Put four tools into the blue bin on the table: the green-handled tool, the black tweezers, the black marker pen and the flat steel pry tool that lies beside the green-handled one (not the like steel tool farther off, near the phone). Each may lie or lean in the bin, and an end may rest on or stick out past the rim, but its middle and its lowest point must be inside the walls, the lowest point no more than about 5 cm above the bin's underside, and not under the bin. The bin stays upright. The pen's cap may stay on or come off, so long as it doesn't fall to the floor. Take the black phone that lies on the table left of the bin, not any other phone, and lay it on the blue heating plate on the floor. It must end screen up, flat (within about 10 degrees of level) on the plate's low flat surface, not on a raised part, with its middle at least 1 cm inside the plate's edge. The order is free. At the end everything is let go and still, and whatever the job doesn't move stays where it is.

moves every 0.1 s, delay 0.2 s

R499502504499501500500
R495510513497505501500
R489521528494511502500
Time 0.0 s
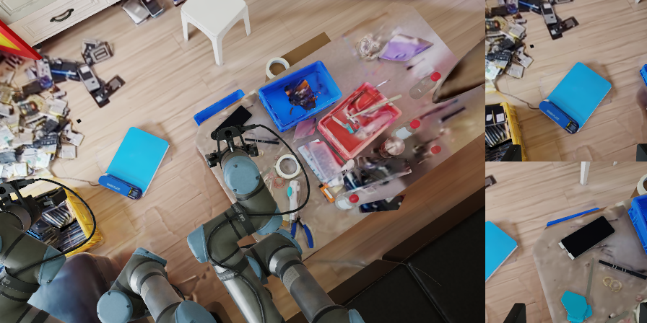C578 R492755314488589544597500525087 L360751281490588547597497525087

R485535542491517504500
R484549554489521504500
R486564561487525505500
R488577564486528504500
R493590563485531504500
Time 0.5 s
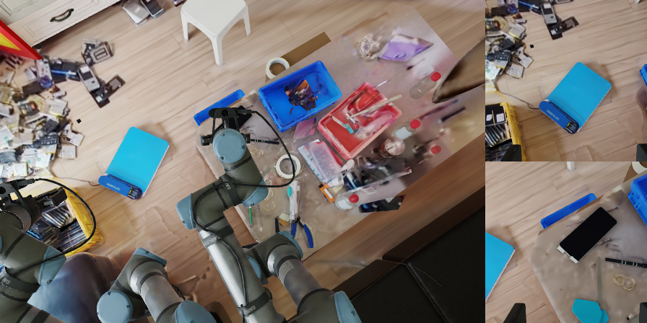C578 R487769330493594534600506503087 L360751281490588547597497525087

R499600558484531504500
R505606551485531503500
R510605542486529502500
R512599531488526501500
R514586521490523501500
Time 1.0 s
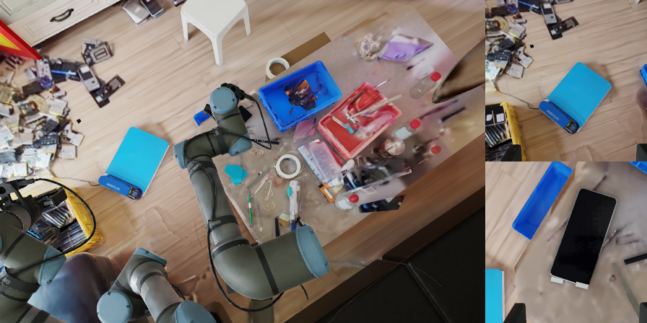C578 R485812355499599513589507456087 L360751281490588547597497525087

R511567513492518501500
R508542507495511500500
R503518504498504500500
R501504502
hold
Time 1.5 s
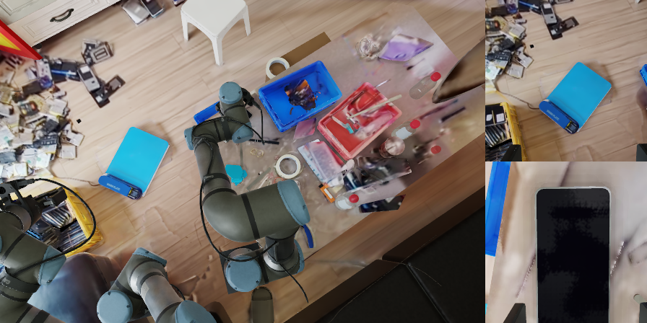C578 R490843363500600500573500432087 L360751281490588547597497525087

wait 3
R501505503
R502510505
R503514507
R503514507
R503514506
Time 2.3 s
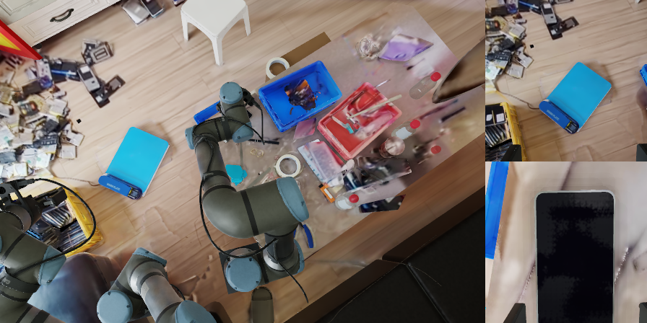C578 R490846364500600500573500432087 L360751281490588547597497525087

R502514505
R502515504
R501515503
R501510501
R500506500
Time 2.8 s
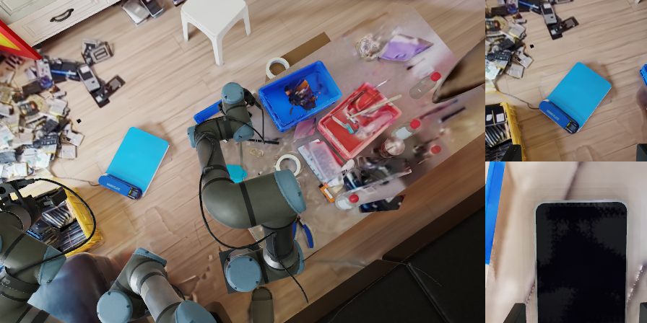C578 R491852367500600500573500432087 L360751281490588547597497525087

R500504499
R500504499500500500460
R500502499500500500460
R500501498500500500460
R500501498499500500460
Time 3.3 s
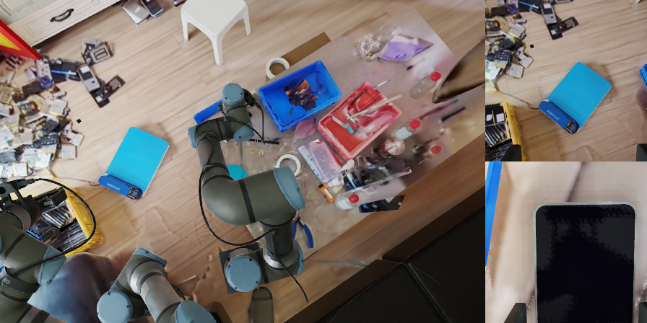C578 R491854367500600500573500432081 L360751281490588547597497525087

R500501498499500500460
R501501498499500500460
hold
hold
hold
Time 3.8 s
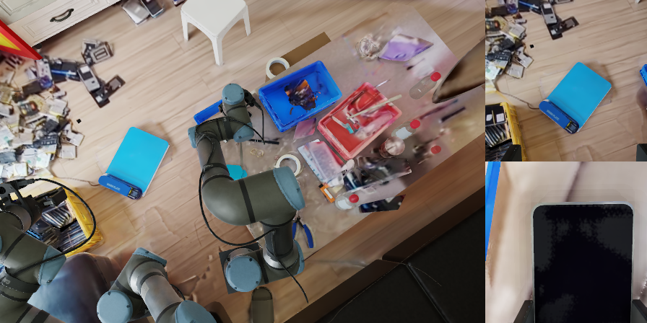C578 R491854367500600500573500432075 L360751281490588547597497525087

hold
R500495499
R500490499
R500484500
R499481503
R499480503
R499481502
R499480502
R499481502
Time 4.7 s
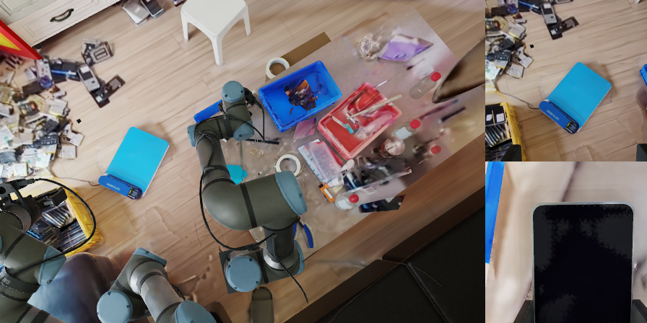C578 R492849366500600499573499432075 L360751281490588547597497525087

R499486503
R499492503
R499496502
R499497502
R499497502
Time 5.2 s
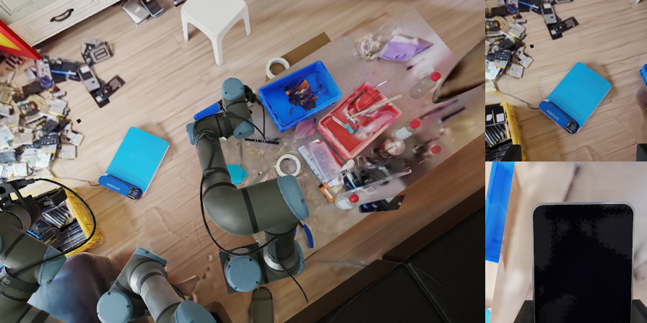C578 R492844366500600499573499432075 L360751281490588547597497525087

R499498502
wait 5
R489500503500499500490
R457499512500496500490
R411500520500492500490
R367501520500488500490
R336503509500486500490
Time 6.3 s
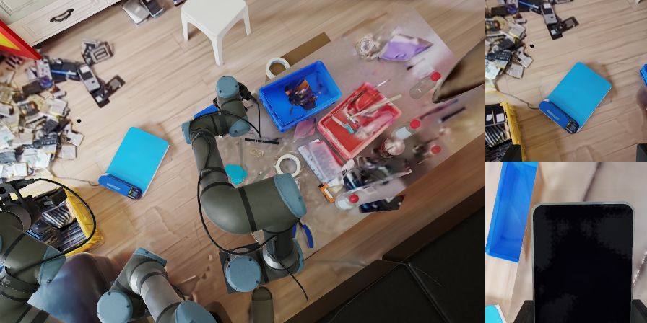C578 R482843370500600500575500434075 L360751281490588547597497525087

R387503501499491500490
R381505488499490499490
R372505474499489499490
R384505476500490500490
R403506469500492500490
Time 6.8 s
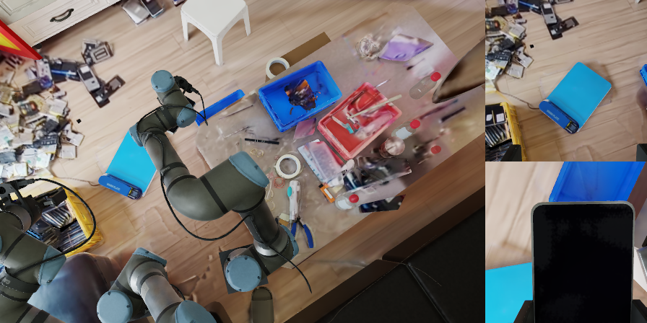C578 R425843372500600500585500447075 L360751281490588547597497525087

R418506468500493499490
R414505465500493499490
R464505482499497499490
R493503495
R501503499
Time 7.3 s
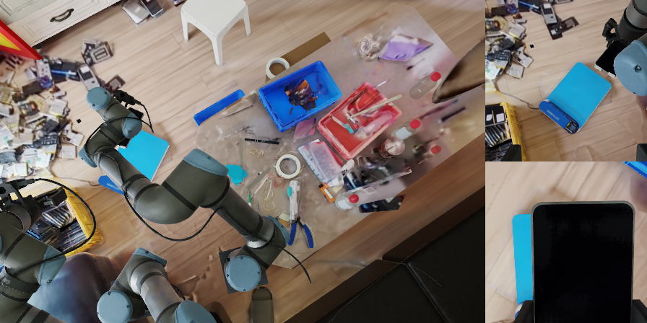C578 R381844358500600501591500459075 L360751281490588547597497525087

R501503500
R501503500
R501503500
R501502500
hold
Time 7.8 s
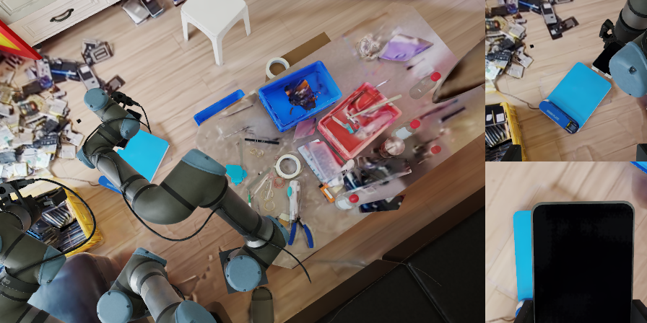C578 R380845357500600500591500459075 L360751281490588547597497525087

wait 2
R497507501
R489526505
R477554509
R467583511
R464607510
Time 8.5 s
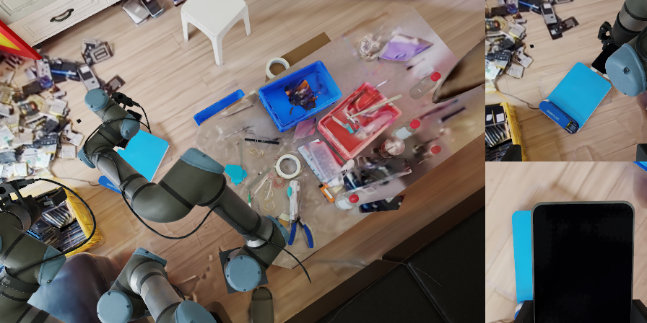C578 R378850359500600500591499459075 L360751281490588547597497525087

R466624506
R471633500
R479637493
R488630488
R496612486
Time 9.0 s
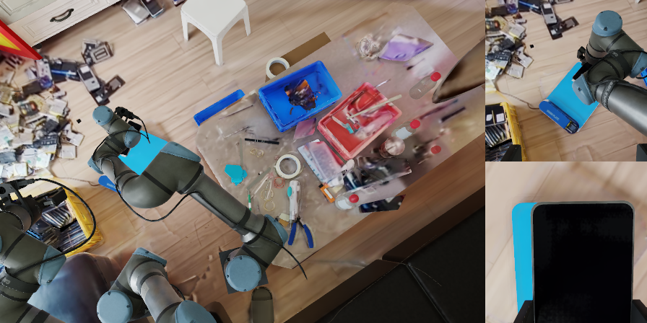C578 R364901361500600500591500459075 L360751281490588547597497525087

R501589486
R502557490
R501525495
R499505499
hold
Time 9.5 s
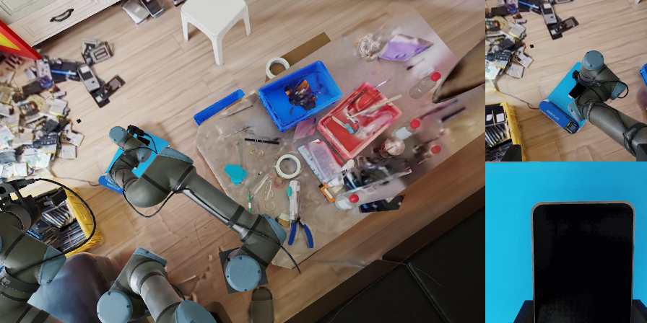C578 R363943356501600499591499459075 L360751281490588547597497525087

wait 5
R499503500
R499507500
R500511500
R501513500
R501512500
R501511500
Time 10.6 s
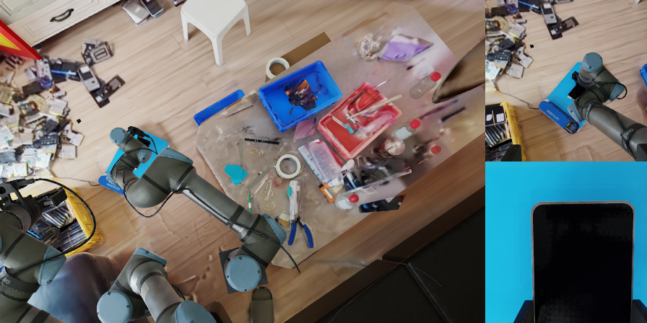C578 R363946356500600500591500459075 L360751281490588547597497525087

R501508499
R501507499
R501506500
R501505500
R501504500
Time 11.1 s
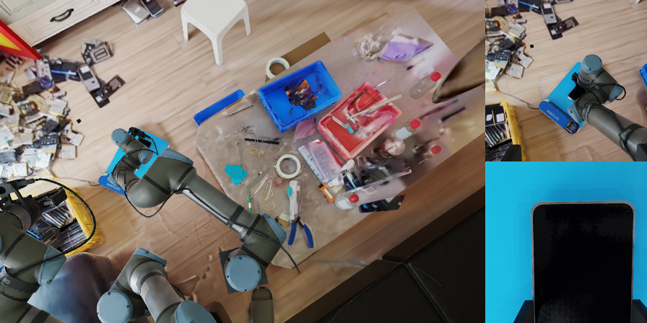C578 R363949356500600500591500459075 L360751281490588547597497525087

R501503500
R501503500
R501502500500500500514
R501502499500500500513
R501502499500500500513
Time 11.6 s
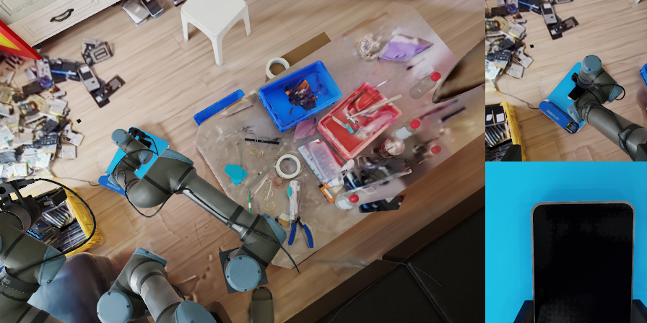C578 R363950356500600500591500459075 L360751281490588547597497525087

R502502499500500500509
R502502499
hold
hold
hold
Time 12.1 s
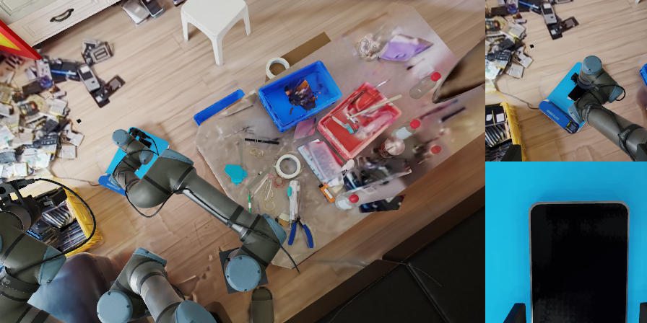C578 R363951356500600500591500459087 L360751281490588547597497525087

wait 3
R500494500
R500489500
R499483501
R498481502
R499487501
R499493501
R499497501
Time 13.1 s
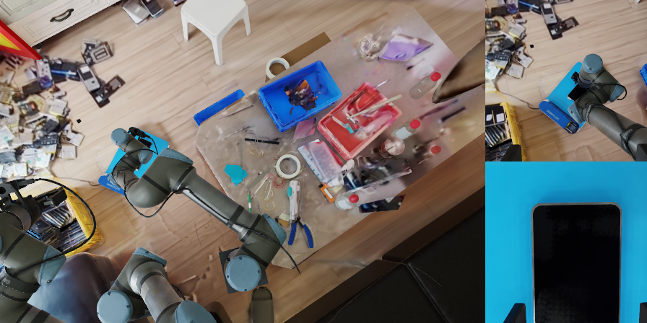C578 R363947356500600500591500459087 L360751281490588547597497525087

R498497501
R498497501
R498497501
R498498501
R499498501
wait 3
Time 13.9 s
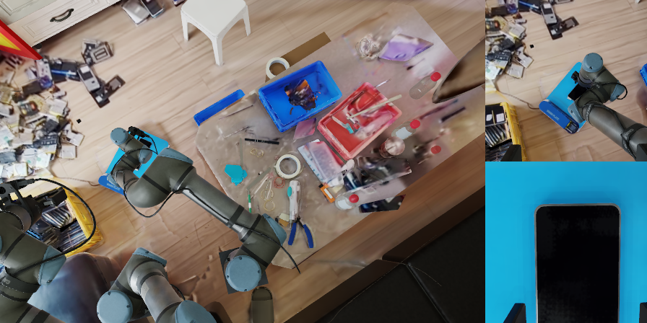C578 R363945356500600500591500459087 L360751281490588547597497525087

hold
R500492501
R498469506
R497436511
R498403515
R504380514
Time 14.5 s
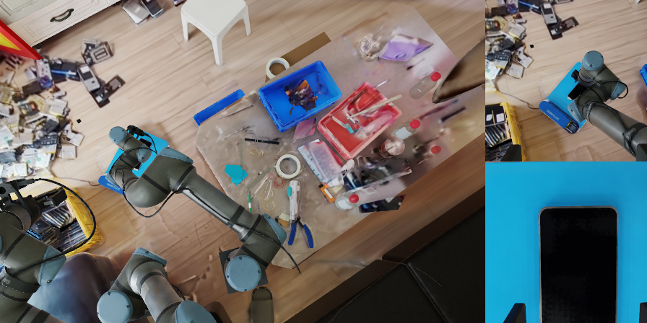C578 R363939357500600500591500459087 L360751281490588547597497525087

R511365511
R521360506
R529364499
R535375493
R535394489
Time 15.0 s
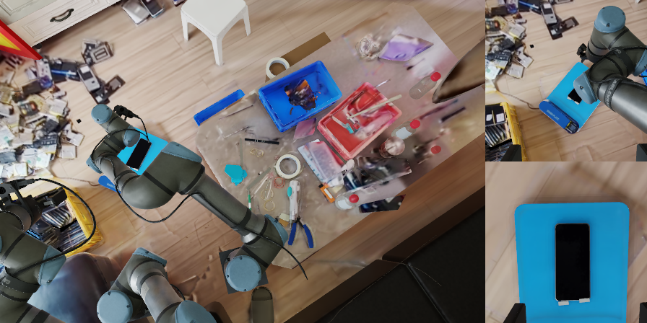C578 R367884362500600500591500459087 L360751281490588547597497525087

R531420488
R521450491
R510478496
R503495499
hold
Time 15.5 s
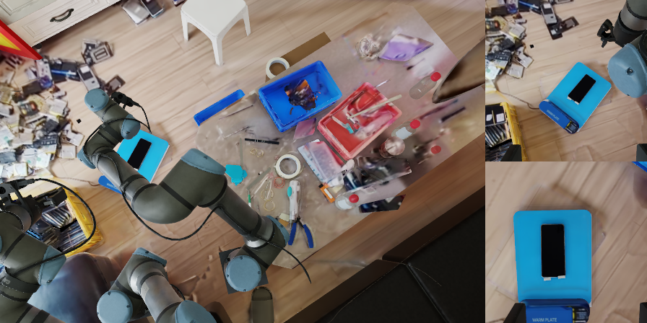C578 R380845358500600500591500459087 L360751281490588547597497525087

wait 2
R511500505500503500500
R543497517500511500500
R590492532500522500500
R637488539500533500500
R600491526500524500500
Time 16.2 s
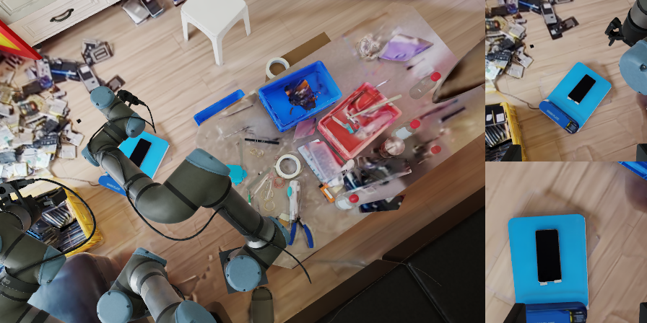C578 R389844361500600500588500452087 L360751281490588547597497525087

R618492517500529500500
R642492506500534500500
R630493504500531500500
R627494488501531500500
R632498472501535500500
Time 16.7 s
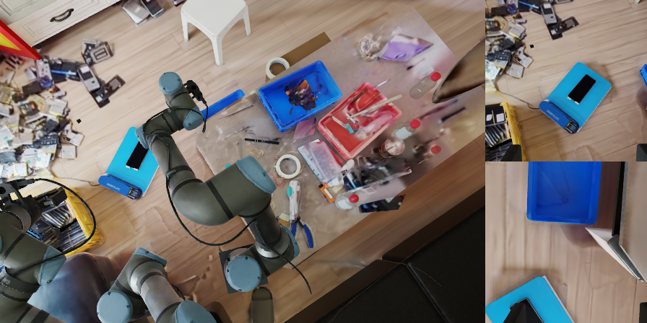C578 R448840370500600499555499416087 L360751281490588547597497525087

R620498473500531500500
R601498465500528500500
R590501458500526500500
R604502446500532500500
R562501464500520500500
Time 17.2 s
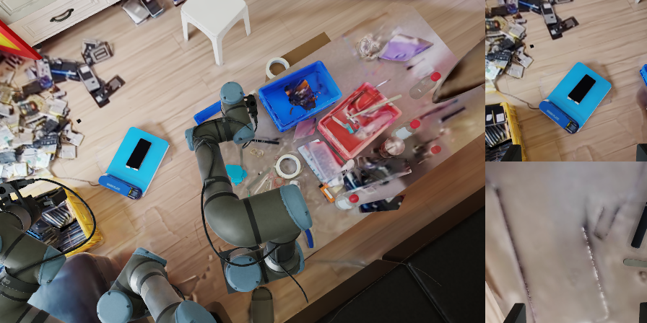C578 R497839359500600500513500401087 L360751281490588547597497525087

R527500483500509500500
R507500496
hold
hold
hold
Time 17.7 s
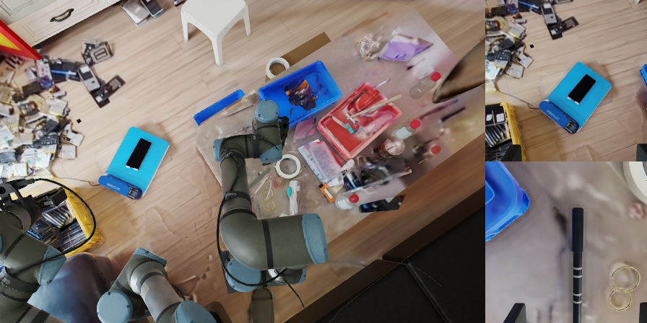C578 R519840347500600500489500401087 L360751281490588547597497525087

R501505500500500500460
R502510500500501500460
R504514500500501500460
R504515500500501500460
R504515499500501500469
R503515499500501500479
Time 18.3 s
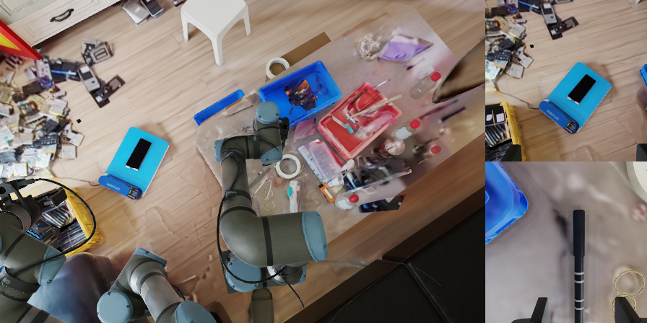C578 R520842347500600500488500401050 L360751281490588547597497525087

R503515499500501500494
R502515500
R501515499
R501515499
R501512499
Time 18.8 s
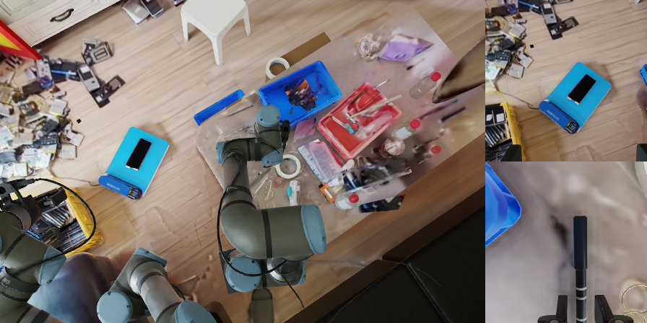C578 R521849347500600501487501401024 L360751281490588547597497525087

R501508500
R500504500499500500475
R500502500499500500475
R500501500499500500476
R500500500500500500491
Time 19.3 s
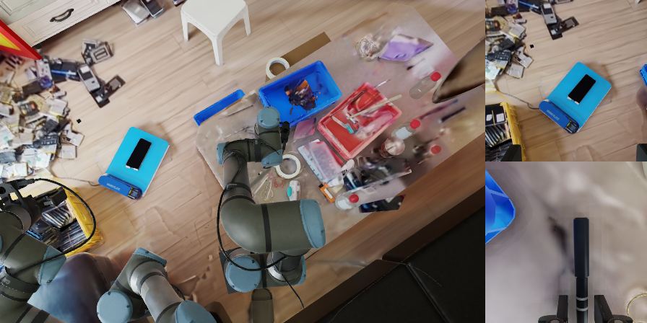C578 R522852347500600500487500401016 L360751281490588547597497525087

R500501500500500500491
R500501500500500500491
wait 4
R500495500
R500489500
R500484500
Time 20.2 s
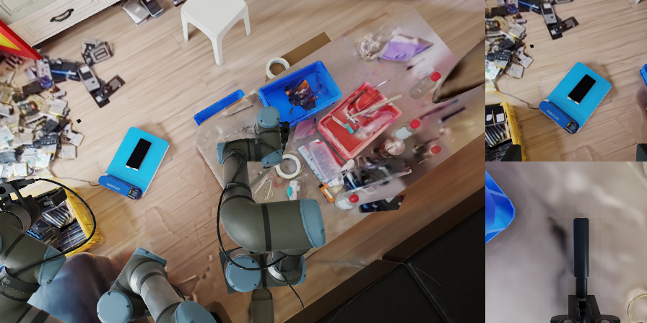C578 R522852347500600500487500401009 L360751281490588547597497525087

R499482501
R499482501
R500482501
R500482502
R500482502
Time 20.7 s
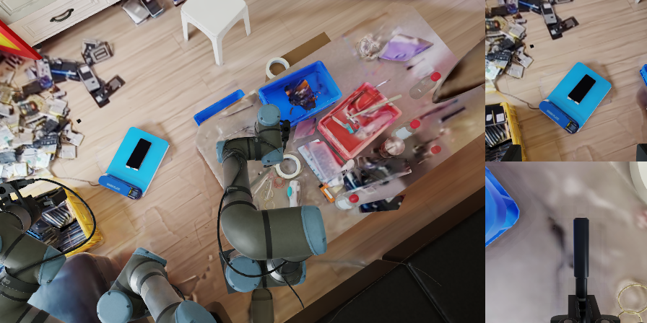C578 R522847347500600499487499401009 L360751281490588547597497525087

R500482502
R500482501
R500482501
R500482501
R500482501
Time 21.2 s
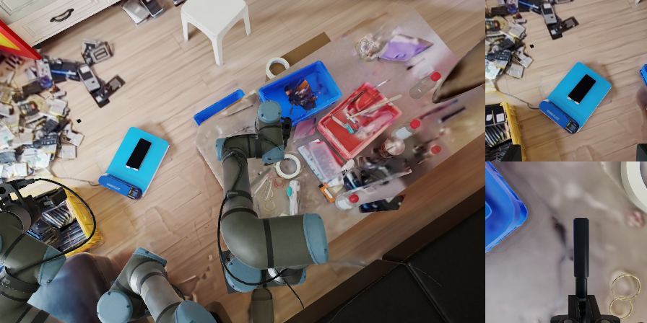C578 R522839347500600499487499401009 L360751281490588547597497525087

R500483501
R500483501
R500483501
R500487501
R500493501
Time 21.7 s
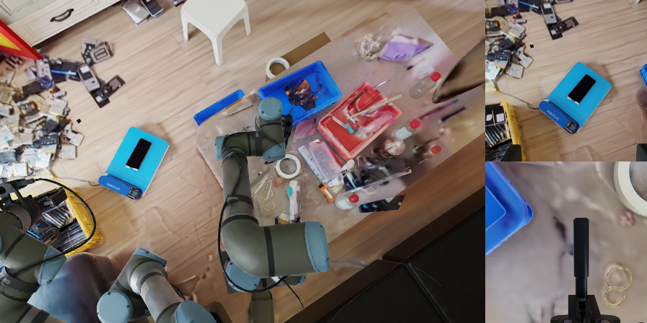C578 R522833347500600499487499401009 L360751281490588547597497525087

R500498501
R500498501
R500498501
R500498501
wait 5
R501499503500499500491
R506498511500496500491
R514497522500493500491
R523497533500489500491
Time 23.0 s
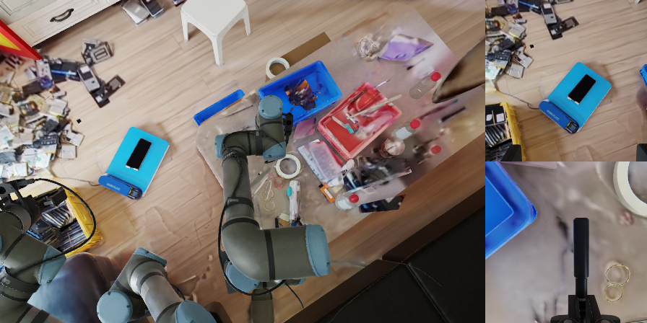C578 R522830348500600500488500401009 L360751281490588547597497525087

R531496541499486499491
R538497547499483499491
R545499549499482499491
R551501549500481500491
R554503547499481500491
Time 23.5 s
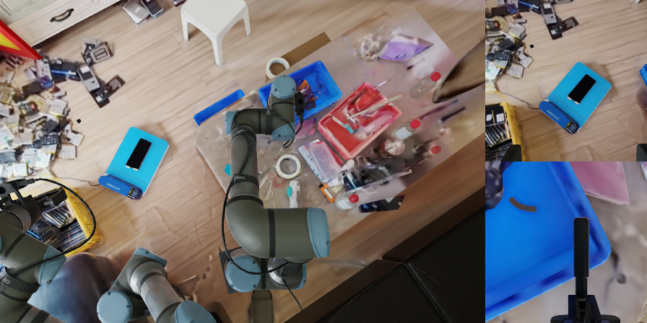C578 R534827365501600500508500400009 L360751281490588547597497525087

R556504543499481501491
R555507537499482500491
R552508530500484500491
R544509523499486500491
R535507516499489501491
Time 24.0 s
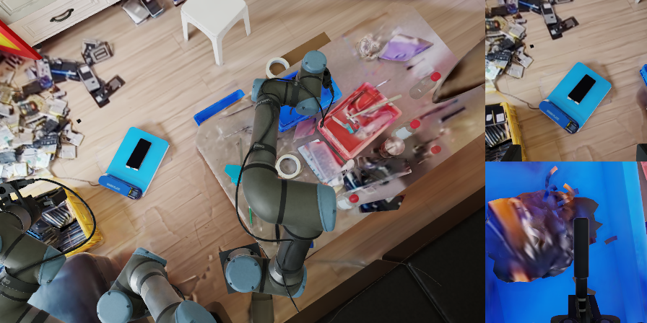C578 R558828385500600500536500407009 L360751281490588547597497525087

R521506509499493501491
R509504503
R502503500
R500502499
R500502499
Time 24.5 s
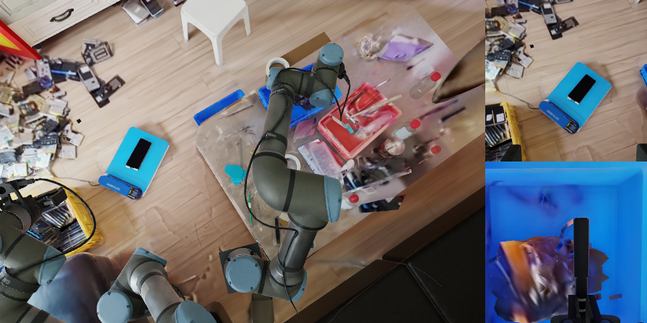C578 R570830391500600500548500412009 L360751281490588547597497525087

R500503499
R500503499
R500502499
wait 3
R500506500
R500512500
R500516500
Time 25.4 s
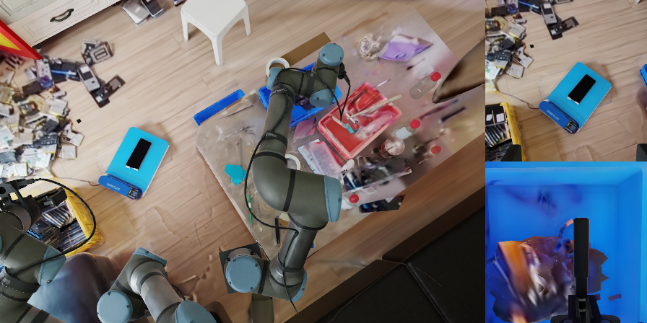C578 R570830390500600500548500412009 L360751281490588547597497525087

R500516500
R500516500
R500516500
R500516500
R500516500
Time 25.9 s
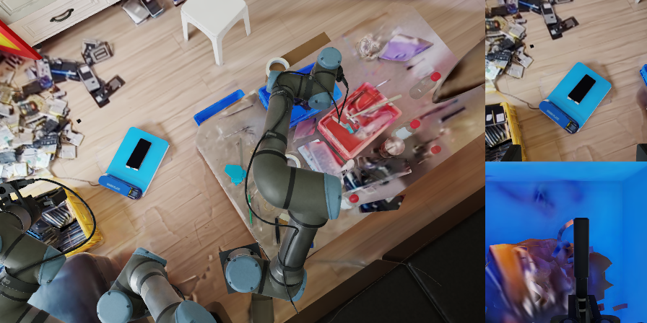C578 R570837390500600500548500412009 L360751281490588547597497525087

R500511500
R500510500
R500509500
R500510500
R500506500
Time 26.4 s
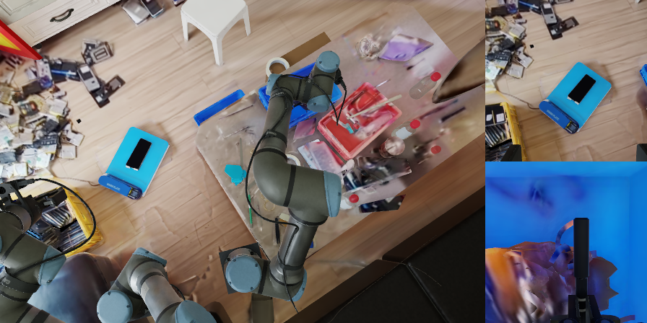C578 R570842390500600500548500412009 L360751281490588547597497525087

R500502500
R500501500500500500516
R500500500500500500516
R500500500500500500516
R500500500500500500507
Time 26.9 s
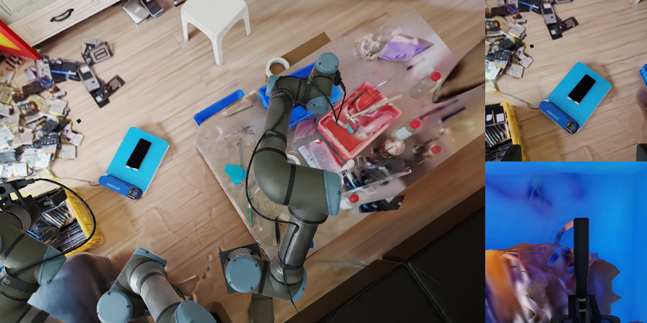C578 R570844390500600500548500412013 L360751281490588547597497525087

R500494500
R500488500
R500483500
R500480501
R500481501
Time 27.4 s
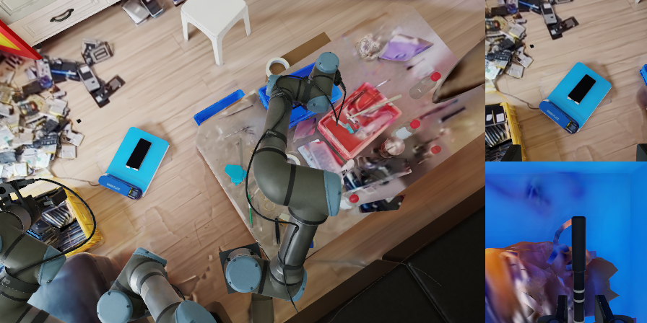C578 R570843390499600499548500412024 L360751281490588547597497525087

R500480501
R500486502
R500492501
R500497501
R500498501
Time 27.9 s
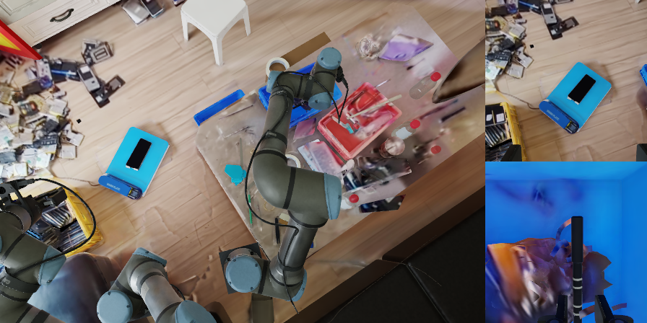C578 R570836390499600499548500412024 L360751281490588547597497525087

R500498501
R500498501
R500498501
R500498501
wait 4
R496498498
R487492493500497500500
R473484485500494500500
R458476476500490500500
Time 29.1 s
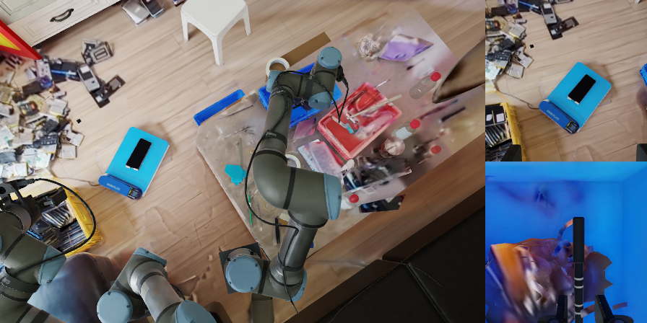C578 R570835390500600500548500412024 L360751281490588547597497525087

R446470466500487500500
R438467454500484500500
R433467443500482500500
R431470431500480500500
R432475421500478500500
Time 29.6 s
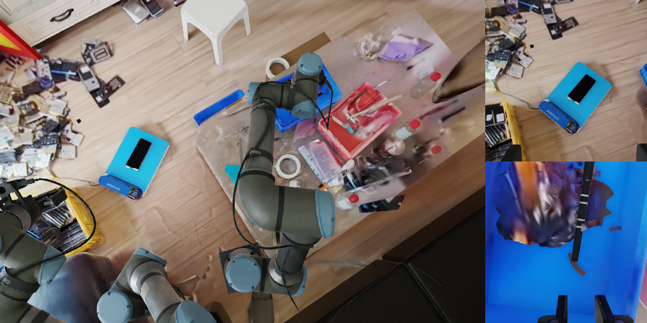C578 R548823376500600500563500422024 L360751281490588547597497525087

R437482411501477500500
R443490405501476500500
R452500401500476499500
R461510400500476499500
R471519401500477500500
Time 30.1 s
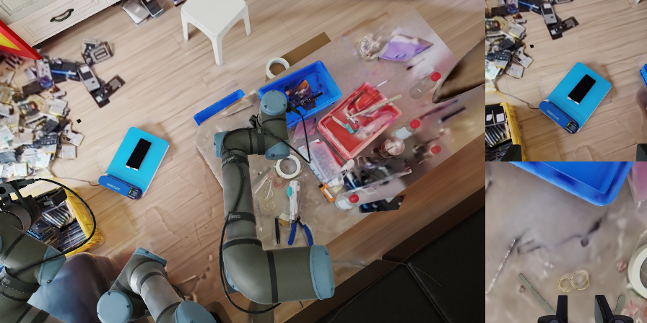C578 R520814338500600500586501449024 L360751281490588547597497525087

R480527406500478500500
R488533415500479500500
R494538424500480500500
R499540434500482500500
R502538446500484500500
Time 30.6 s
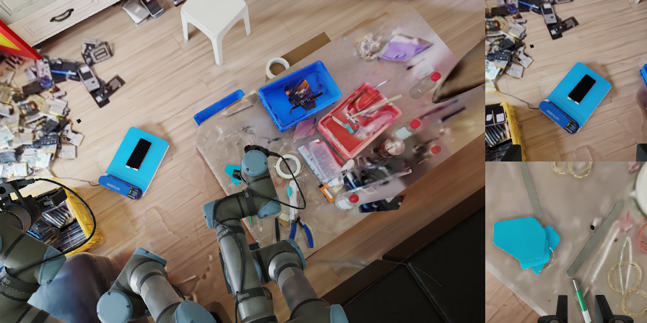C578 R509824296500600500598500481024 L360751281490588547597497525087

R503534458500487500500
R504527470500491500500
R502518482500495500500
R501508492
R500503498
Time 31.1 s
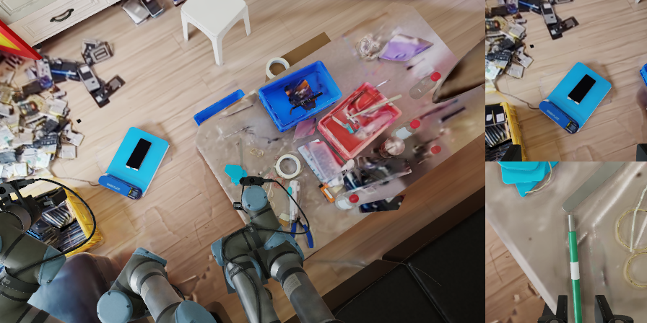C578 R510838275500600500600500502024 L360751281490588547597497525087

hold
hold
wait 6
R500505501500499500500
R499509502
R499513502500498500500
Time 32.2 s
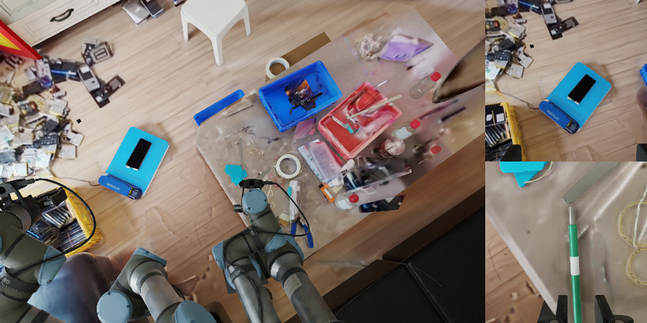C578 R510840274500600500600500503024 L360751281490588547597497525087

R499513502500498500500
R499514502
R499514503500498500500
R499514502
R499513502500498500500
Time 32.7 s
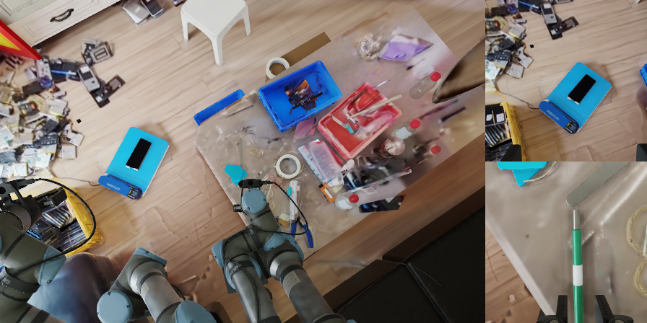C578 R509845275500600500600500506024 L360751281490588547597497525087

R500513500
R500514500
R500511500
R500507500
R500502500500500500475
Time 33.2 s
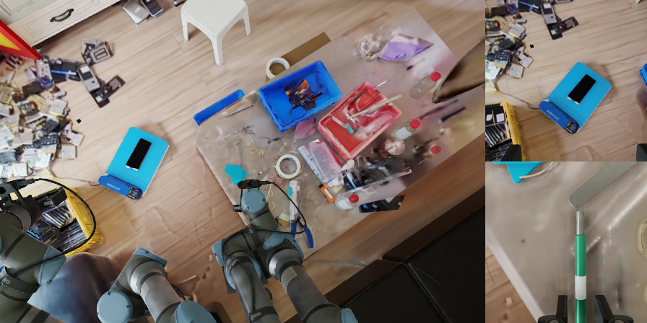C578 R509851276500600500600500507024 L360751281490588547597497525087

R500501500500500500475
R500500501500500500476
R500500501500500500492
R501497499500500500492
R500499501500500500492
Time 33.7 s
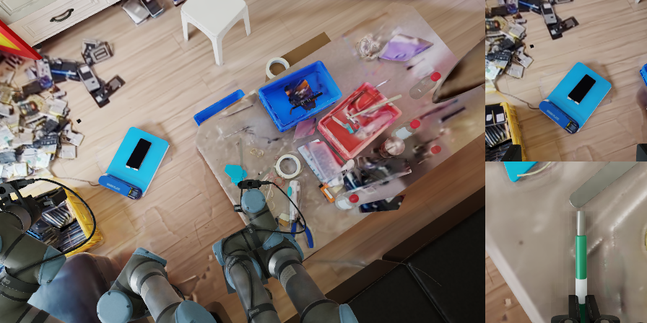C578 R509852276500600500600500508008 L360751281490588547597497525087

R501497499
hold
hold
hold
R499494501
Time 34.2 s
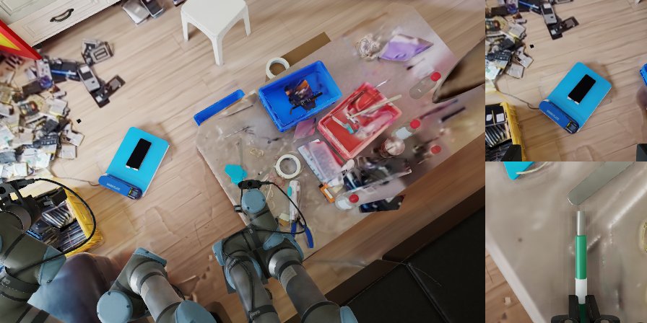C578 R509852275500600500600500508008 L360751281490588547597497525087

R500490500
R500486500
R500486500
R499485501
R499486501
R500486501
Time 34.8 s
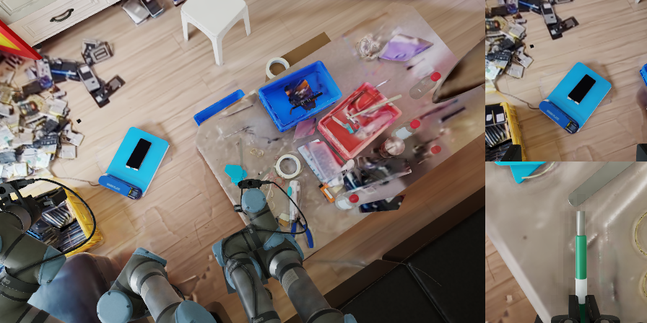C578 R509847275500600500600500508008 L360751281490588547597497525087

R500486500
R500485500
R500485500
R500491501
R500496500
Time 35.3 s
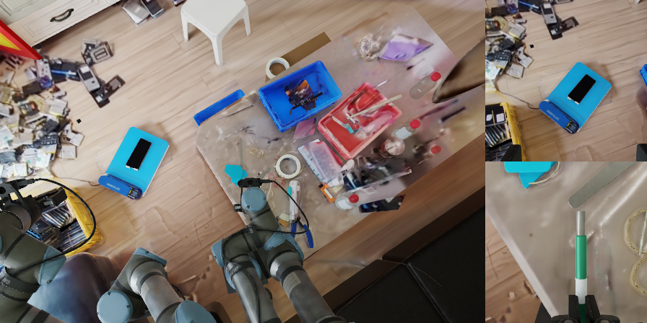C578 R509841275500600500600500508008 L360751281490588547597497525087

hold
hold
hold
hold
R499498502
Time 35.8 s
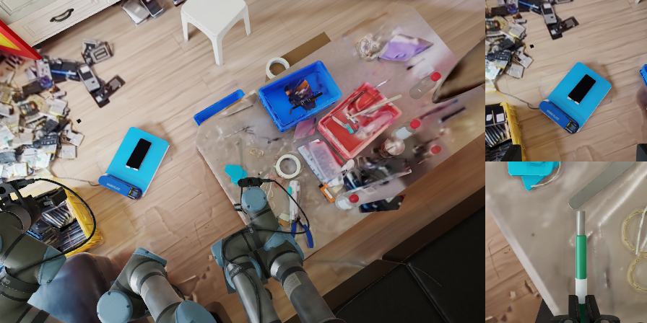C578 R509839276500600500600500508008 L360751281490588547597497525087

R498492509500502500492
R497483519500506500492
R496475530500509500492
R495469541500512500492
R495465552500514500492
R497463564500517500492
R500464573499518500492
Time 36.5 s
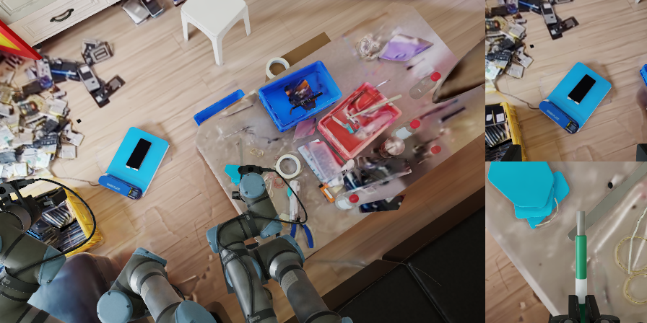C578 R508830287500600500600500496008 L360751281490588547597497525087

R505468583499519500492
R510473590500521500492
R518480597500522500492
R526488600500523500492
R535498601500522500492
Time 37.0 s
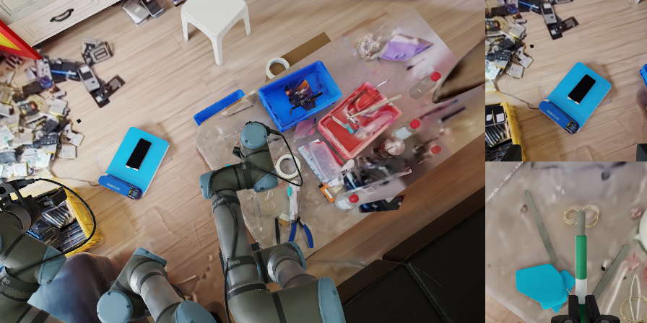C578 R509815323500600500594500467008 L360751281490588547597497525087

R542507599500523500492
R549516595500522500492
R555524588499522500492
R559531579500521500492
R561536570500520500492
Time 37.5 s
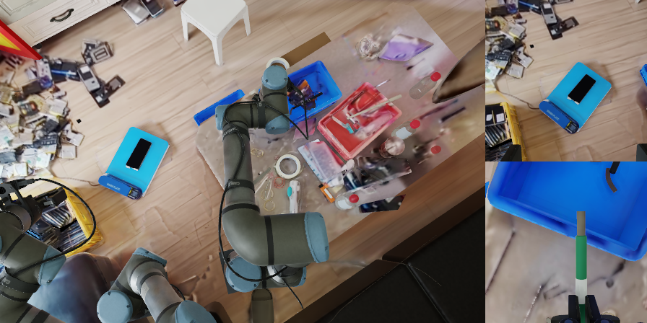C578 R526816367500600500577500436008 L360751281490588547597497525087

R560538560500518500492
R557537550500516500492
R551536538499514500492
R543532528500511500492
R532524520500508500492
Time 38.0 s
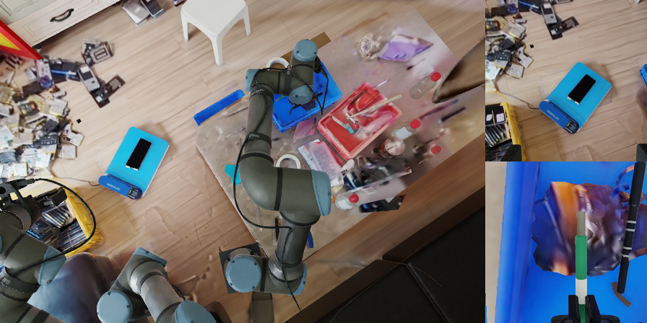C578 R552832396500600500556500417008 L360751281490588547597497525087

R521515512500505500492
R510507506
R503502501
hold
hold
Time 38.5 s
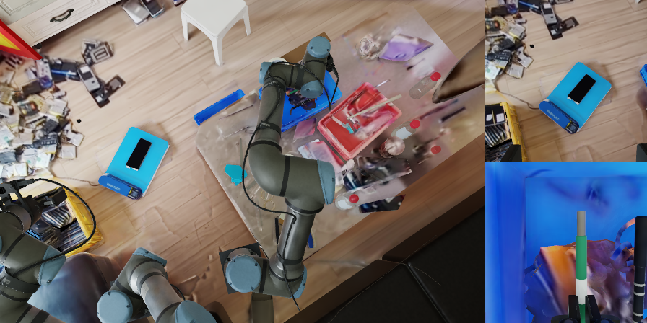C578 R563840403500600500548500412008 L360751281490588547597497525087

hold
R500504500
R500508500
R500512500
R500513500
R500509500
R500505500
R500502499
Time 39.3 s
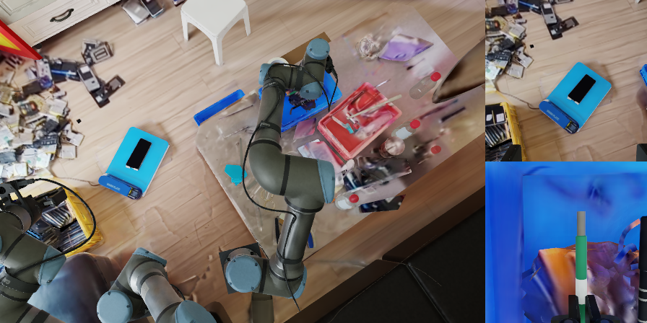C578 R563843403500600500548500412008 L360751281490588547597497525087

R500502499500500500516
R500501500500500500516
R500500500500500500516
R500499500500500500507
R500494500
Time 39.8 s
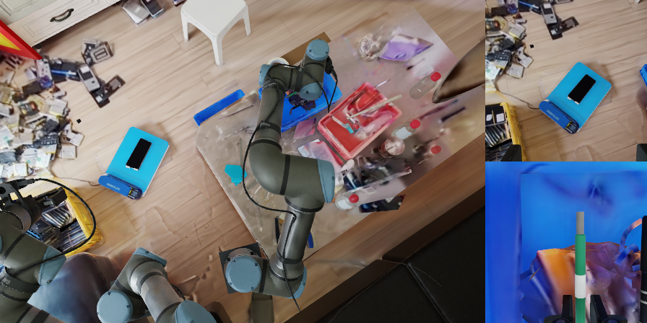C578 R563844403500600500548500412021 L360751281490588547597497525087

R500488500
R500482501
R500480501
R500481501
R500481500
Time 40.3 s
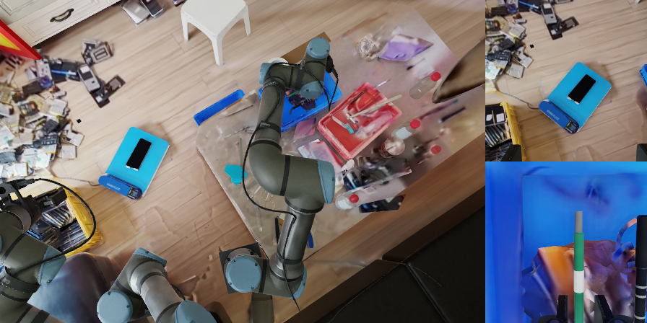C578 R563841403500600499548499412024 L360751281490588547597497525087

R500486501
R500492501
R500497501
R500498500
R500498501
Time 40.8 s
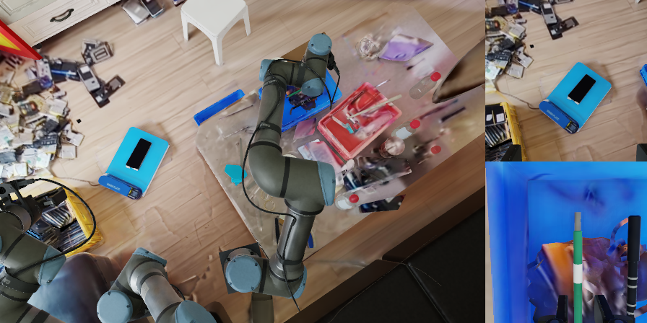C578 R563836403500600499548499412024 L360751281490588547597497525087

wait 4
R498499498
R491496493500499500500
R480492486
R468488478500497500500
R459486469500497500500
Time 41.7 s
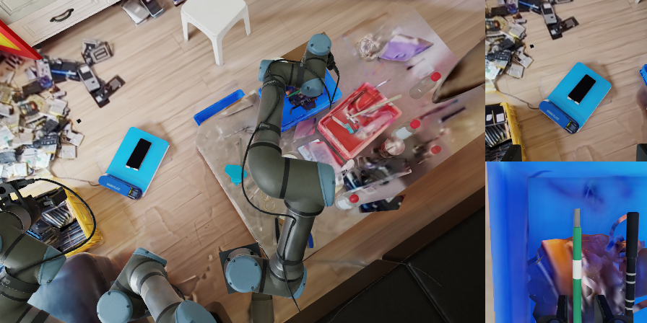C578 R562835401500600500548500412024 L360751281490588547597497525087

R452484460500496500500
R448485451501496500500
R446487442500495500500
R446489432500495500500
R448493425500494500500
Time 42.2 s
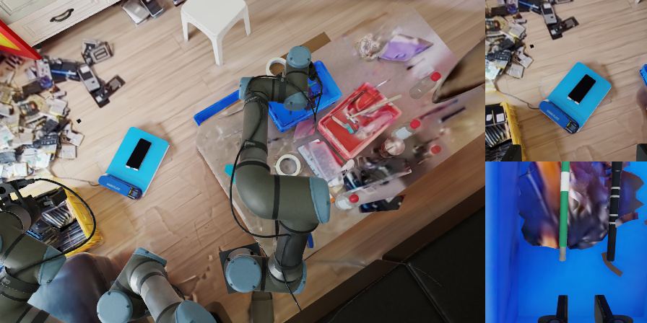C578 R542828385500600500553500415024 L360751281490588547597497525087

R452498419501494500500
R457503415501494500500
R464508413500495500500
R470513413500495500500
R477518417500495500500
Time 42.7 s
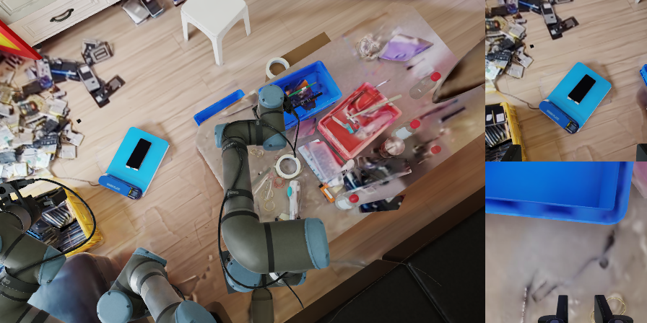C578 R520827349500600500560500420024 L360751281490588547597497525087

R483520421500495500500
R489521429500496500500
R493521438500497500500
R496519450500497500500
R498515463
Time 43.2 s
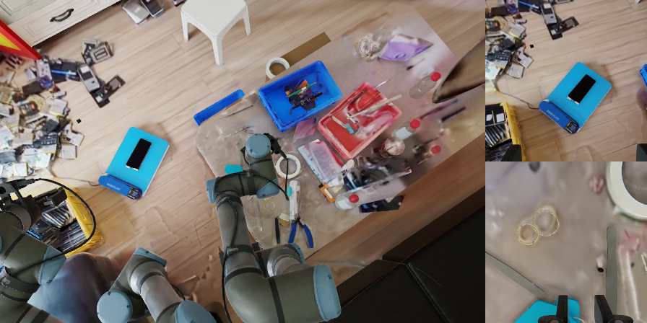C578 R512835314500600500565500424024 L360751281490588547597497525087

R499510477
R499505490
R500502497
hold
hold
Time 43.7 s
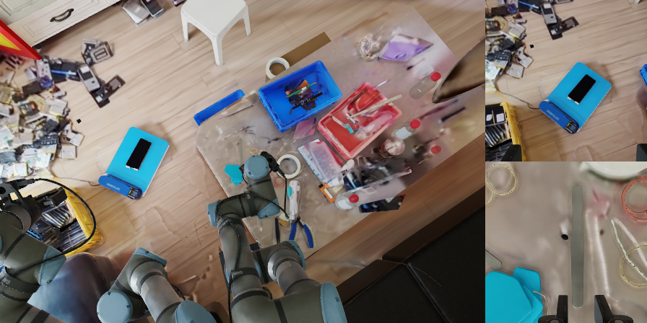C578 R511840301500600500567500426024 L360751281490588547597497525087

hold
R502504502
R505508504
R507511506
R507511506
R507511506
R507511506
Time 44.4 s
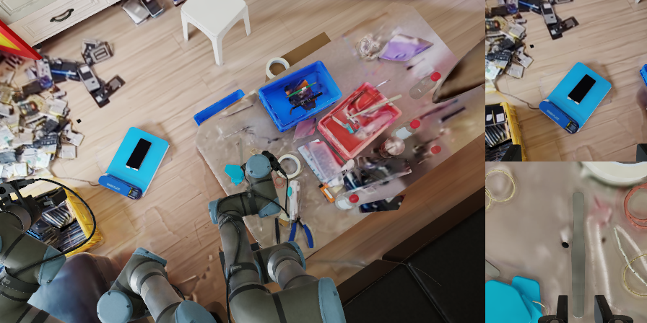C578 R513842302500600500567500426024 L360751281490588547597497525087

R507511507
R506511507
R506511506
R505512505
R503513503
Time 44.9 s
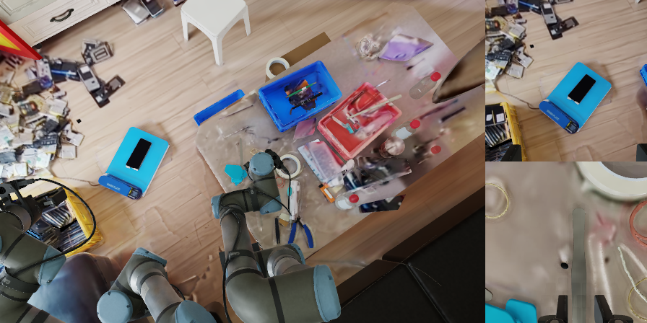C578 R516847305500600500567499426024 L360751281490588547597497525087

R502514501
R501510500
R501506500
R500503500
R500502499
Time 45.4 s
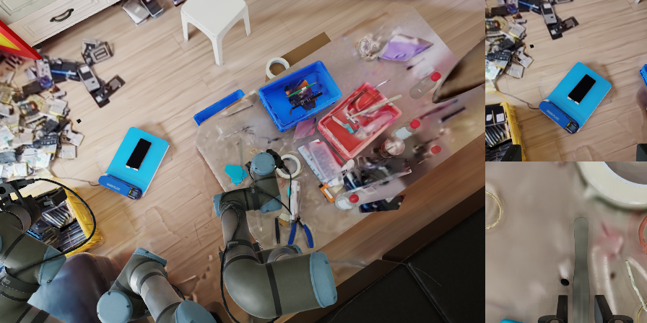C578 R517852306500600500567500426024 L360751281490588547597497525087

R500502499
hold
R500501500500500500475
R500501500500500500475
R500501500500500500476
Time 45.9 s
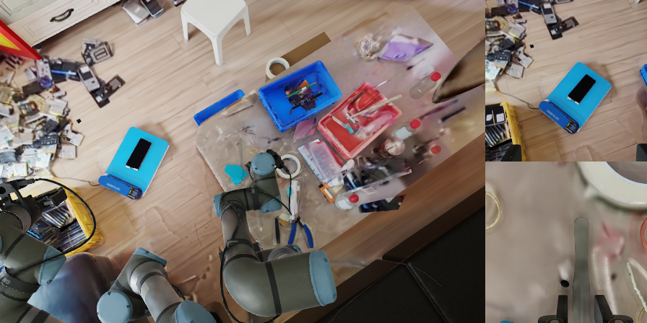C578 R517853306500600500567500426024 L360751281490588547597497525087

R500501499500500500486
R500500499500500500486
R500500499500500500486
hold
hold
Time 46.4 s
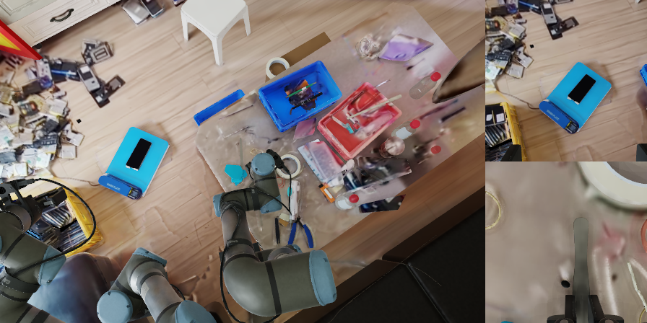C578 R517853306500600500567500426013 L360751281490588547597497525087

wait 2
R500495500
R500490500
R500486500
R500485501
R500485502
R499485502
R499485502
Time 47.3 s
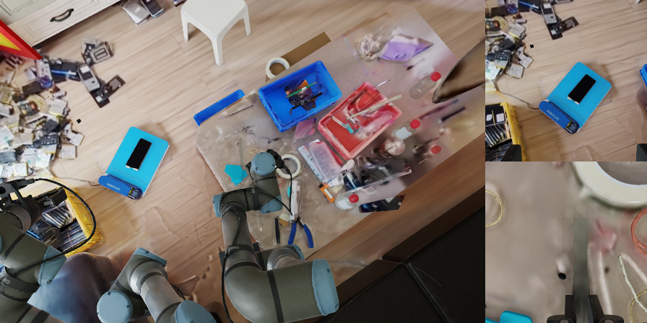C578 R517849306500600500567499426013 L360751281490588547597497525087

R500484501
R500484502
R500484502
R500485502
R500485502
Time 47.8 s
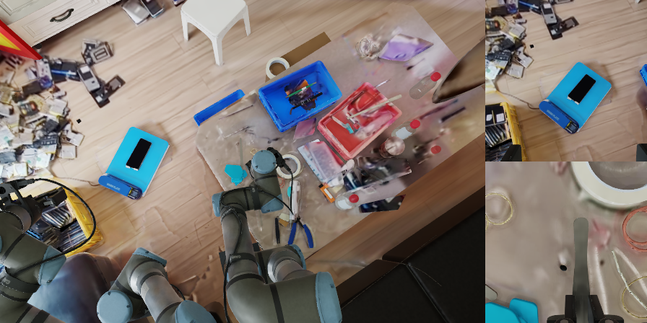C578 R517843306500600500567499426013 L360751281490588547597497525087

R500490502
R500494502
R500498501
R500498501
hold
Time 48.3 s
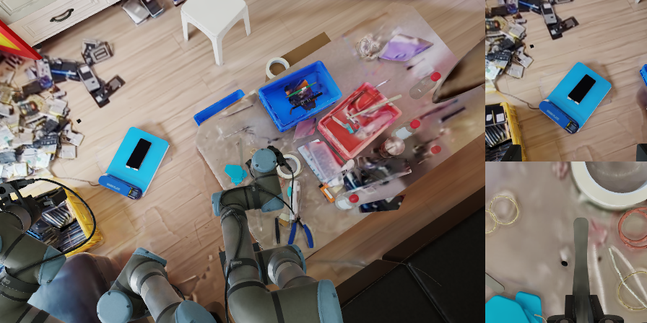C578 R517838306500600500567500426013 L360751281490588547597497525087

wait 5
R500499504
R501495513500501500490
R503490528500502500490
R506486543500503500490
R509483556500504500490
R514482567499505500490
R519483575499505500490
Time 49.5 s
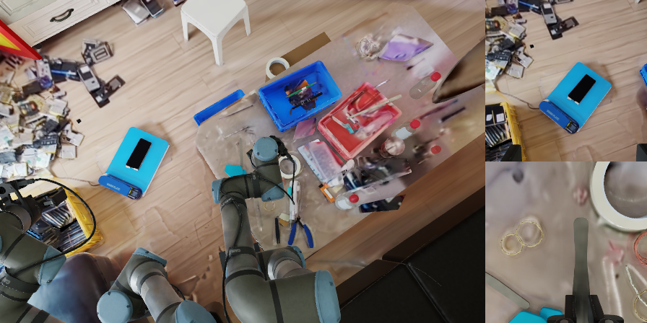C578 R518834317500600500565500424013 L360751281490588547597497525087

R526486581499505500490
R531490583500505500490
R538494585500506500490
R543500582500506500490
R548505578500506500490
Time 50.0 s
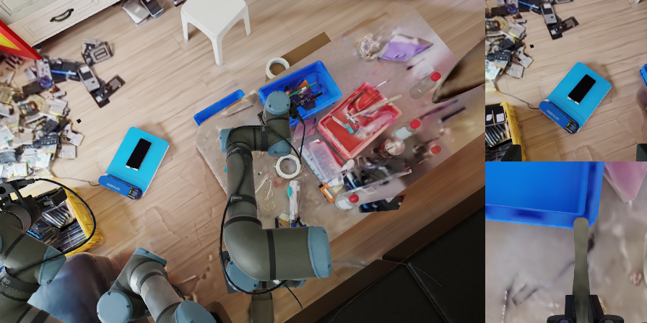C578 R529827352500600500559500419013 L360751281490588547597497525087

R550509570500505500490
R550512562499505500490
R548515553499505500490
R544516544499504500490
R539516533500503500490
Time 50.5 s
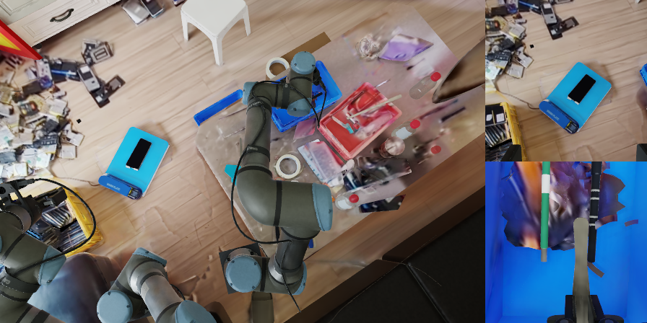C578 R550829385500600500552500414013 L360751281490588547597497525087

R530513523
R518509513500502500490
R507505506
R502503501
R500502500
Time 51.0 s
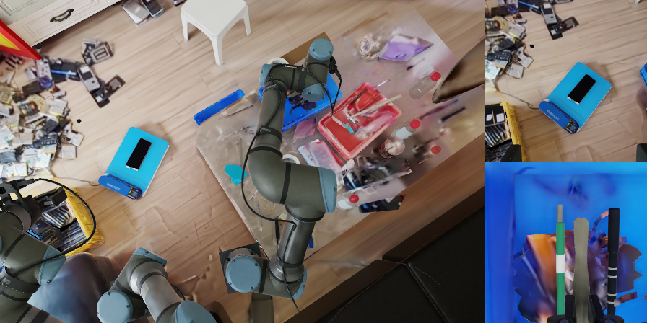C578 R564834398500600500548500412013 L360751281490588547597497525087

R500502500
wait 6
R500505500
R500510500
R500514500
R500515499
R500515499
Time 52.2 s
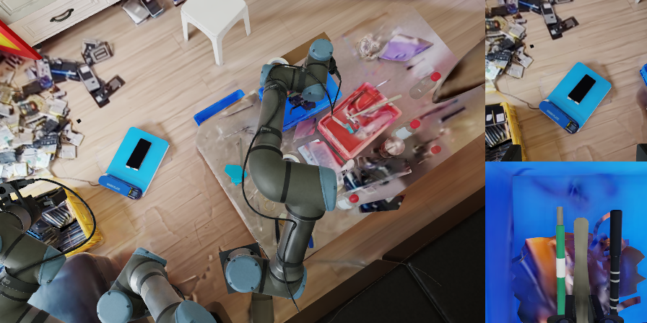C578 R564836398500600500548500412013 L360751281490588547597497525087

R500515499
R500515499
R500514499
R500510499
R500506500
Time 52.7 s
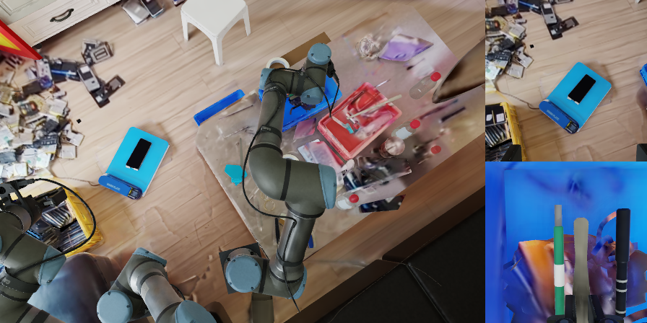C578 R564842398500600500548500412013 L360751281490588547597497525087

R500502500
R500501500500500500514
R500500500500500500513
R500500500500500500513
R500500500500500500506
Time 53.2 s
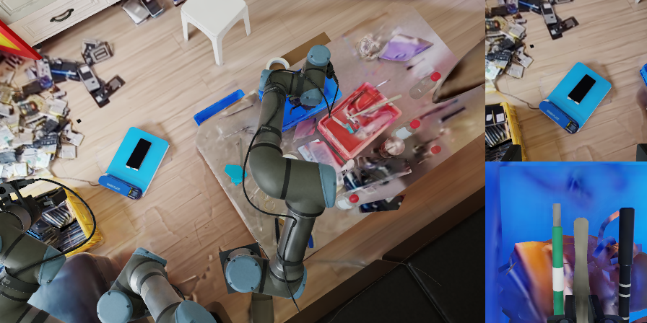C578 R564844398500600500548500412017 L360751281490588547597497525087

R500494500
R500488500
R500483500
R500481500
R500481500
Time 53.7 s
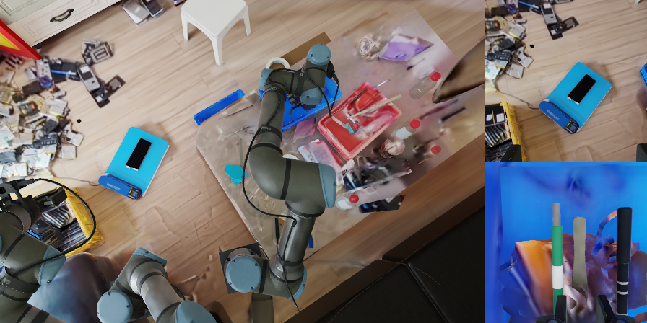C578 R564842398500600500548499412026 L360751281490588547597497525087

R500481500
R500487501
R500493500
R500498500
hold
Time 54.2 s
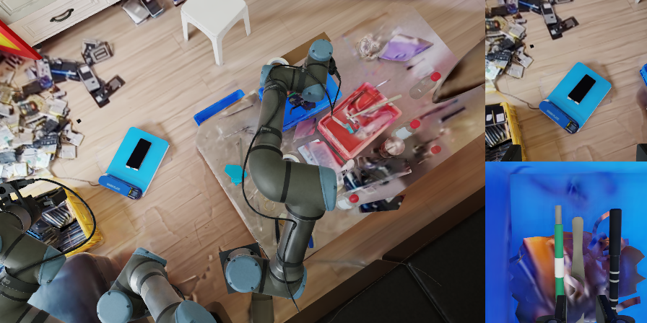C578 R564836398500600500548500412026 L360751281490588547597497525087

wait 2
R499496498
R497490491500497500500
R493481480500494500500
R490471467500491500500
R486463455500489500500
R483458443500486500500
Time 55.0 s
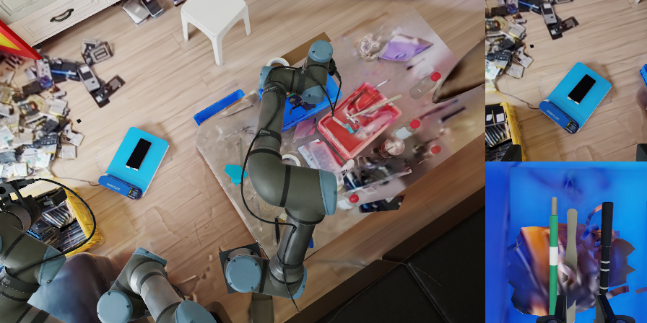C578 R563831393500600500551500414026 L360751281490588547597497525087

R480458432500483500500
R479459421500482500500
R478463411500481500500
R477469402500479500500
R477477396500478500500
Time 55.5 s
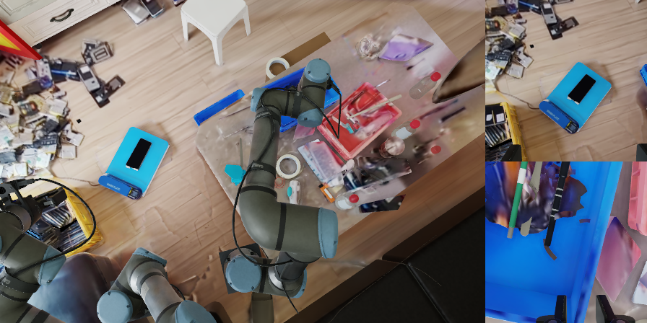C578 R555813365500600500570500429026 L360751281490588547597497525087

R478487392500477500500
R479499390500478500500
R481511390500477500500
R483521394500478500500
R485530400500478500500
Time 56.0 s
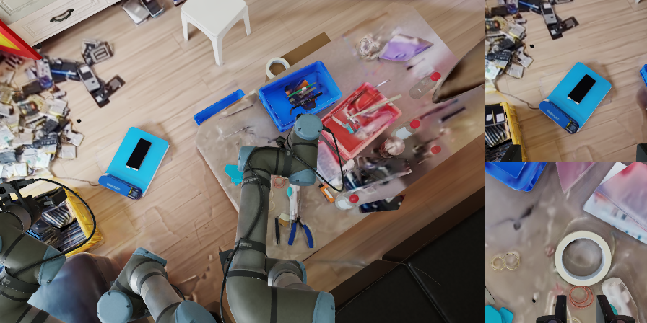C578 R545807317500600500590500456026 L360751281490588547597497525087

R487538408500480500500
R490543417500481500500
R492546427500482500500
R493546438500484500500
R495543449500486500500
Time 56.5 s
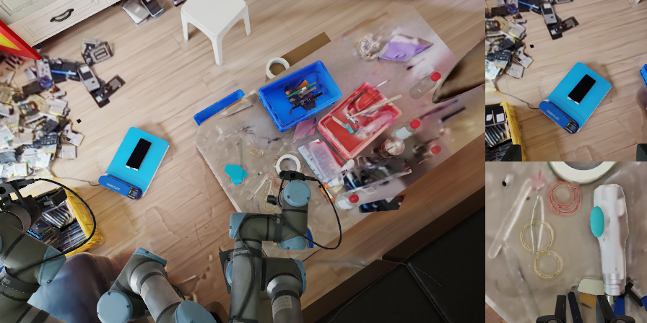C578 R539822275500600500599500487026 L360751281490588547597497525087

R496536461499489500500
R498528472499492500500
R498518484499495500500
R500508493
R500502498
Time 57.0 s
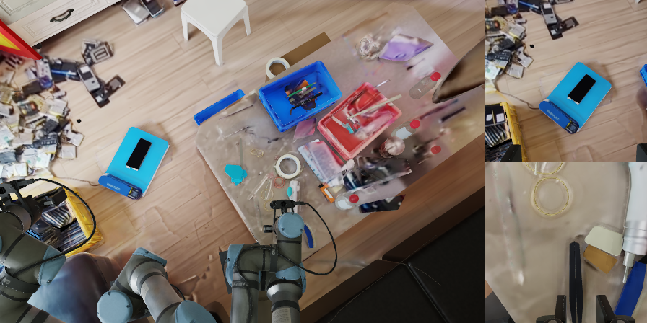C578 R537838255500600500600500506026 L360751281490588547597497525087

hold
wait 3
R500505500
R500510500
R499514500
R499514500
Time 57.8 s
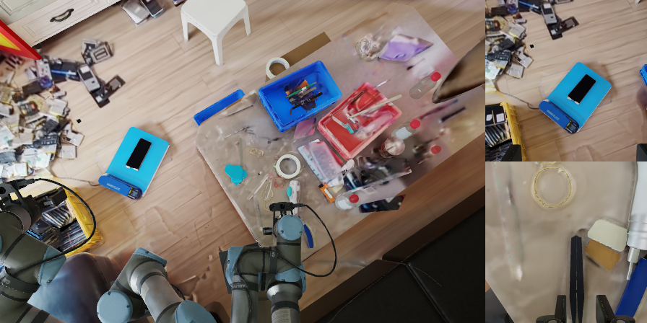C578 R537840254500600500600500507026 L360751281490588547597497525087

R499514500
R500514500
R500514500
R499513500
R499513500
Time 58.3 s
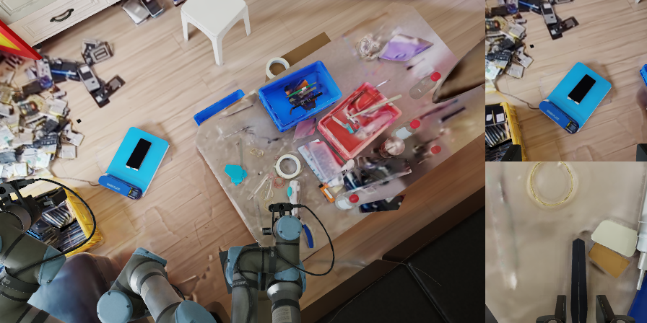C578 R536847254500600500600500507026 L360751281490588547597497525087

R499513500
R500511500
R500507500
R500503500501500500473
R500501500501500500473
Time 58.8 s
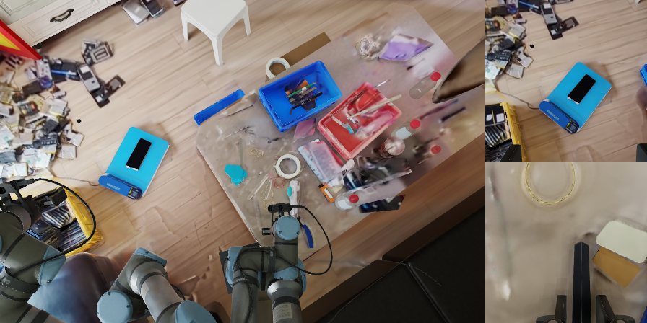C578 R536852254500600500600500507026 L360751281490588547597497525087

R500500500500500500475
R500500501500500500484
R500500501500500500484
R500500501500500500484
hold
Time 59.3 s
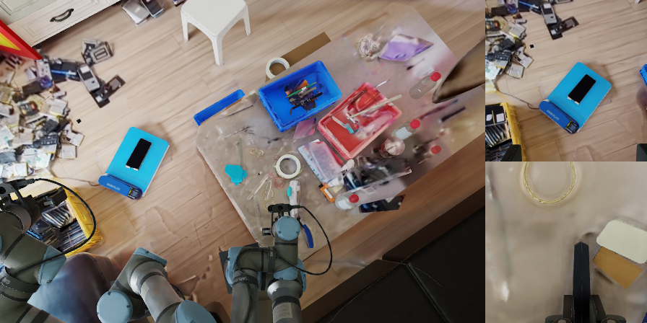C578 R536853254500600500600500507016 L360751281490588547597497525087

hold
hold
hold
R500495500
R500490500
R500485500
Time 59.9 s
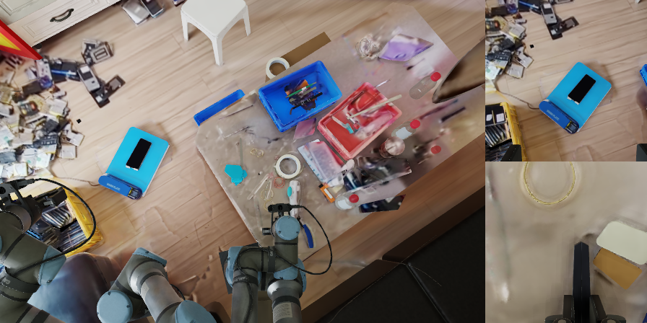C578 R536853254500600499600500507016 L360751281490588547597497525087

R500485501
R500485501
R500485501
R500485501
R500485501
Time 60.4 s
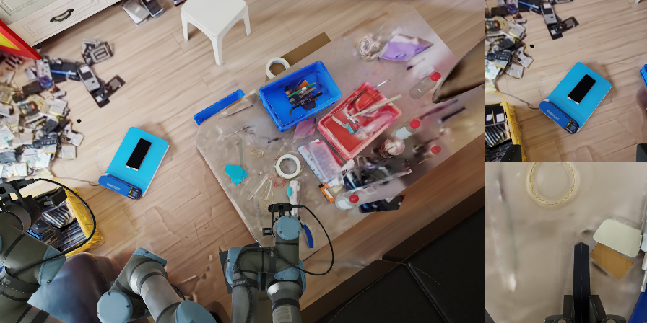C578 R536847254500600499600500507016 L360751281490588547597497525087

R500485501
R500485501
R500490501
R500496501
hold
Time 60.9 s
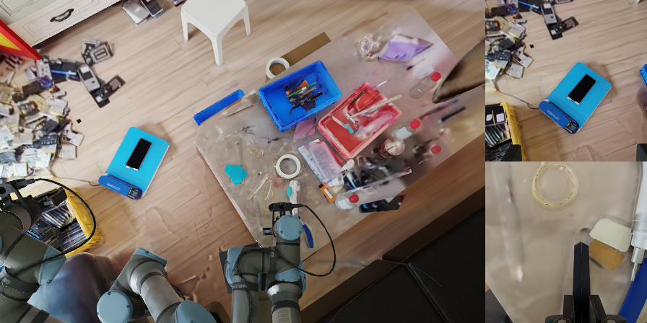C578 R536841254500600499600500507016 L360751281490588547597497525087

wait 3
R500497502
R501491507501502500490
R502482517501505500490
R503473527500508500490
R504465538500511500490
R505461547500513500490
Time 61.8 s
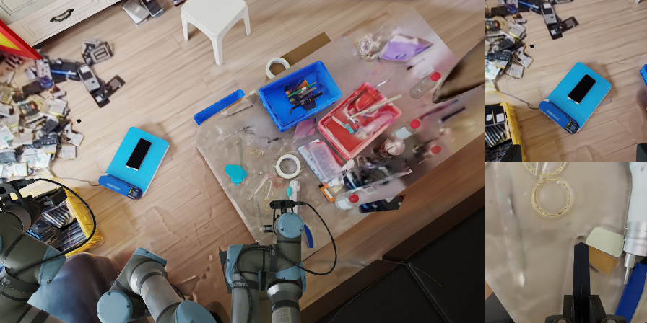C578 R537836258500600500600500504016 L360751281490588547597497525087

R506458558500516500490
R508459568500517500490
R511461579500519500490
R513467587500519500490
R516474595500521500490
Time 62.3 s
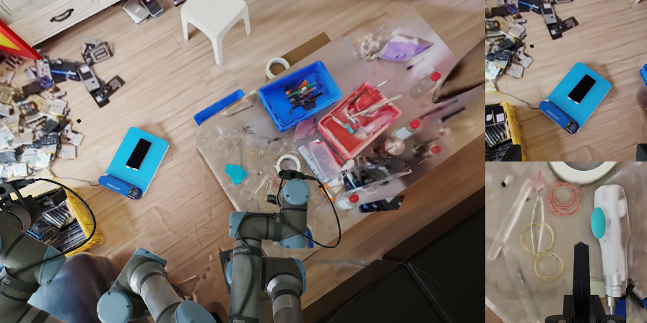C578 R539819282500600500598500481016 L360751281490588547597497525087

R518482600500521500490
R521492603500522500490
R522503604500522500490
R524514603500522500490
R525524600500521500490
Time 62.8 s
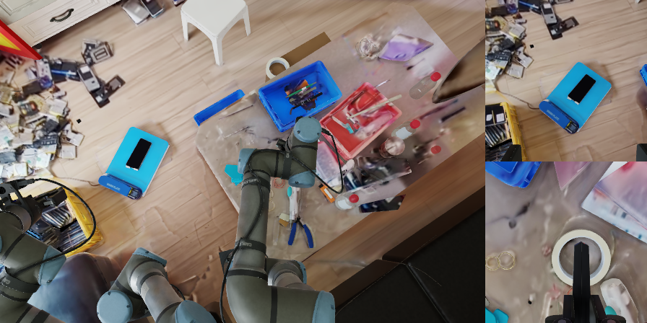C578 R547810326500600500587500451016 L360751281490588547597497525087

R526532595500520500490
R526540587500519500490
R526544578500518501490
R524546568500517501490
R522546558500515501490
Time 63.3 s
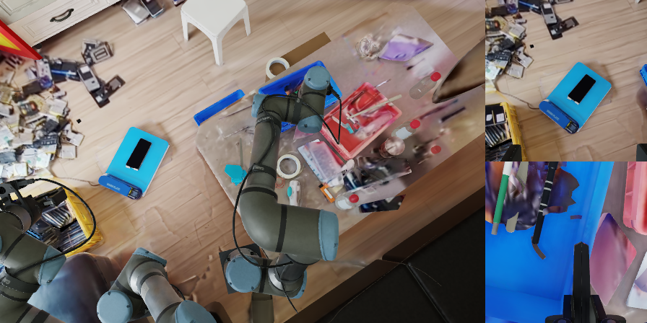C578 R558822369501600500567499426015 L360751281490588547597497525087

R518543548500513500490
R515537537500510500490
R511528527500508500490
R508518516500505500490
R504508507
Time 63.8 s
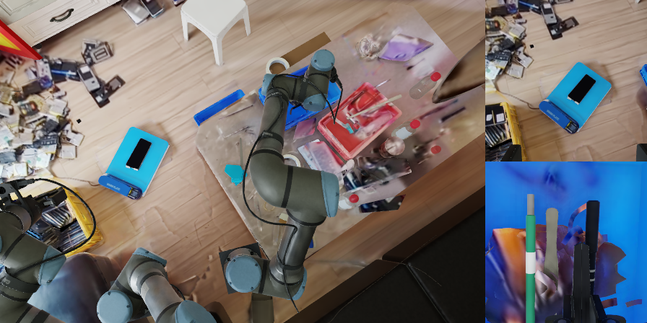C578 R566841392500600500550500414015 L360751281490588547597497525087

R502502501
hold
hold
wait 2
R500500500500500500514
R500500500500500500512
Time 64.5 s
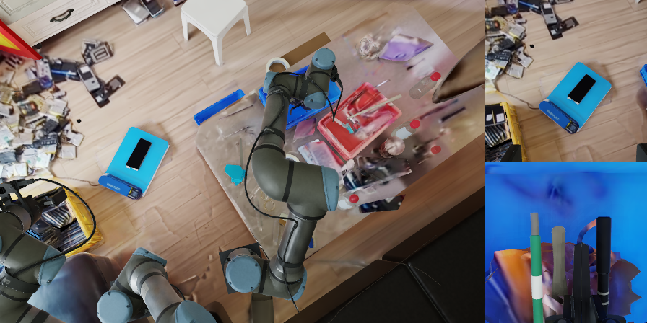C578 R568844395500600500548500412015 L360751281490588547597497525087

R500499500500500500512
R500499500500500500505
R500494500
R500489500
R500484501
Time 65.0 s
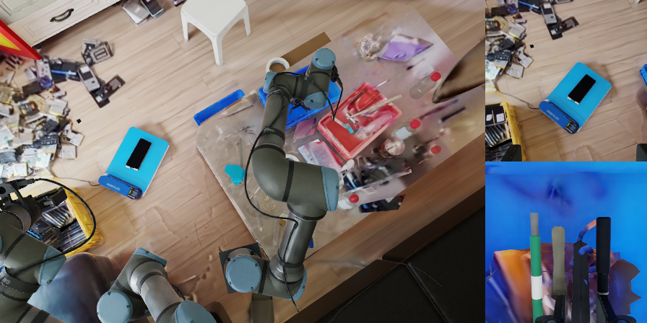C578 R568844394500600500548500412028 L360751281490588547597497525087

R500483501
R500483501
R500483500
R500483501
R500483501
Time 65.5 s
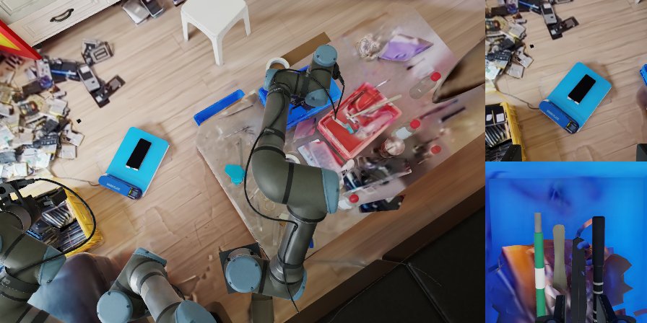C578 R568838394500600499548500412028 L360751281490588547597497525087

R500483501
R500483500
R500483500
R500483501
R500488501
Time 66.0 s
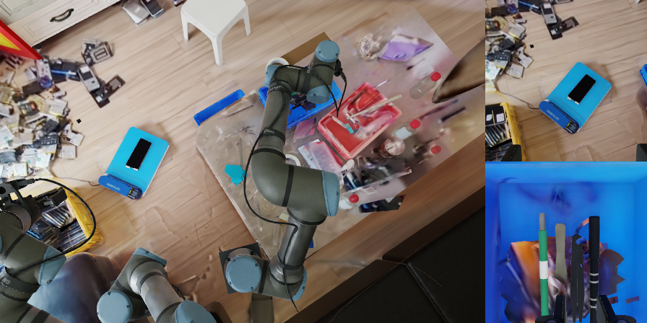C578 R568832394500600499548500412028 L360751281490588547597497525087

R500494501
hold
hold
hold
hold
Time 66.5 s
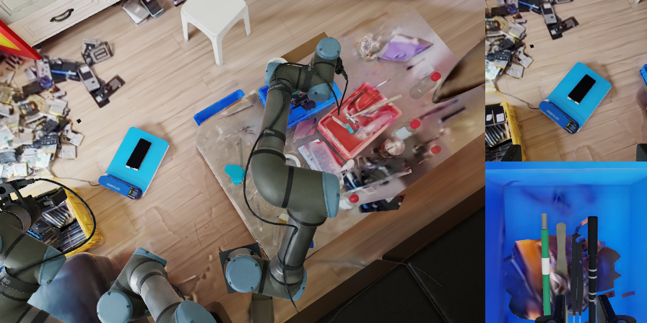C578 R568828395500600500548500412028 L360751281490588547597497525087

hold
hold
hold
hold
hold
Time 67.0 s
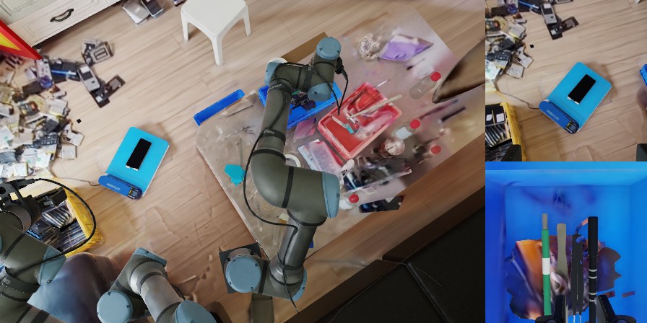C578 R568828395500600500548500412028 L360751281490588547597497525087

hold
hold
hold
hold
hold
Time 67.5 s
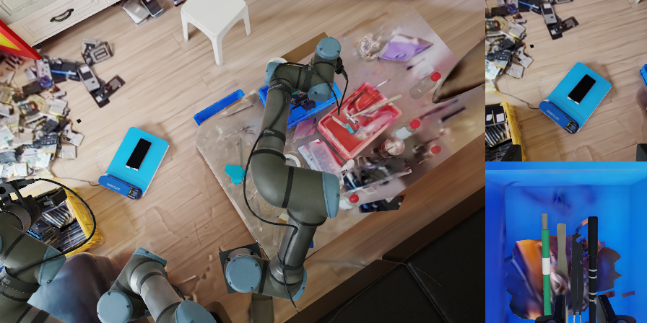C578 R568828395500600500548500412028 L360751281490588547597497525087

done
